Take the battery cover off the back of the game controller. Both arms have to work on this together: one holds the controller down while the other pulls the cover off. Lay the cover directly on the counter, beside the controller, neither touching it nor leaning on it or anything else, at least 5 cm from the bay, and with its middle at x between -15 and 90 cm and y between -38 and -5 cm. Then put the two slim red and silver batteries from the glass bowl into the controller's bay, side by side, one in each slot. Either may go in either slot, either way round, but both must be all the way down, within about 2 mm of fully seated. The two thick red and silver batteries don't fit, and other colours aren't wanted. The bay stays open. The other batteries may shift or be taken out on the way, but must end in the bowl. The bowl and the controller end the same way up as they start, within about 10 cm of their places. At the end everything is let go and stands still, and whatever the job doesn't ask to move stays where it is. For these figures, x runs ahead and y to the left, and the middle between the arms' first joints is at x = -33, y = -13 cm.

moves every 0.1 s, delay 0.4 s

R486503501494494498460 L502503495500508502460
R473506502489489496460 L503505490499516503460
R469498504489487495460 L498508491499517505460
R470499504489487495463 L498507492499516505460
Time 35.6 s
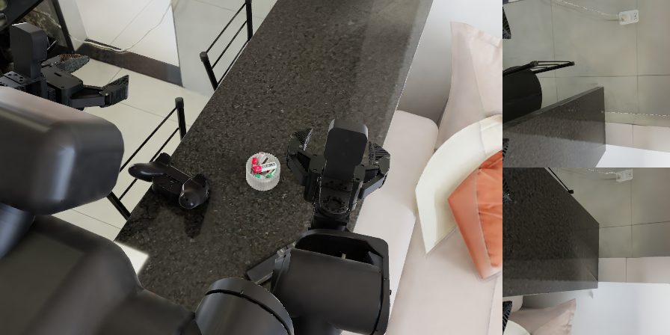C552 R539653390524528593597502475095e505681274 L437657436549530582585501448095e376682330

R472506501484486494478e588457519 L498508491499517505460e454480509
R466506499481484493488e589447526 L499508491499517504460e453477509
R463505497480482492495e590435529 L496511493499517505464
R464507496478481492500e585426532 L499510491499518505479
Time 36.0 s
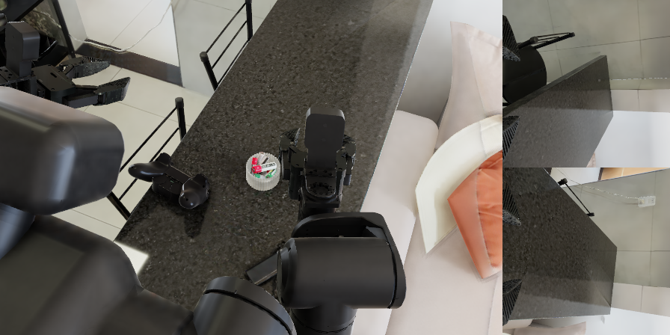C552 R528656392512538592599497488054e515678279 L440658431565533568571503430054e365679333

R469510496477483491500e572422536 L499509491499517505493
R476510498479485490500e551428539 L500508490499517505500
R480505504486487491500 L501509490498518505500
R474501506489488493500 L502509489498518505500
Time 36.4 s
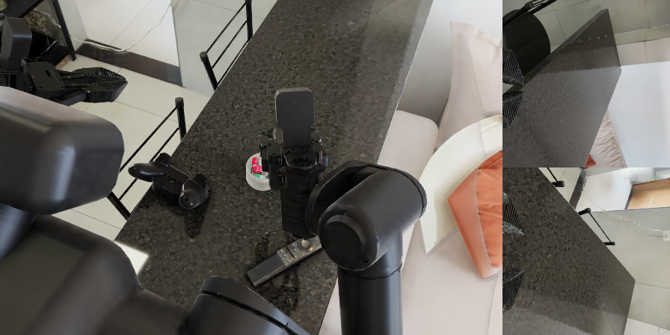C552 R513658393497551586599492508038e536666286 L441661426580538547549506413004e348670337

R470502505488487494500e504456542 L502508490499518504500
R469502506488486495500e499455542 L502508490499518504500
R472501506488487494500 L501509491499517505500
R469502505488487494500 L502507491499518504500
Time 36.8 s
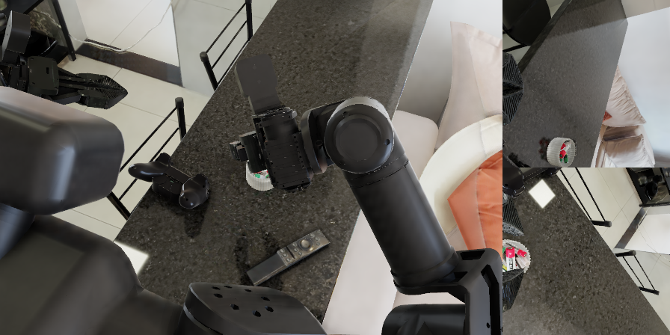C552 R501663392486573567594488532037e553642301 L442664421587544524523507403000e339661343

R467503506489487495500 L503507490499518504500
R467503505488487496500e473465540 L502507491500518504500
R470506502487486496500e471466536 L502506490500518504500
R478506502489487494500 L502506492499517504500
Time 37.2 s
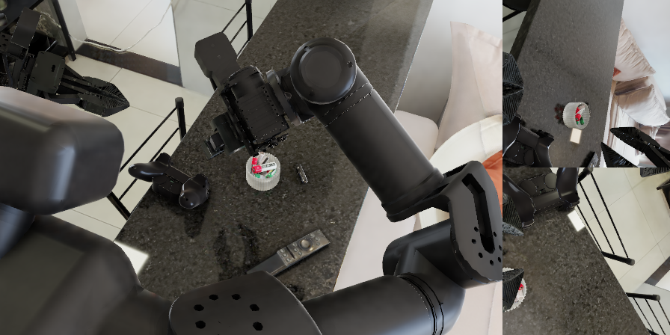C552 R486666393480587545584491554037e550625320 L443667415587549496492506400000e336652353

R485504501494493496500 L503503496499510503500
R491504500495493496500 L503502497500509502500
R490509497492491497500e485471511 L502503493500512502500
R490506498493491496500 L503503494499511502500
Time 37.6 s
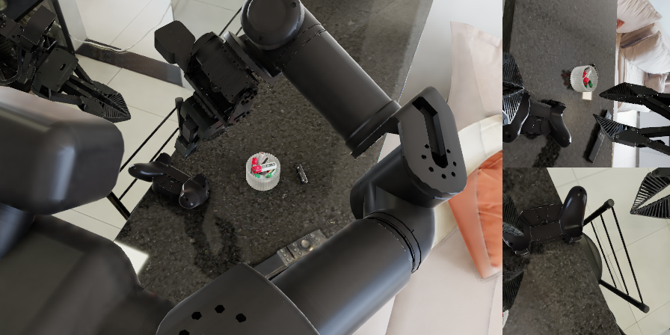C552 R475670393477594526573499568037e541615333 L443670411581553476469504405000e337648361

R495502501497496497500 L502501497500506501500
R496503499497497498500 L502500499500503500500
R495505498496496499500e491487504 L501501498500503501500
R494505498497495498500e490486504 L501501498500504501500
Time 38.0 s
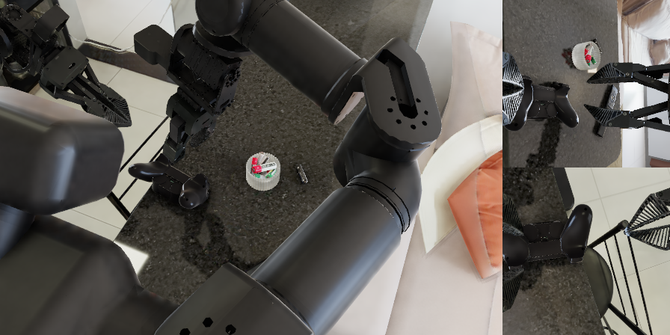C552 R470673392479597512564504577037e534604339 L444671408574556463454501411000e342647367

R496504499497495497500 L501501498500504500500
R495504498496496498500 L502501499500503500500e500494505
R494505498496496499500 L501501498499503501500e499492506
R496504498498497499500e493481501
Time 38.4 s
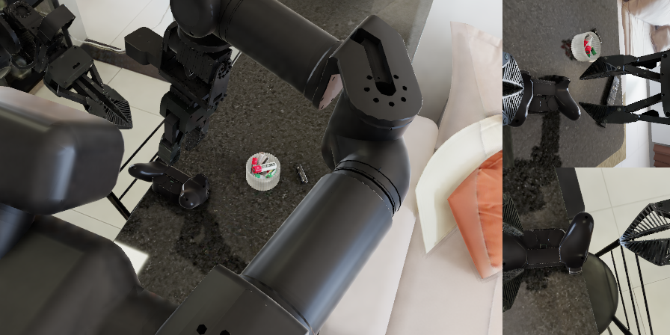C552 R468675391480598506560507580037e530600342 L444671407571557458449501414000e344647369

R498501499e496482499
R505498502
hold
hold
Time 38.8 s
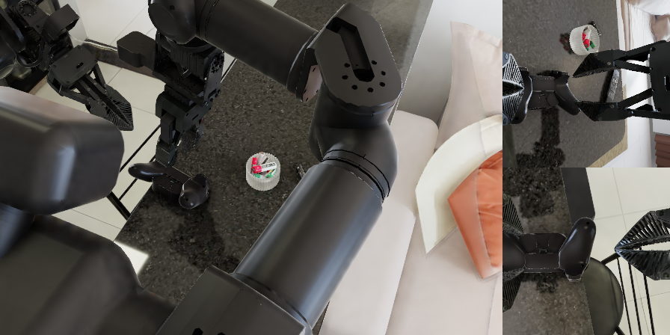C552 R465677390481598499555512583037e526597343 L444672406568558455445500416000e345645371

hold
R497513504 L510509495
R495525508 L519517491
R494527505 L523520488
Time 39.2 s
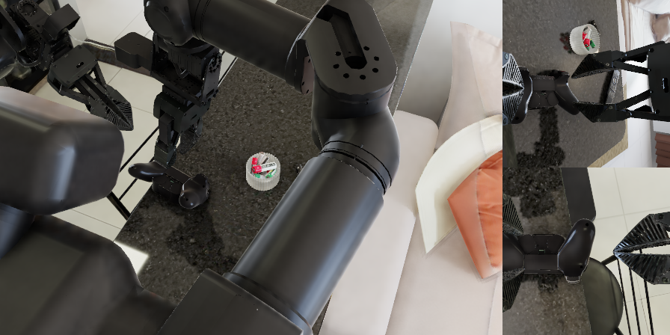C552 R466677391483598500555510583037e525595344 L444672406568558455445500417000e345646371

R496521502e493498503 L520517489
R497515502e495492501 L516513491
R503509503 L512511493
R501507501 L510510495
R499507500 L508509496
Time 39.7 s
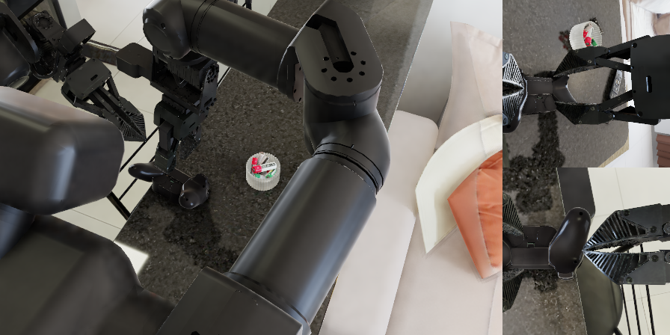C552 R464686393482598499555511583037e523597345 L452679403568558455445500416000e348649371

R499506500 L507507496
R499504500e497494500 L504505498
R499502501e497491500 L503505499
R502499502 L503506499
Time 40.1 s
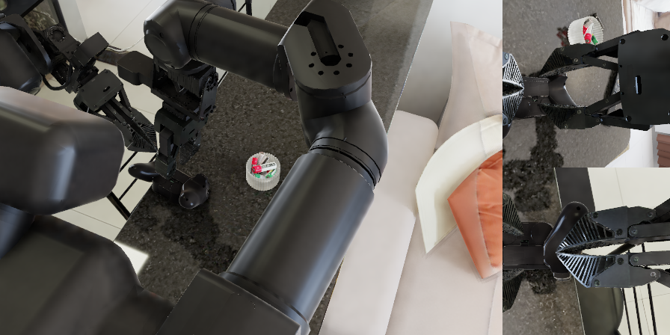C552 R464688393483599499555510583037e522596345 L455682401568558455445500417000e350651371

L503508498
L503508498
L503506499
L502502499
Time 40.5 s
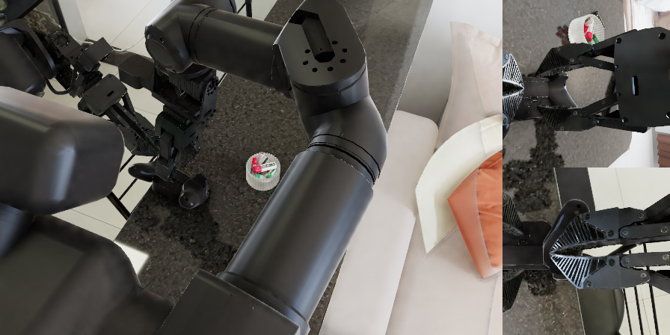C552 R465690393483599500555510583037e522594345 L456685401568558455445500417000e351652371

hold
hold
hold
L501502500
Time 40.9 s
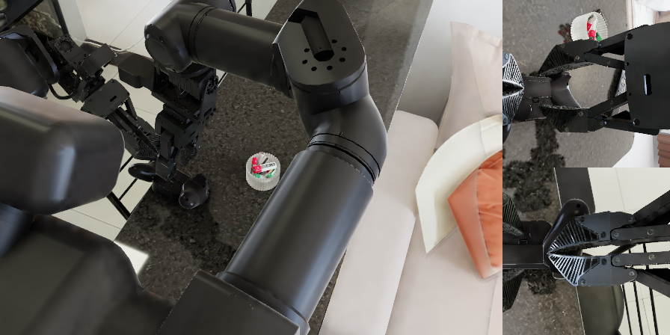C552 R464690394483599500555510583037e522594345 L457687400568558454445499417000e351653370

L501504500
L501505500
L501506500
L501506500
L500506500
L500507500
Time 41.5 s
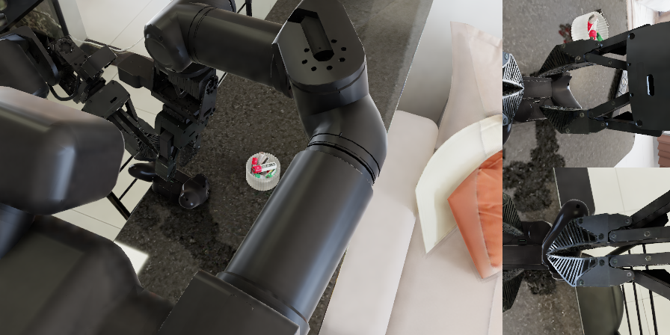C552 R464690393483599500555510583037e522594345 L457687400568558455445500417000e351653370

L500500500
L500500500500500500500
L500500500
hold
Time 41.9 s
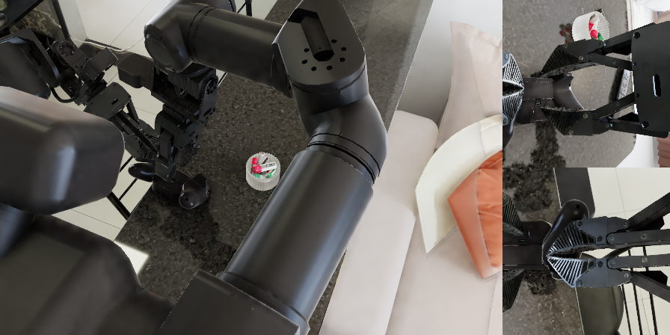C552 R464690393483599500555510583037e522594345 L458688400568557455444500417000e352654370

hold
hold
R500503500
R500505500
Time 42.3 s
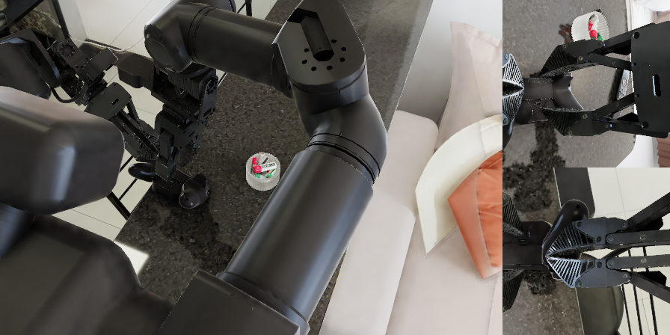C552 R464690393483599500555510583037e522594345 L458688400568557455444501417000e352654370

R500506500
R501506500
R501505500
R501505500
R500500500
hold
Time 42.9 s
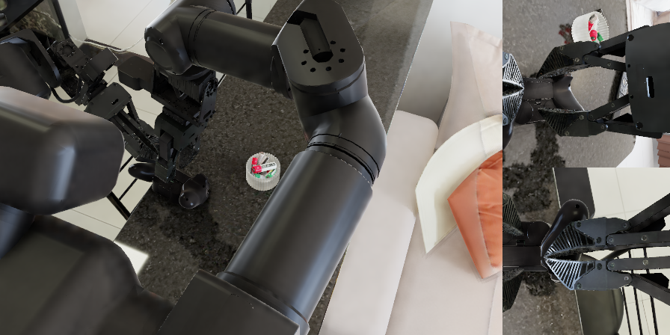C552 R464691393483598499555510583037e522595345 L458688400568557455444501417000e352654370

hold
hold
R501501500500500500463
R501501500500500500463
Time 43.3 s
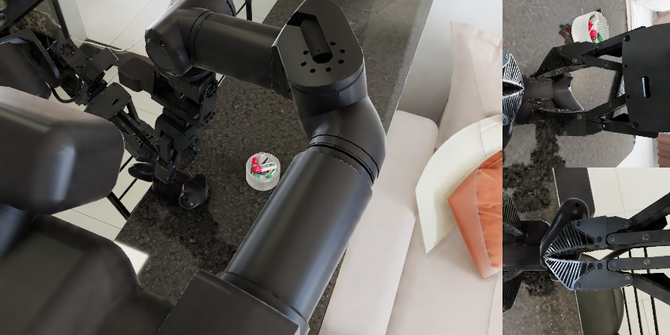C552 R464692393483598499555510583037e522595345 L458688400568557455444501417000e352654370

R501501499500500500473
R500502499500500500474
R501502499500500500474
R501501499499500500474
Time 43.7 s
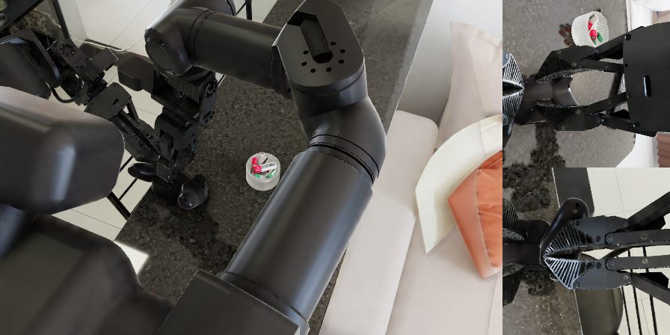C552 R464691394483598500555510583027e522595345 L458688400568557454444500417000e352654370

hold
hold
hold
hold
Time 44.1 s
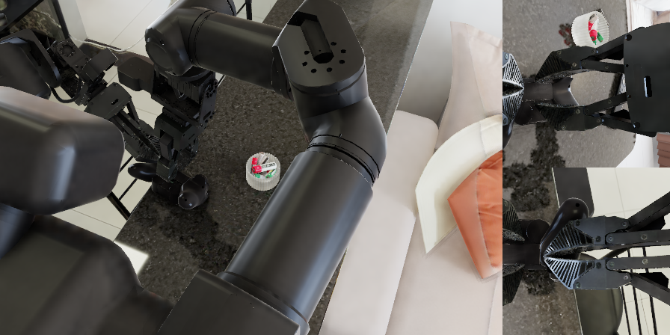C552 R464691394482598500555510583027e522595345 L458688400568557454444500417000e352654370

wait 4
R501498500
R501495500 L500501500
R501495500
R501493500
R501491501
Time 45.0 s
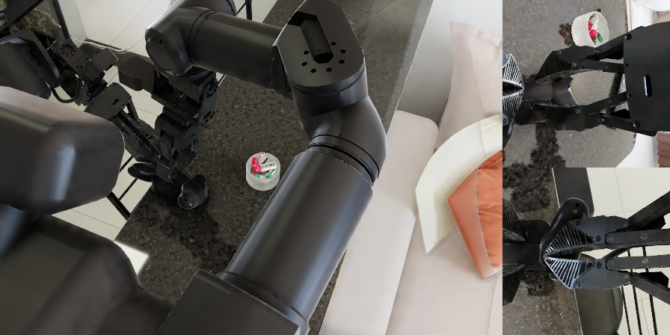C552 R464691394482598499555510583027e522595345 L458688400568557454444500417000e352654370

R501491501
R500493501
R500496501
R499497501
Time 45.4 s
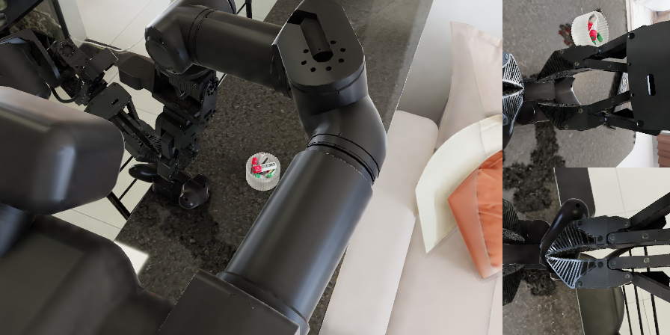C552 R464690393483599499555510583027e522594345 L458688400568557454444501417000e352654370

R499497501
R500498501
hold
hold
hold
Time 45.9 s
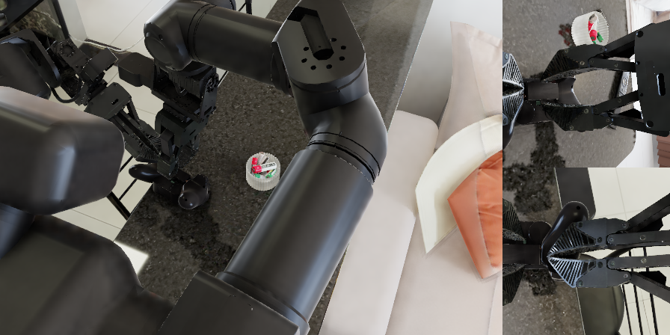C552 R464689393483599499555510583027e522593345 L458688400568557454444501417000e352654370

R502492502501492500490 L497492502
R504485503500485500490 L495484504
R508486507501484500490 L487479512501497501540
R513492510501486499490 L481477519501494501540
R513496508500489499490 L481481519501494501540
R514498509500489499490e505500498 L481483519501494501540
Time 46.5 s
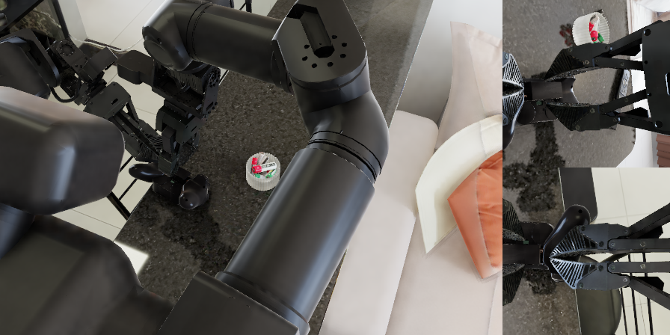C552 R465686394482598497548511587027e522592344 L457688401568557455445500417000e351653370

R516499511501488499490e507504498 L479482520501494501540
R514502510500489500490 L479482521502494501540
R515504510499489500490 L479483521501493501532
R517505511500489500490 L477483522501492502519
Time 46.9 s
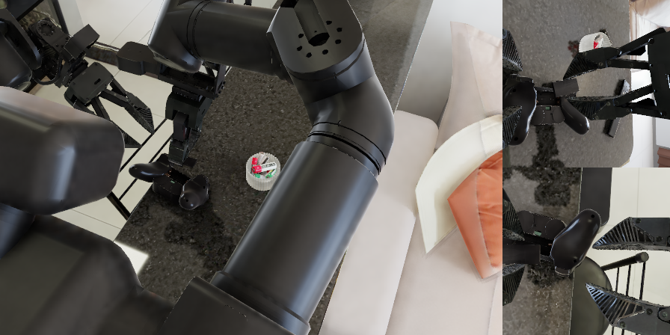C552 R469683397483598494530510595027e522587343 L450681408570559460452499412044e347649370

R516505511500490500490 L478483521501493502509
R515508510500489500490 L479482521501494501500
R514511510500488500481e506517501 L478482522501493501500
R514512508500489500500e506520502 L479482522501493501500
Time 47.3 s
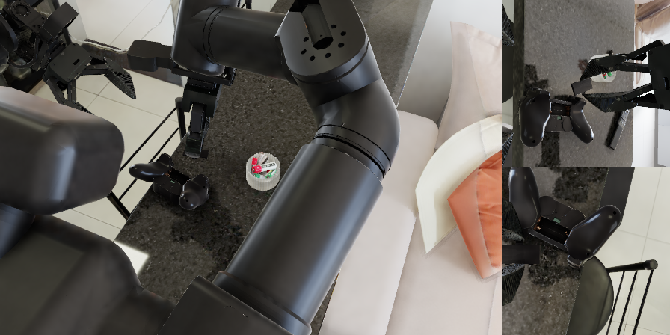C552 R475683402485598491510510599027e524588343 L440674418573562470462499407093e342643370

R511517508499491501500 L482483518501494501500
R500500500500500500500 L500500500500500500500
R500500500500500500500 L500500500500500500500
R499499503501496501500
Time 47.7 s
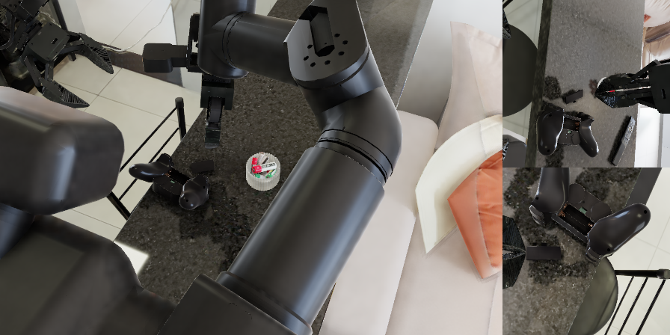C552 R481686406487599490493510599000e525591343 L431668427574564478472499404096e339639370

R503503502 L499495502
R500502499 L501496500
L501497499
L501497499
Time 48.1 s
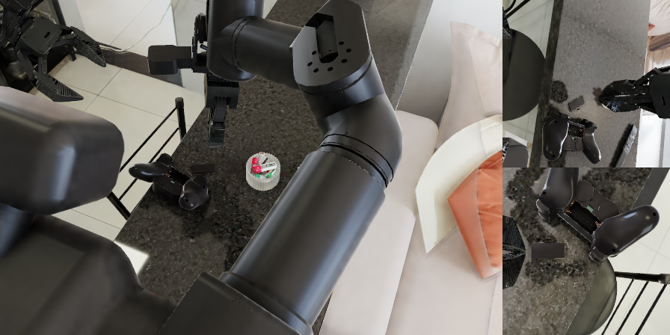C552 R482686408487599489490509599000e526593343 L429668429574564479474499403096e338638370

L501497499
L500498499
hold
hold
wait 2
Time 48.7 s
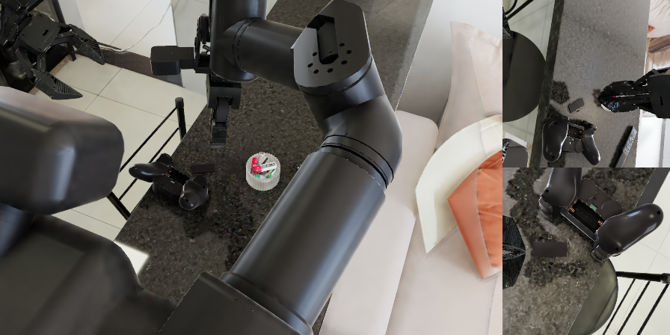C552 R483687408487599489490509599000e526594343 L429667429574564480474499403096e338637370

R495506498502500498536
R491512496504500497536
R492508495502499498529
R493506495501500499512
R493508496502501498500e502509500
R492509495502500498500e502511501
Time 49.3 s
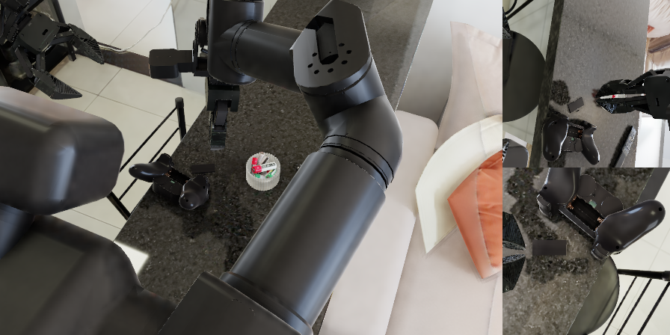C552 R482689408488599492490507599015e526594343 L429667429574564480474499403096e338637370

R492506495
R496504498501500500500
R496504499502500499500
R496505497
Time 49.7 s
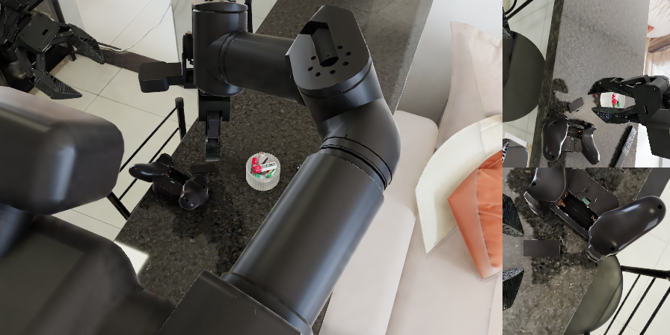C552 R479692406492600495490504599035e526595343 L429667429574564480474499403096e338637370

R495505497502500499500
R494505498e501510500
R495503497e501509500
R497502497
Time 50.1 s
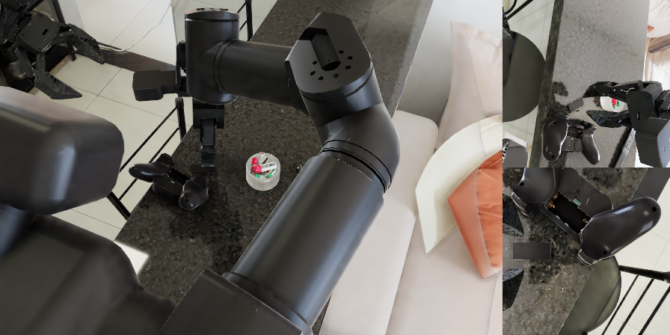C552 R477695405492600497490502599035e526598343 L429667429574564480474499403096e338637370

hold
hold
hold
hold
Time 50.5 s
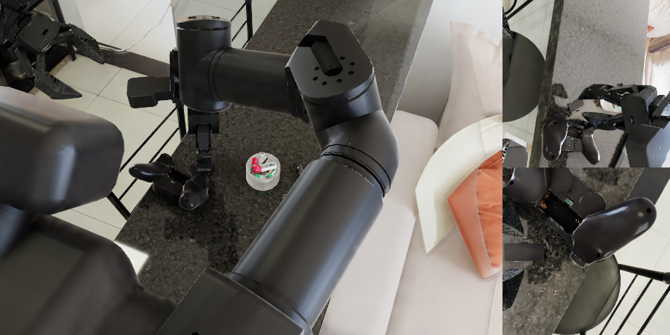C552 R476696405493600499490500599035e526600344 L429667429574564480474499403096e338637370

R500502500
R500505501
R499506501
R499506501
R499506500
R500506500e501511500
R499506500e501512500
R498506499
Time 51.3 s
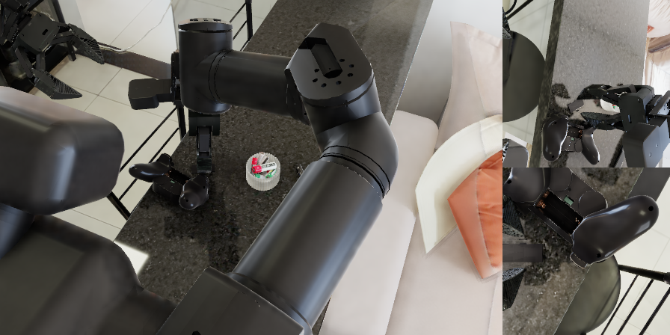C552 R476698404493600499491501600035e526601344 L429667429574564480474499403096e338637370

R500505500
R500505501
R500500500
R500500500
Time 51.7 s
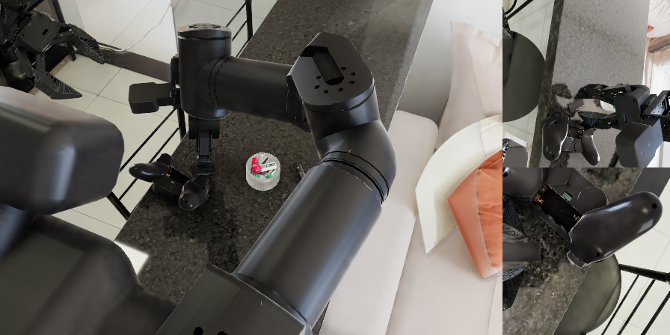C552 R476700405493600499490500600035e527604344 L429667429574564480474499403096e338637370

hold
hold
R500501500500500500464
R500501500500500500464
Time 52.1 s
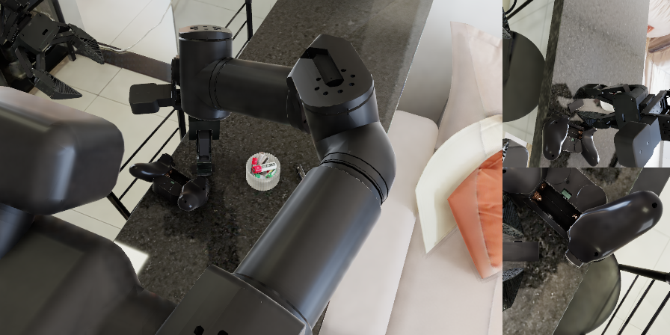C552 R476700405493600499491500600035e527604344 L429667429574564480474499403096e338637370

R500501498499500500474
R500501498499500500474
R500501499500500500474
R500502499
R500501498
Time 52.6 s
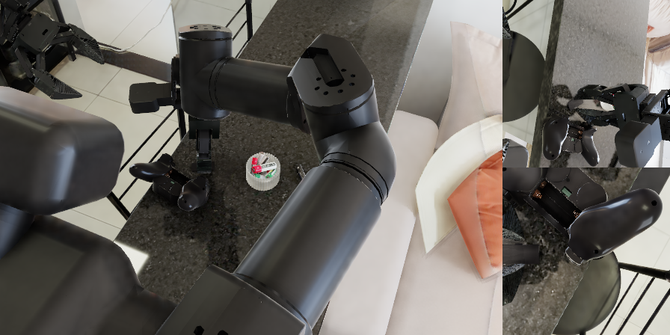C552 R476700405493600500491500600027e527604344 L429667429574564480474499403096e338637370

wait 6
R503494501
R507486503
R514487509
R518492513
R518496512
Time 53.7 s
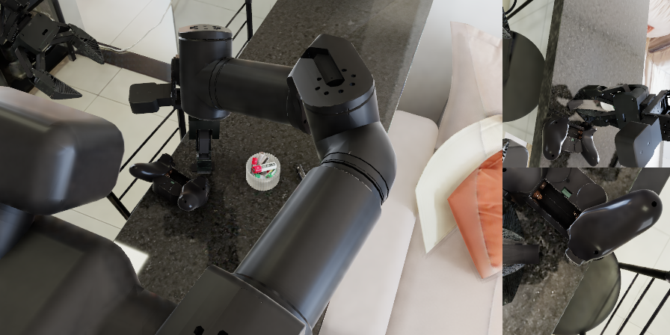C552 R476700405493600499490500600027e527604344 L429667429574564480474499403096e338637370

R515499510e505507497
R511501508e504509498
R507504505
R507502505
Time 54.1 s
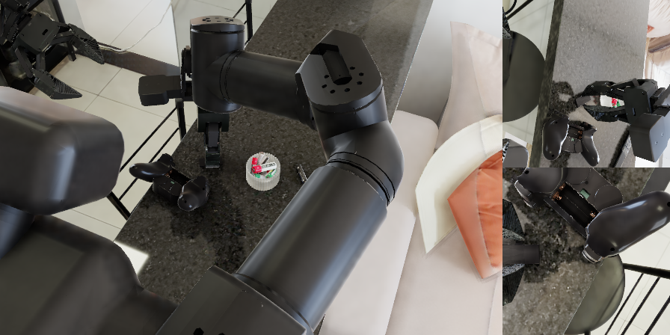C552 R481697407492600498490501599027e529603343 L429667429574564480474499403096e338637370

R506500505
R503502504
R502505503
R501507502
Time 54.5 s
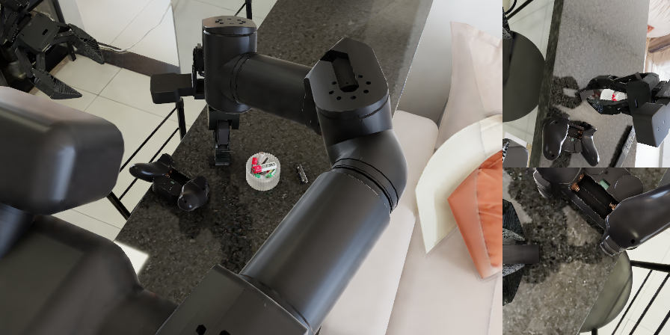C552 R485698409493600499490501600027e530605342 L429667429574564480474499403096e338637370

R500504502
R499501502e500508500
R500501502e500507500
hold
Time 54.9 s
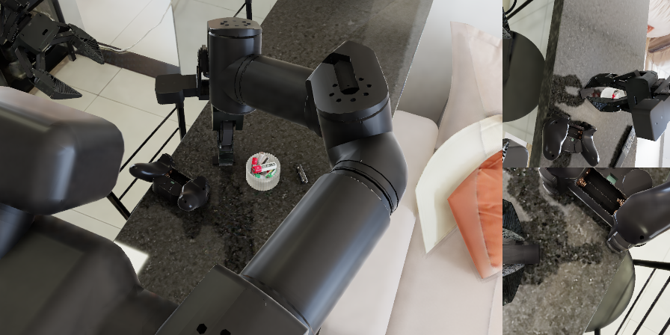C552 R486700410493600499491501600027e530606342 L429667429574564480474499403096e338637370

hold
hold
R500501500500500500514
R500501500500500500509
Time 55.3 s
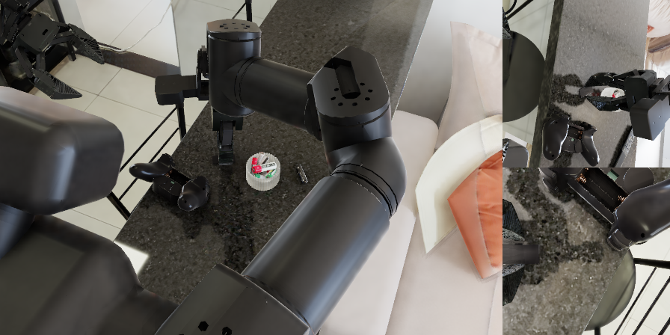C552 R486700410493600499490500600027e530608342 L429667429574564480474499403096e338637370

R500501500500500500507
hold
hold
hold
hold
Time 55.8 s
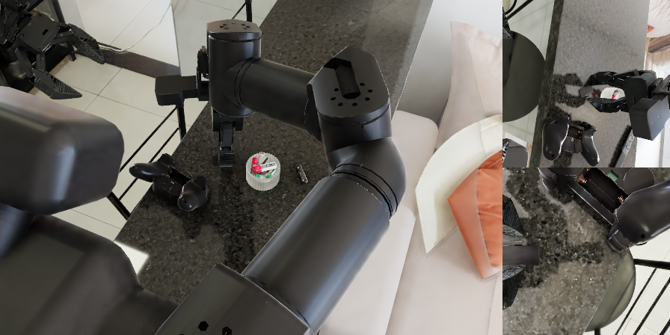C552 R486700410493600499490500600034e530608342 L429667429574564480474499403096e338637370

R501488501501497499480
R502475500503493497480
R505464501506488494485
R507460501507485493494
R513465498507484492500
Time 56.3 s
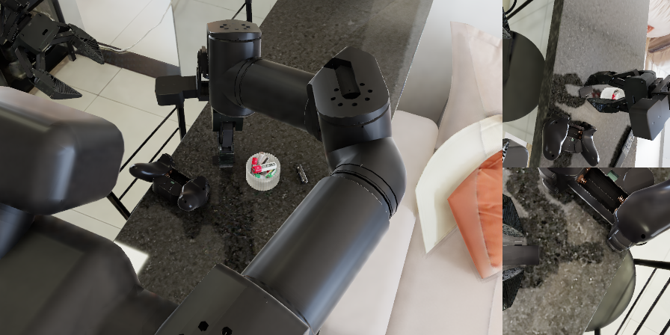C552 R486700409493600499489501599030e531606341 L429667429574564480474499403096e338637370

R519470495507484492500e519481484
R526478490507484492500e524485479
R527486489506486494500
R520491492504492496500
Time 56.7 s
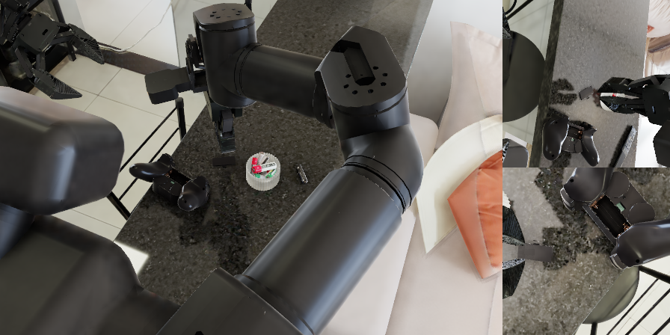C552 R488688409501600505472495596016e534599339 L429667429574564480474499403096e338637370

R517494494504493496500
R516496494504490495500
R516496494503492496500
R513496496503494497500
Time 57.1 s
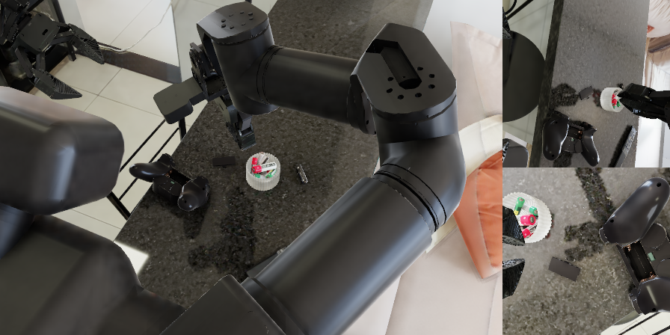C552 R497681405509599514451492587015e542593331 L429667429574564480474499403096e338637370

R508500499503494497500
R504503501503494497500
R502505502502494497500
R502505502502495498500
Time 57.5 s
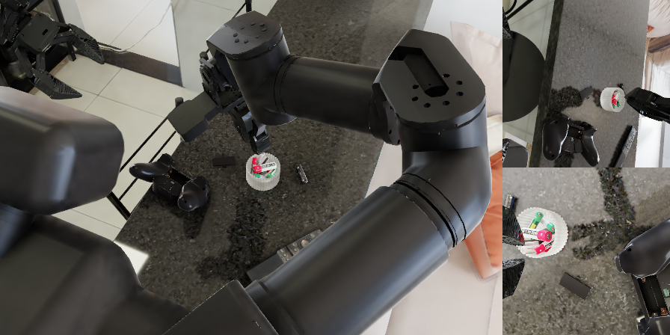C552 R503681403512597520441491580015e546590327 L429667429574564480474499403096e338637370

R502504503503495498500
R502504502502495498500
R501502500501497498500
hold
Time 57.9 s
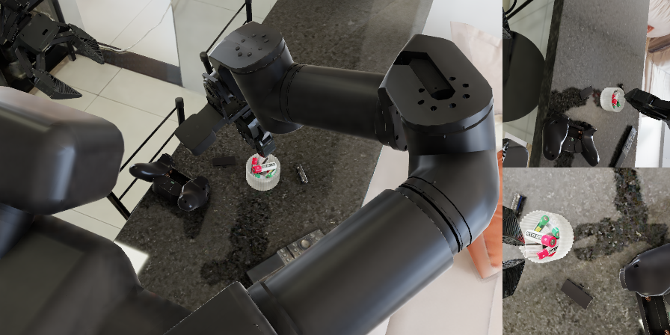C552 R505683403514596525433491574015e547590325 L429667429574564480474499403096e338637370

R500498501
R500498501
R500498501
R500498501
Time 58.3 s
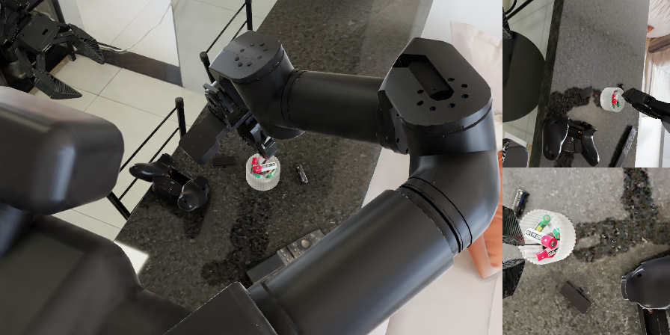C552 R505684403515595527430491571015e548590325 L429667429574564480474499403096e338637370

hold
hold
hold
hold
R500503501
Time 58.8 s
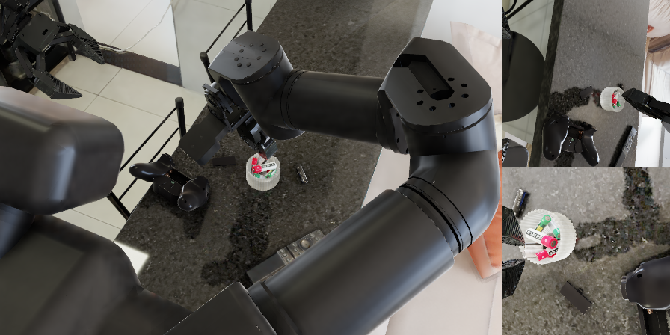C552 R505684403515595528430491571015e548590325 L429667429574564480474499403096e338637370

R500505502500498500500
R500505502
R501506501
R501508502500499501500
R501509502
R502508501
R502507501
R501507501
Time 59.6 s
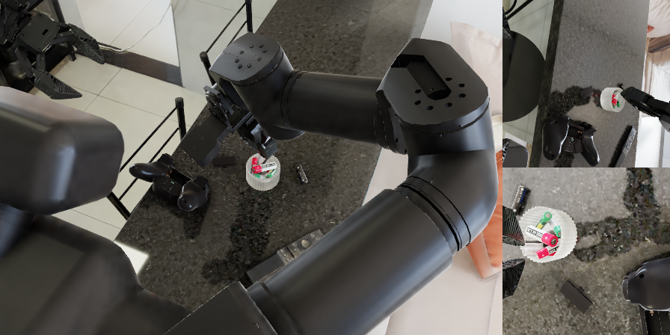C552 R505686405514595529428490569015e547591326 L429667429574564480474499403096e338637370

R500505500
R500503499
hold
hold
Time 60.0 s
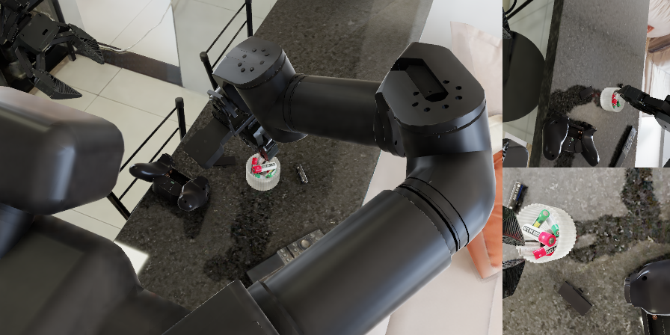C552 R506688405514595529428490569015e547592326 L429667429574564480474499403096e338637370

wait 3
R500501500499500500485
R500500500500500500485
R500500500500500500491
R500500500500500500492
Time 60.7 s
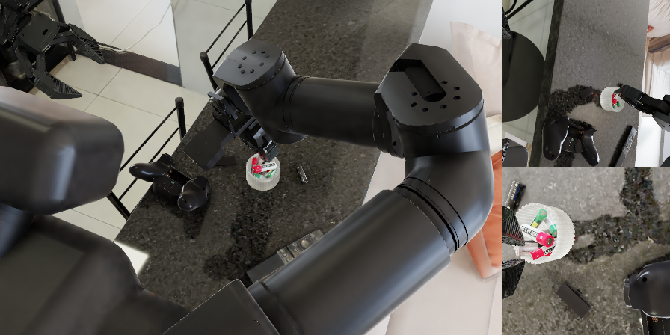C552 R506689405514595528428490569015e547593326 L429667429574564480474499403096e338637370

R500500500500500500492
hold
hold
hold
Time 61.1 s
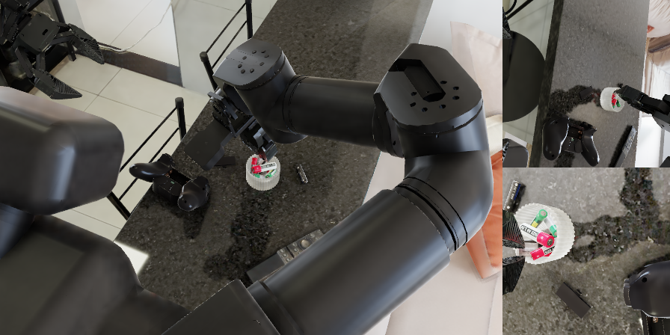C552 R506689405514595528428490569009e547593326 L429667429574564480474499403096e338637370

hold
R503494502
R505489504
R506482505
R505479505
R503477504
R501476502
R494481499500506503492
R488487496499511506492
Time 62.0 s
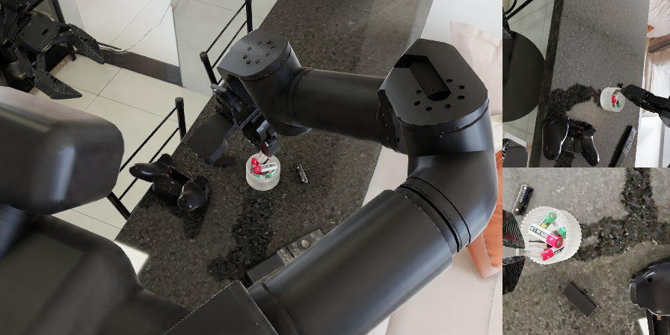C552 R507685406514595527428491568009e548591325 L429667429574564480474499403096e338637370

R483492494498513508492
R481496492497514509492
R479500491497515510492
R479502491497515510492
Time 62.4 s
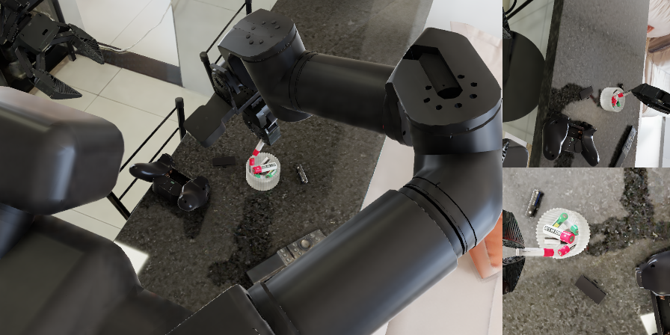C552 R506677406513596526433489573009e548588324 L429667429574564480474499403096e338637370

R479503492498514509492
R479504492498514509492
R478505491497514510492e500518505
R478505491497515510492e500519505
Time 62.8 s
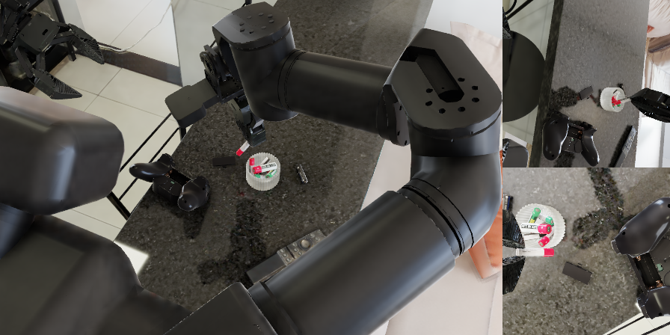C552 R499676403505598520453484587009e547590325 L429667429574564480474499403096e338637370

R478506490497515510492
R478504491497514510492
R478504491497514510492
R478504492498515510492
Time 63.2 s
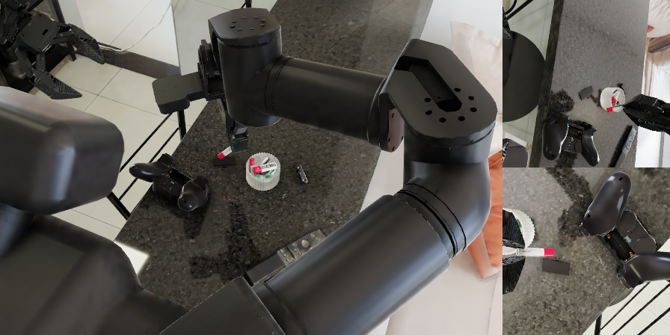C552 R492677400496598517476482596009e547595327 L429667429574564480474499403096e338637370

R478505491498515510492
R478505490497514510492
R480506491497514510492
R482507493497515510492
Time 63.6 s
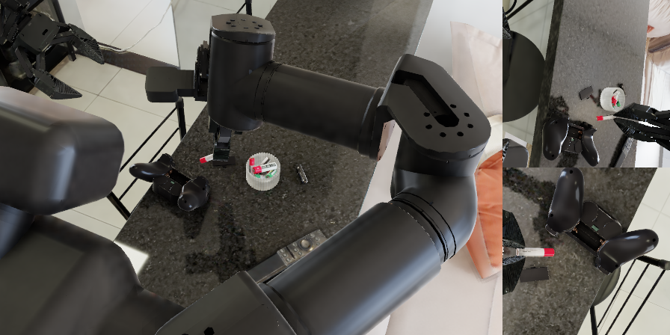C552 R484679397486598516501484599009e547602328 L429667429574564480474499403096e338637370

R485507493496515511492
R486507494496515511492
R489508495497514510492
R489507495498511509492
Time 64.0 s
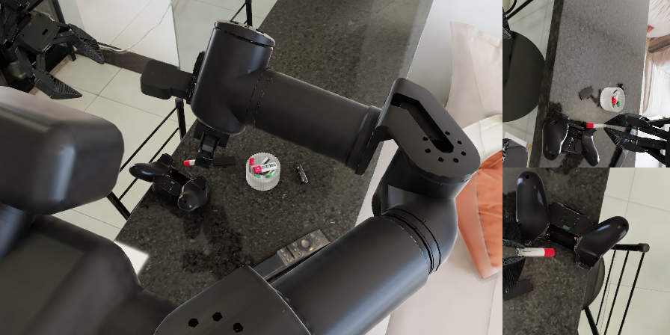C552 R477681394476596517526489596009e545613329 L429667429574564480474499403096e338637370

R491506495498509507492e499511496
R494504498498510506492
R497503501498511506492
R496505499498510507492
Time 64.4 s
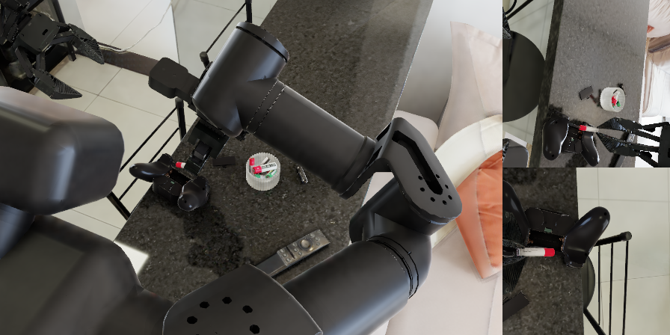C552 R473684392467592520546497589009e543627328 L429667429574564480474499403096e338637370

R497504498498506504492
R499502498498502502492e503497499
Re503494500
R503499502
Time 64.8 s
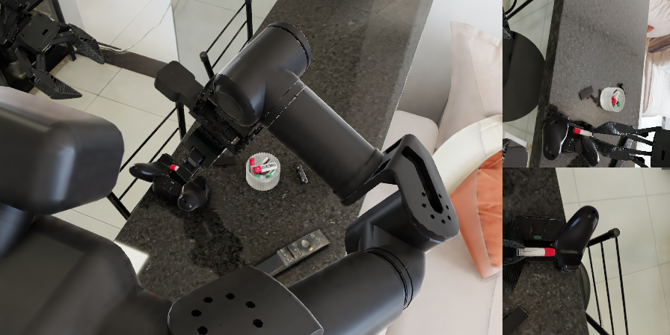C552 R470686391461589523559505580009e543631326 L429667429574564480474499403096e338637370

hold
hold
hold
R501502501
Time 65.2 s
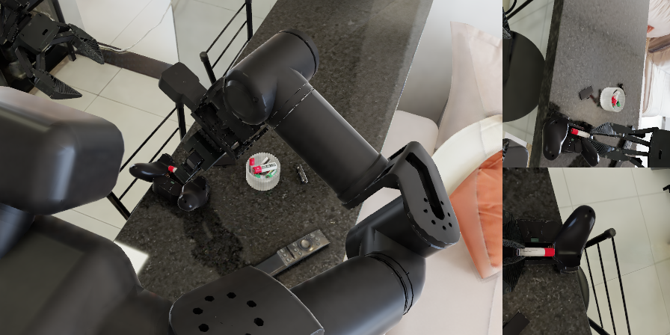C552 R469686391460589523561507579009e543632326 L429667429574564480474499403096e338637370

R502505502
R502506501
R501505501e507488499
R499505501e507485500
R504505502
R502502501
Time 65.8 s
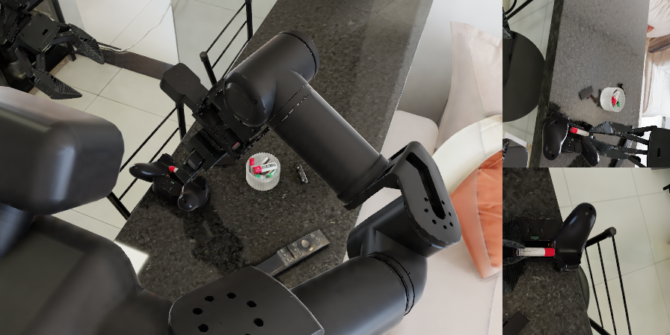C552 R470687391460589523561507579009e544632325 L429667429574564480474499403096e338637370

hold
hold
hold
R501500500501501500514
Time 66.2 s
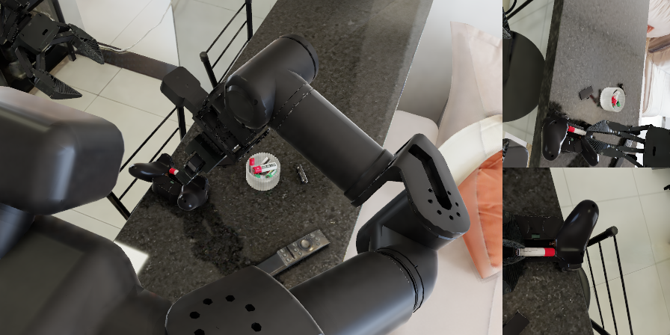C552 R469689391460589522560507579009e545629325 L429667429574564480474499403096e338637370

R500501500500501500509
R499501499500500500506
hold
hold
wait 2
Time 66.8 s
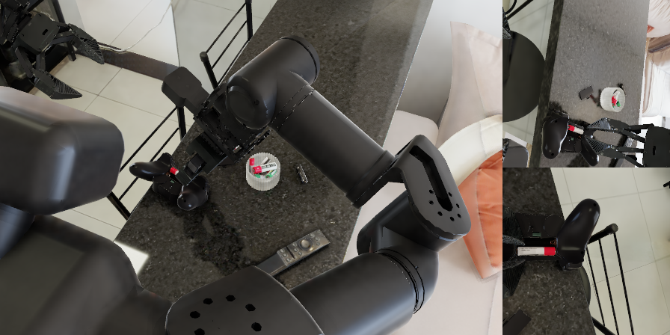C552 R470689392461589523561507579017e546629325 L429667429574564480474499403096e338637370

hold
hold
R498497501498500498483
R496494503496499496483
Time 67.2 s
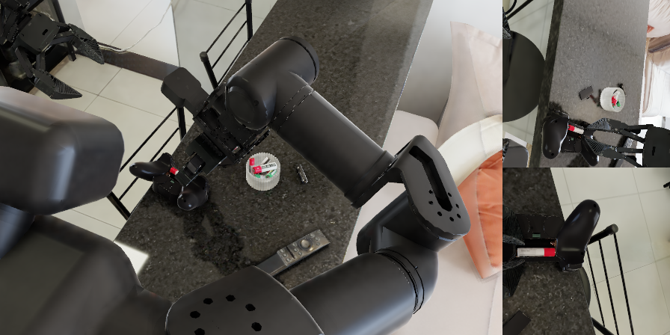C552 R470689392461589523561506579017e545629325 L429667429574564480474499403096e338637370

R492493507495498492490
R493496507493498490500e473469533
R490497506493498491500e474465529
R498497510495499489500
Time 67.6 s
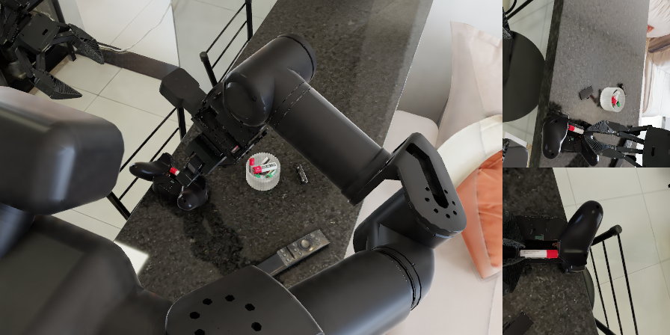C552 R470689391463590521561507579005e543628327 L429667429574564480474499403096e338637370

R496498508494499489500
R493499506493498489500
R498498506497499493500
R501497505500500497500
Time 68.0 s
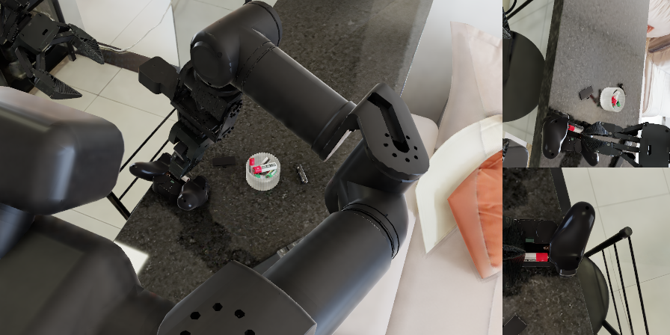C552 R467689393474596510560508579000e533618338 L429667429574564480474499403096e338637370

R502499502e500489500
Re500491500
R503499503
R502499502
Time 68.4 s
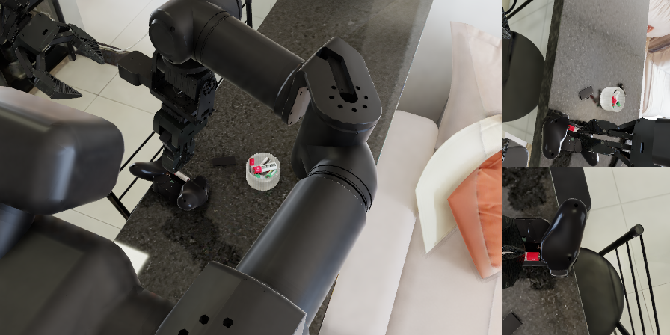C552 R465688394484599503560507580000e523609346 L429667429574564480474499403096e338637370

hold
hold
hold
hold
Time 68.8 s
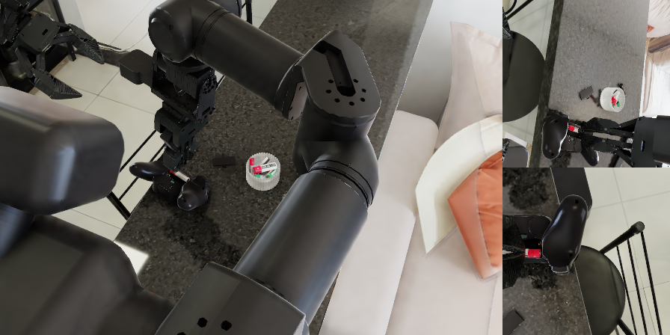C552 R465688395485599503560506580000e523607346 L429667429574564480474499403096e338637370

hold
hold
hold
R499503500
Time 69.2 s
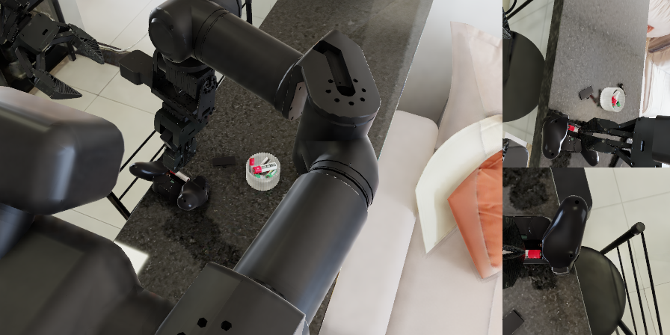C552 R465688395485599503560507580000e523607346 L429667429574564480474499403096e338637370

R499505501
R499506500
R500506499e501487499
R500506498e501483499
R506504500
R504505499
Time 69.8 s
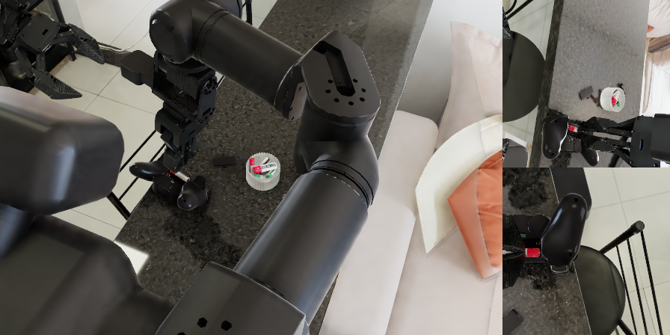C552 R465689395485599503560507580000e523607346 L429667429574564480474499403096e338637370

R502505498
R502506497e501487499
R502508497e500485499
R500500500500500500500
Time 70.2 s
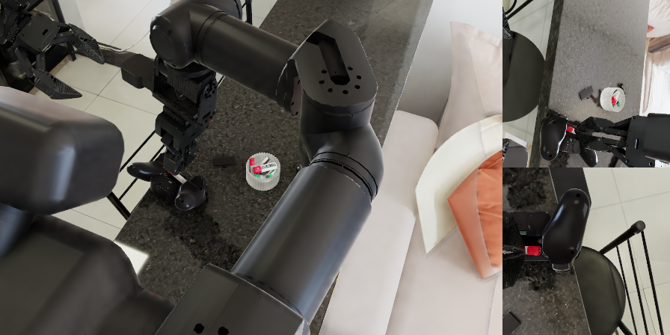C552 R465691395485599503560507579000e523603345 L429667429574564480474499403096e338637370

R500500500500500500500
R497497500
R497497500
R498498500
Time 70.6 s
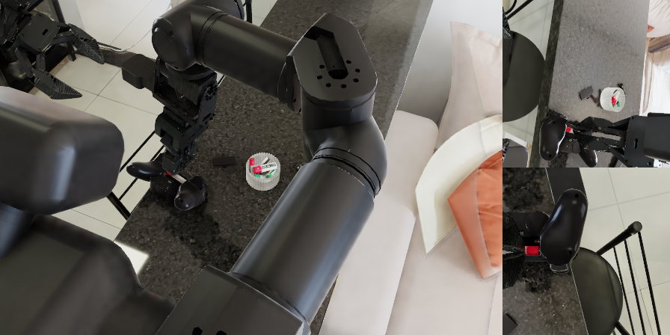C552 R465691395483598504561508579000e523601345 L429667429574564480474499403096e338637370

Re500507501
Re500507501
R498501498
hold
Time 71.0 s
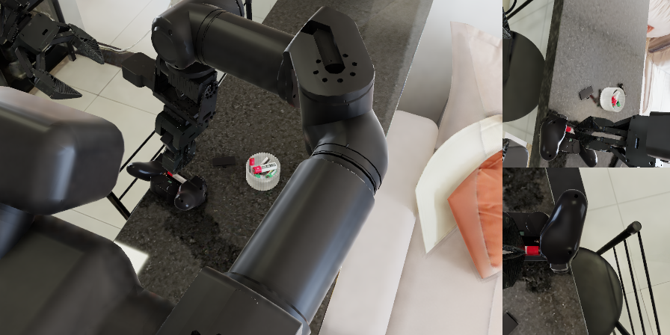C552 R464691395483598503561508579000e523599345 L429667429574564480474499403096e338637370

hold
hold
hold
hold
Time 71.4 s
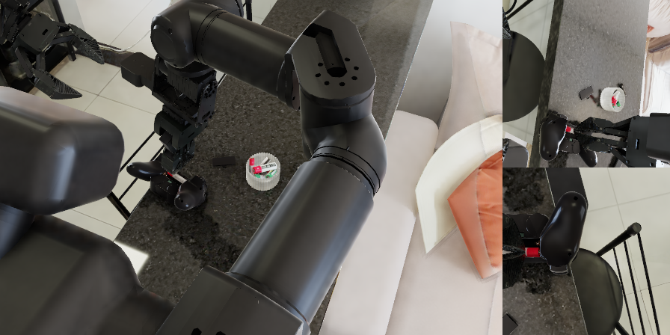C552 R464690395483598503561508579000e523600345 L429667429574564480474499403096e338637370

hold
hold
R505489501502503503515
R509478502505506505515
R519478503508509509513
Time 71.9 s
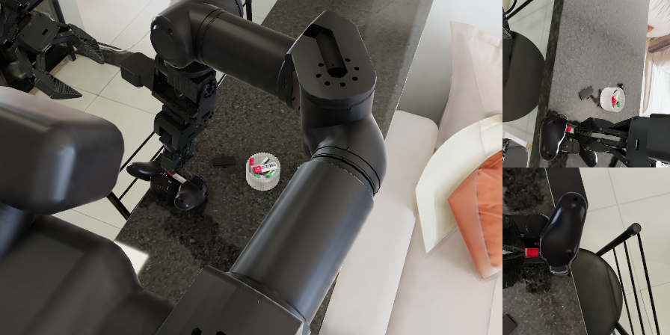C552 R464690395483598503560508579000e526600344 L429667429574564480474499403096e338637370

R525483502510511511505e553500464
R534492499510513512500e556508454
R538498498510513511500
R539501497509513512500
R537502496509513512500
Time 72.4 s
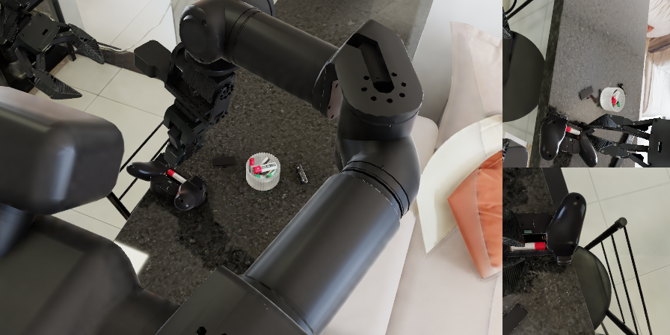C552 R468683396474596514567507574014e535601337 L429667429574564480474499403096e338637370

R537502496509513512500
R536502495509512512500
R535502495509512511500
R531503495507511510500e512515450
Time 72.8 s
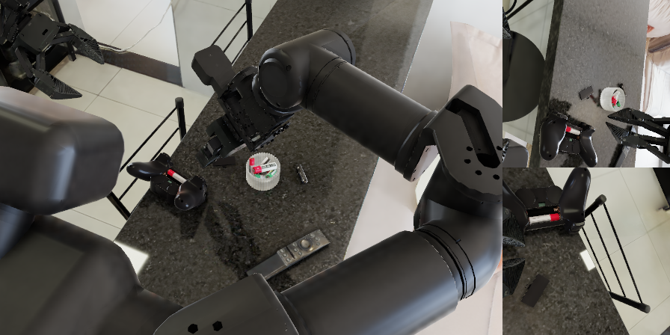C552 R482681396463587534578508562014e555606317 L429667429574564480474499403096e338637370

R523503495505508508500e507512463
R517505498506509508500
R513507501506509509500
R511509499504507508500
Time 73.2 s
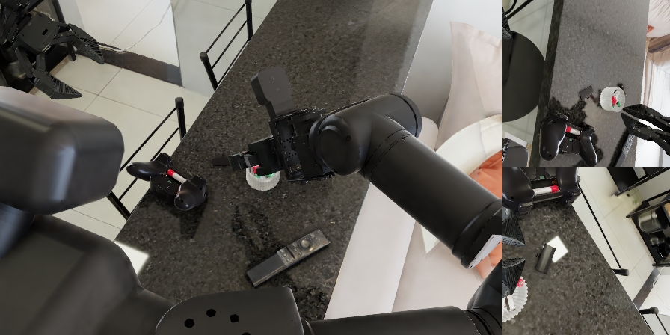C552 R496681396458574553585513550014e565612295 L429667429574564480474499403096e338637370

R504509500503506506500
R499508502503505504500
R496509502503504504500
R497508503503504504500
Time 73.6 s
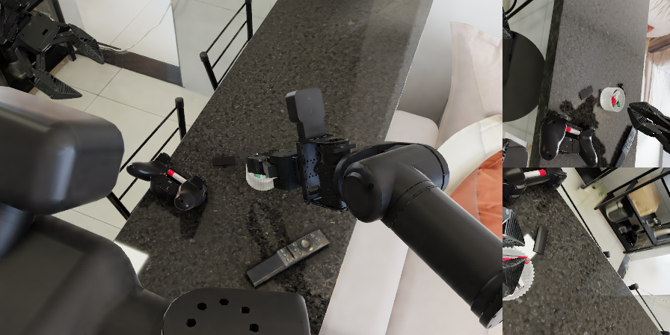C552 R504682397457562566589520541014e566617282 L429667429574564480474499403096e338637370

R497508502502504504500
R496507502502503504500
R497505501501501503500
R498503500
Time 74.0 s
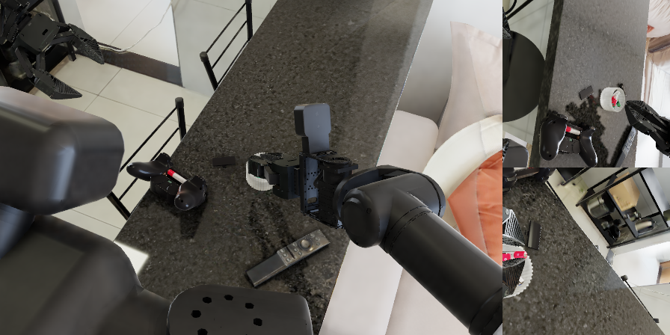C552 R503683398458556571591522536014e566619279 L429667429574564480474499403096e338637370

hold
hold
hold
R499502503502499500500
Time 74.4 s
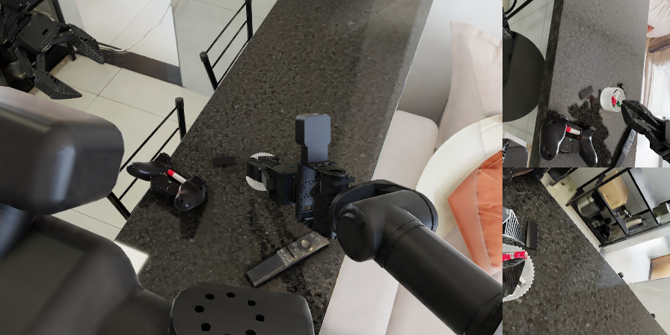C552 R502686399458553574591525534014e566621279 L429667429574564480474499403096e338637370

R499504505503497500500
R499505502
R499504503501499500500
R498503505502498500500
R497505505
R497504504
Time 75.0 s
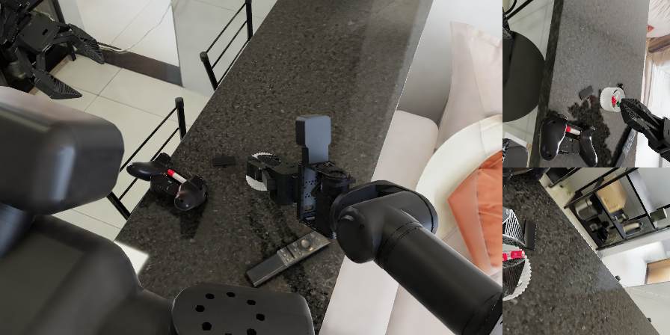C552 R502686400456551574590524536014e566622279 L429667429574564480474499403095e338637370

R497504504
R497504505
R498502503
hold
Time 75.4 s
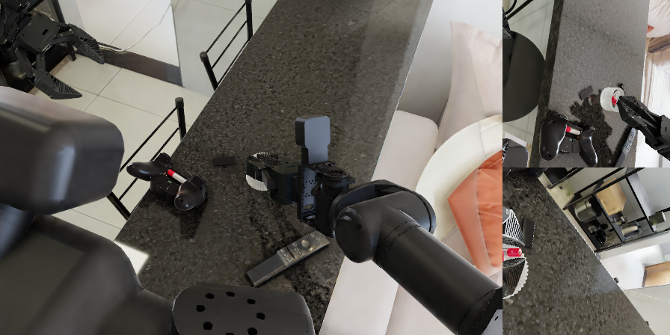C552 R502687402455550574589524538014e565624281 L429667429574564480474499403095e338637370

hold
hold
R500501500500500500486
R500501500500500500486
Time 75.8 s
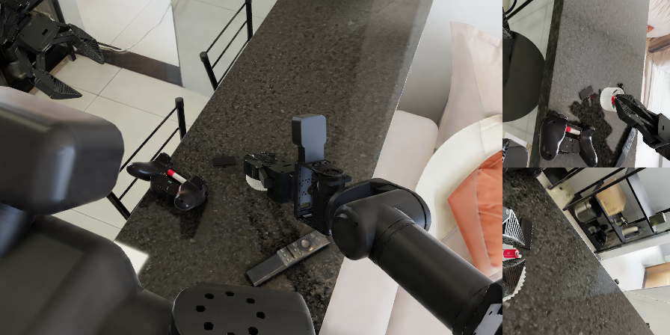C552 R500688403455550574589524539014e565624283 L429667429574564480474499403095e338637370

R500500500500500500492
R500500500500500500492
R500500500500500500492
hold
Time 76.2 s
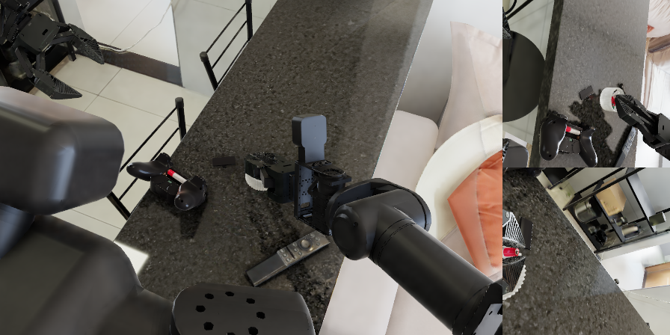C552 R501688403455549574589524539009e565624283 L429667429574564480474499403095e338637370

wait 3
R500494503
R501488506
R501482507
R501478506
R499476503
R500474501
R490479499497496496492
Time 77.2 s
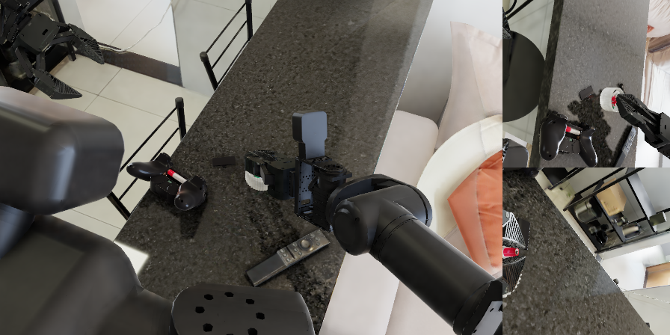C552 R501686404455550574589524538009e565624283 L429667429574564480474499403095e338637370

R480485497493492492492
R470487498493488490492
R467491498493487490492
R467495498492488490492
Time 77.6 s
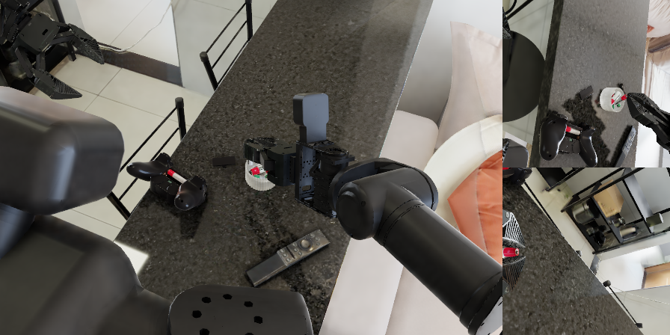C552 R500679404455552572589524539009e565620285 L429667429574564480474499403095e338637370

R466498498491488490492
R466499498491487490492e480493550
R466500497491487489492e475492550
R464499497491487490492
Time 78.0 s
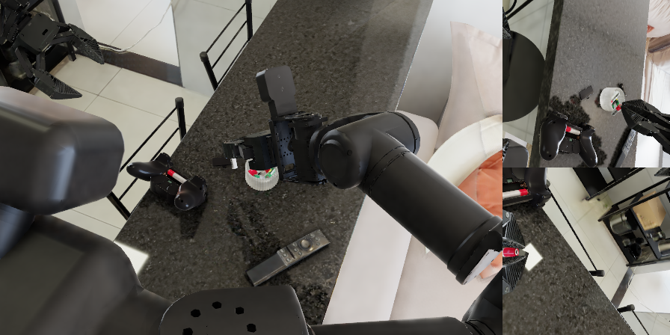C552 R488677401453569555584518551009e563616299 L429667429574564480474499403095e338637370

R464499497491487490492
R468502497492488490492
R473503498493489491492
R481502498494492494492
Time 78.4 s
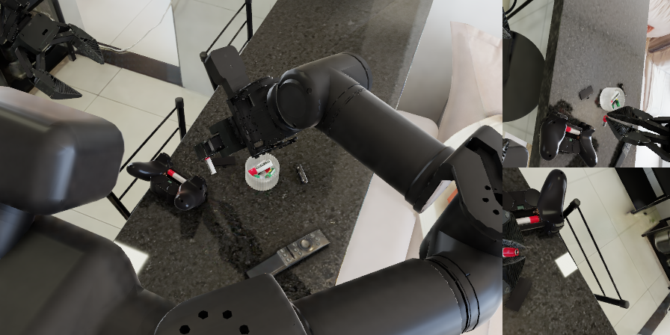C552 R476679399456581537578514561009e555612316 L429667429574564480474499403095e338637370

R486503499494492494492
R490506498494492493492
R489505499495492493492
R494502500497496496492
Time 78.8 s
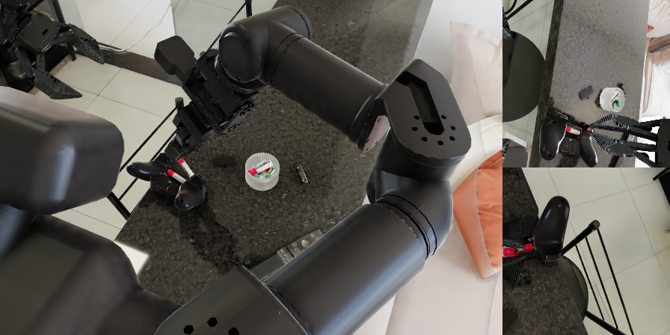C552 R465681397462590520569513571009e542606333 L429667429574564480474499403095e338637370

R495501500497497497492e485484507
R497503499496496496492e482481508
R497503501497495495492
R495503501497495495492
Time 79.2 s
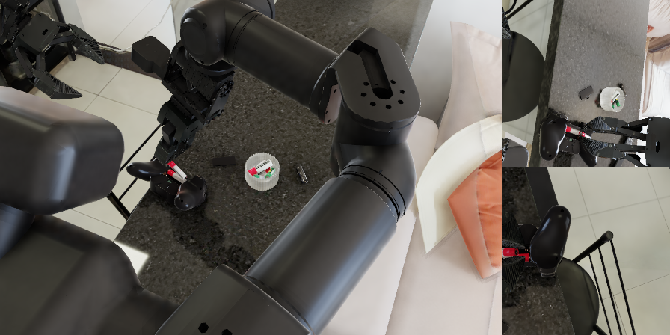C552 R461683397468594509562514577009e531602341 L429667429574564480474499403095e338637370

R495504499496495495492
R496502499498497497492
hold
Re499492499
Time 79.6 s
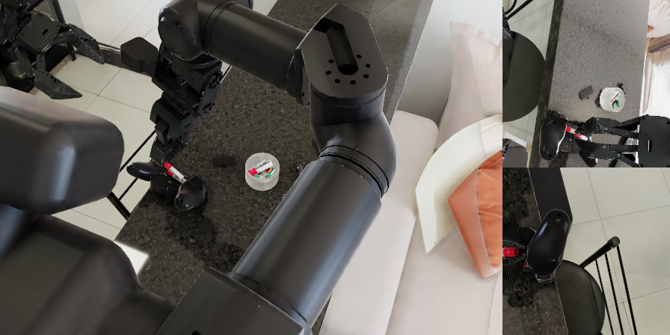C552 R459685396474596501558515580009e524597344 L429667429574564480474499403095e338637370

Re499492499
R502498502
hold
hold
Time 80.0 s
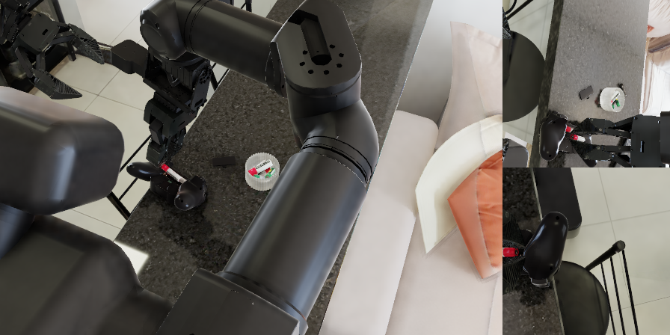C552 R457686396476597498556516581009e520596346 L429667429574564480474499403095e338637370

hold
hold
hold
hold
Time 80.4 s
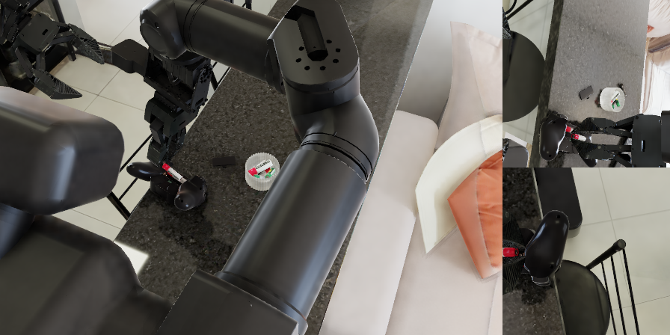C552 R458685396476597499556515581009e519595346 L429667429574564480474499403095e338637370

hold
R499503500
R499506501501501501492
R499506500
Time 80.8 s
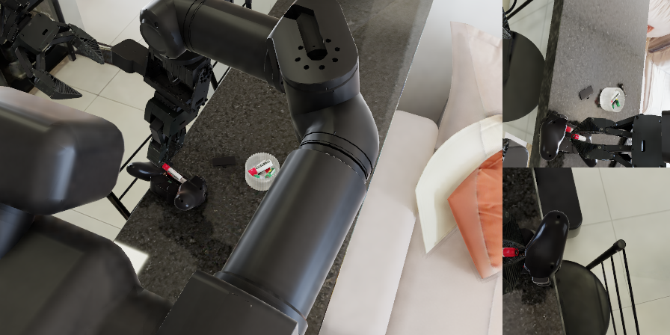C552 R458685396476597498556515581009e519595346 L429667429574564480474499403095e338637370

R501505498
R501505499
R501506499
R502507499
R502504499
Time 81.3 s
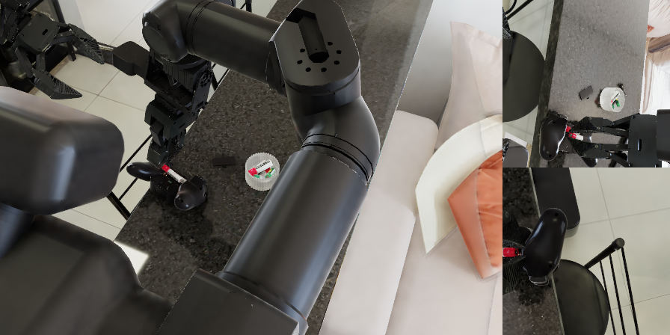C552 R458687396476597499557515581009e520596346 L429667429574564480474499403095e338637370

R501502500
hold
hold
R501501500500501500514
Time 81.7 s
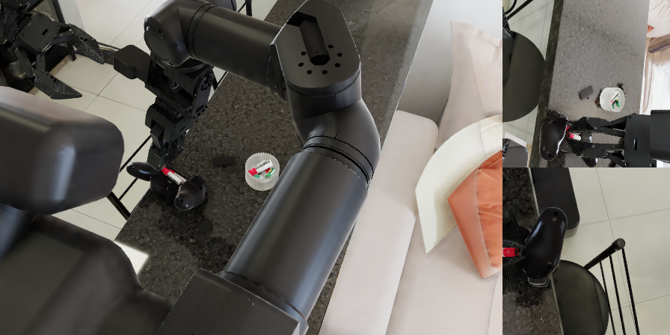C552 R458689396475597499557515581009e520597346 L429667429574564480474499403095e338637370

R501501500500501500509
R501501499500500500506
hold
hold
hold
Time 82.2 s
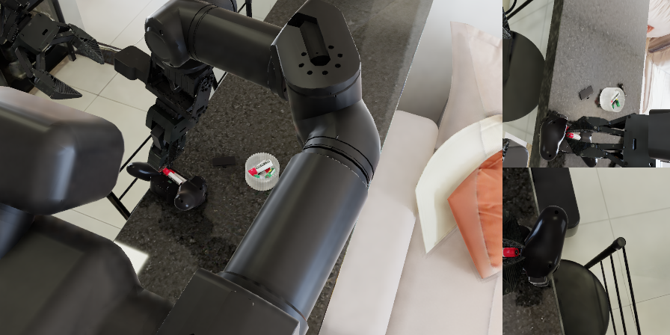C552 R458689396475597500557515581013e520597346 L429667429574564480474499403095e338637370

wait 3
R503497499499500499483
R506494498498501499483
R508494498499501498490
R508497498499501498500
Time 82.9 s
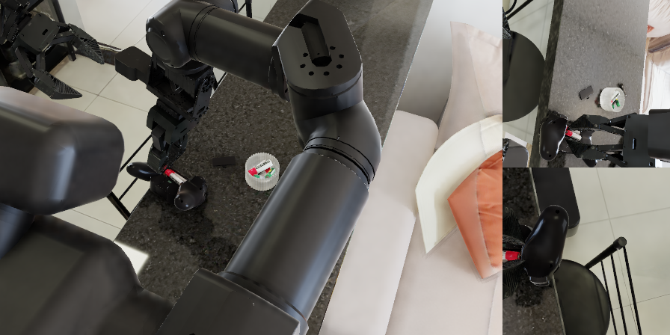C552 R458689396475597500557515581017e521597346 L429667429574564480474499403095e338637370

R508499498499500498500
R508499498498500497500
R507499498498501497500e495490500
R503499500e497492500
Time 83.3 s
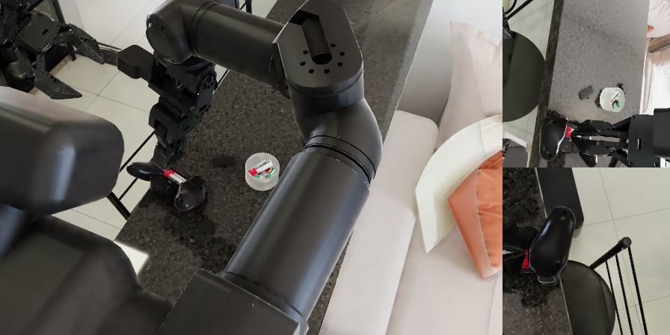C552 R460688395477597498558515580000e521596346 L429667429574564480474499403095e338637370

R502499502
hold
hold
hold
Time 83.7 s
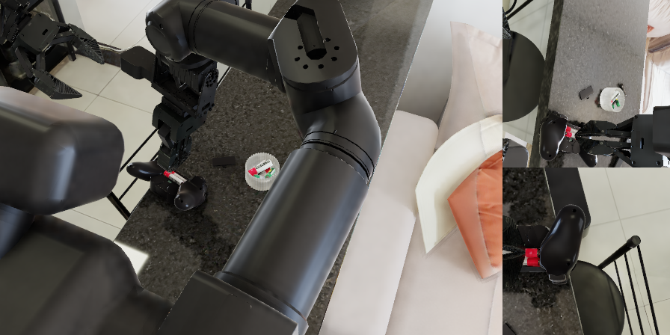C552 R462688393480598495559516579000e520594346 L429667429574564480474499403095e338637370

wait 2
R500503500
R500505500
R500506500
R501506499
R501506499
R501505499
R501505499
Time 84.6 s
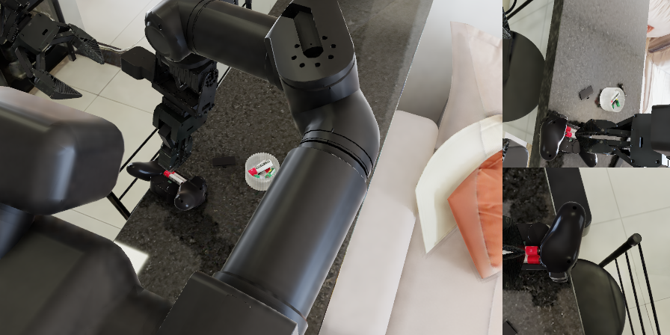C552 R463688394480598496559516579000e519594346 L429667429574564480474499403095e338637370

R502506499
R502507498
R502508499
R502506498
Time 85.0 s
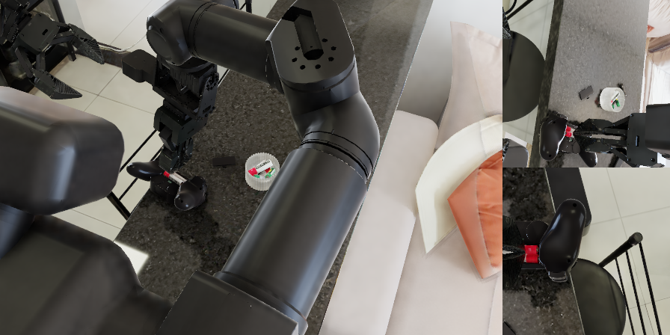C552 R463690394480598496559516579000e520595346 L429667429574564480474499403095e338637370

R501504498
R501504498
R501504498
R501504498
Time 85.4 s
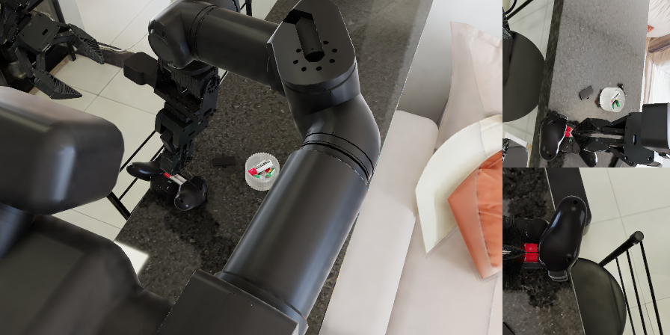C552 R463691394480598496559515579000e520595346 L429667429574564480474499403095e338637370

R501504498
R501504498
R501504498
R502493498
R503483497
R512472492506500500540
R521465488512500501540
R528464485514501501540
R529464485514501501540
R517478490508501501540
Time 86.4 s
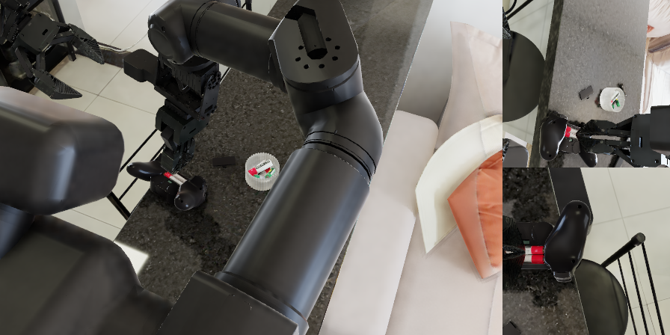C552 R464687393481598497559514579004e523593344 L429667429574564480474499403095e338637370

R506492498503501501540
R500499499500500500533
R500500499500500500520e499496499
R500500499500500500510
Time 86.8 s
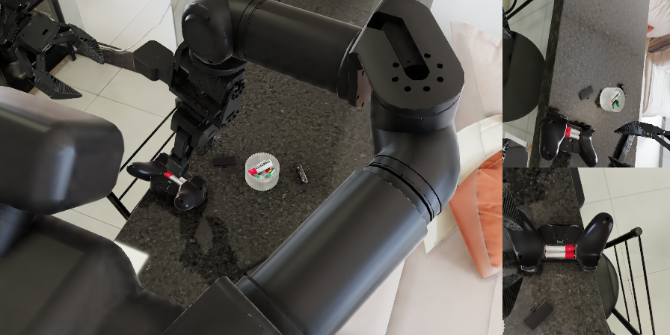C552 R474674387480597514560500580055e539587333 L429667429574564480474499403095e338637370

hold
hold
hold
hold
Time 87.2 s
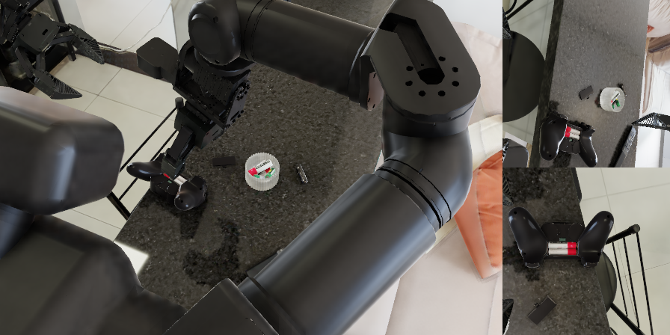C552 R475673387480597516560499580093e541586331 L429667429574564480474499403095e338637370

hold
hold
hold
hold
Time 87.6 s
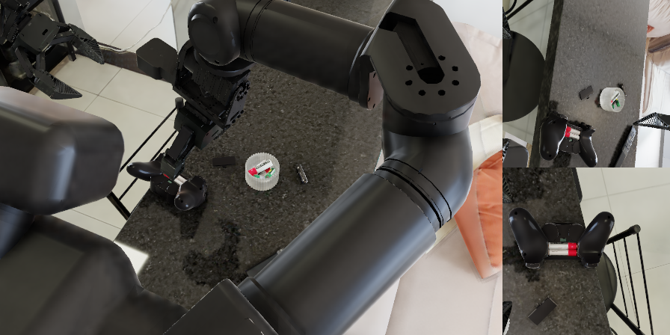C552 R475673386480597516560499580095e541586331 L429667429574564480474499403095e338637370

hold
hold
hold
hold
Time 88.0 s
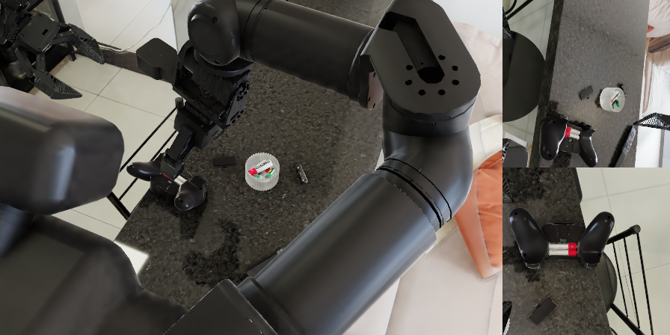C552 R474673386480597516560499580095e541586331 L429667429574564480474499403095e338637370

hold
hold
hold
hold
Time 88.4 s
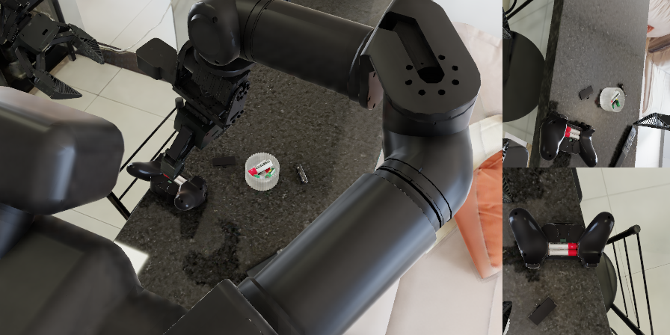C552 R474673386480597516560499580095e541586331 L429667429574564480474499403095e338637370

done
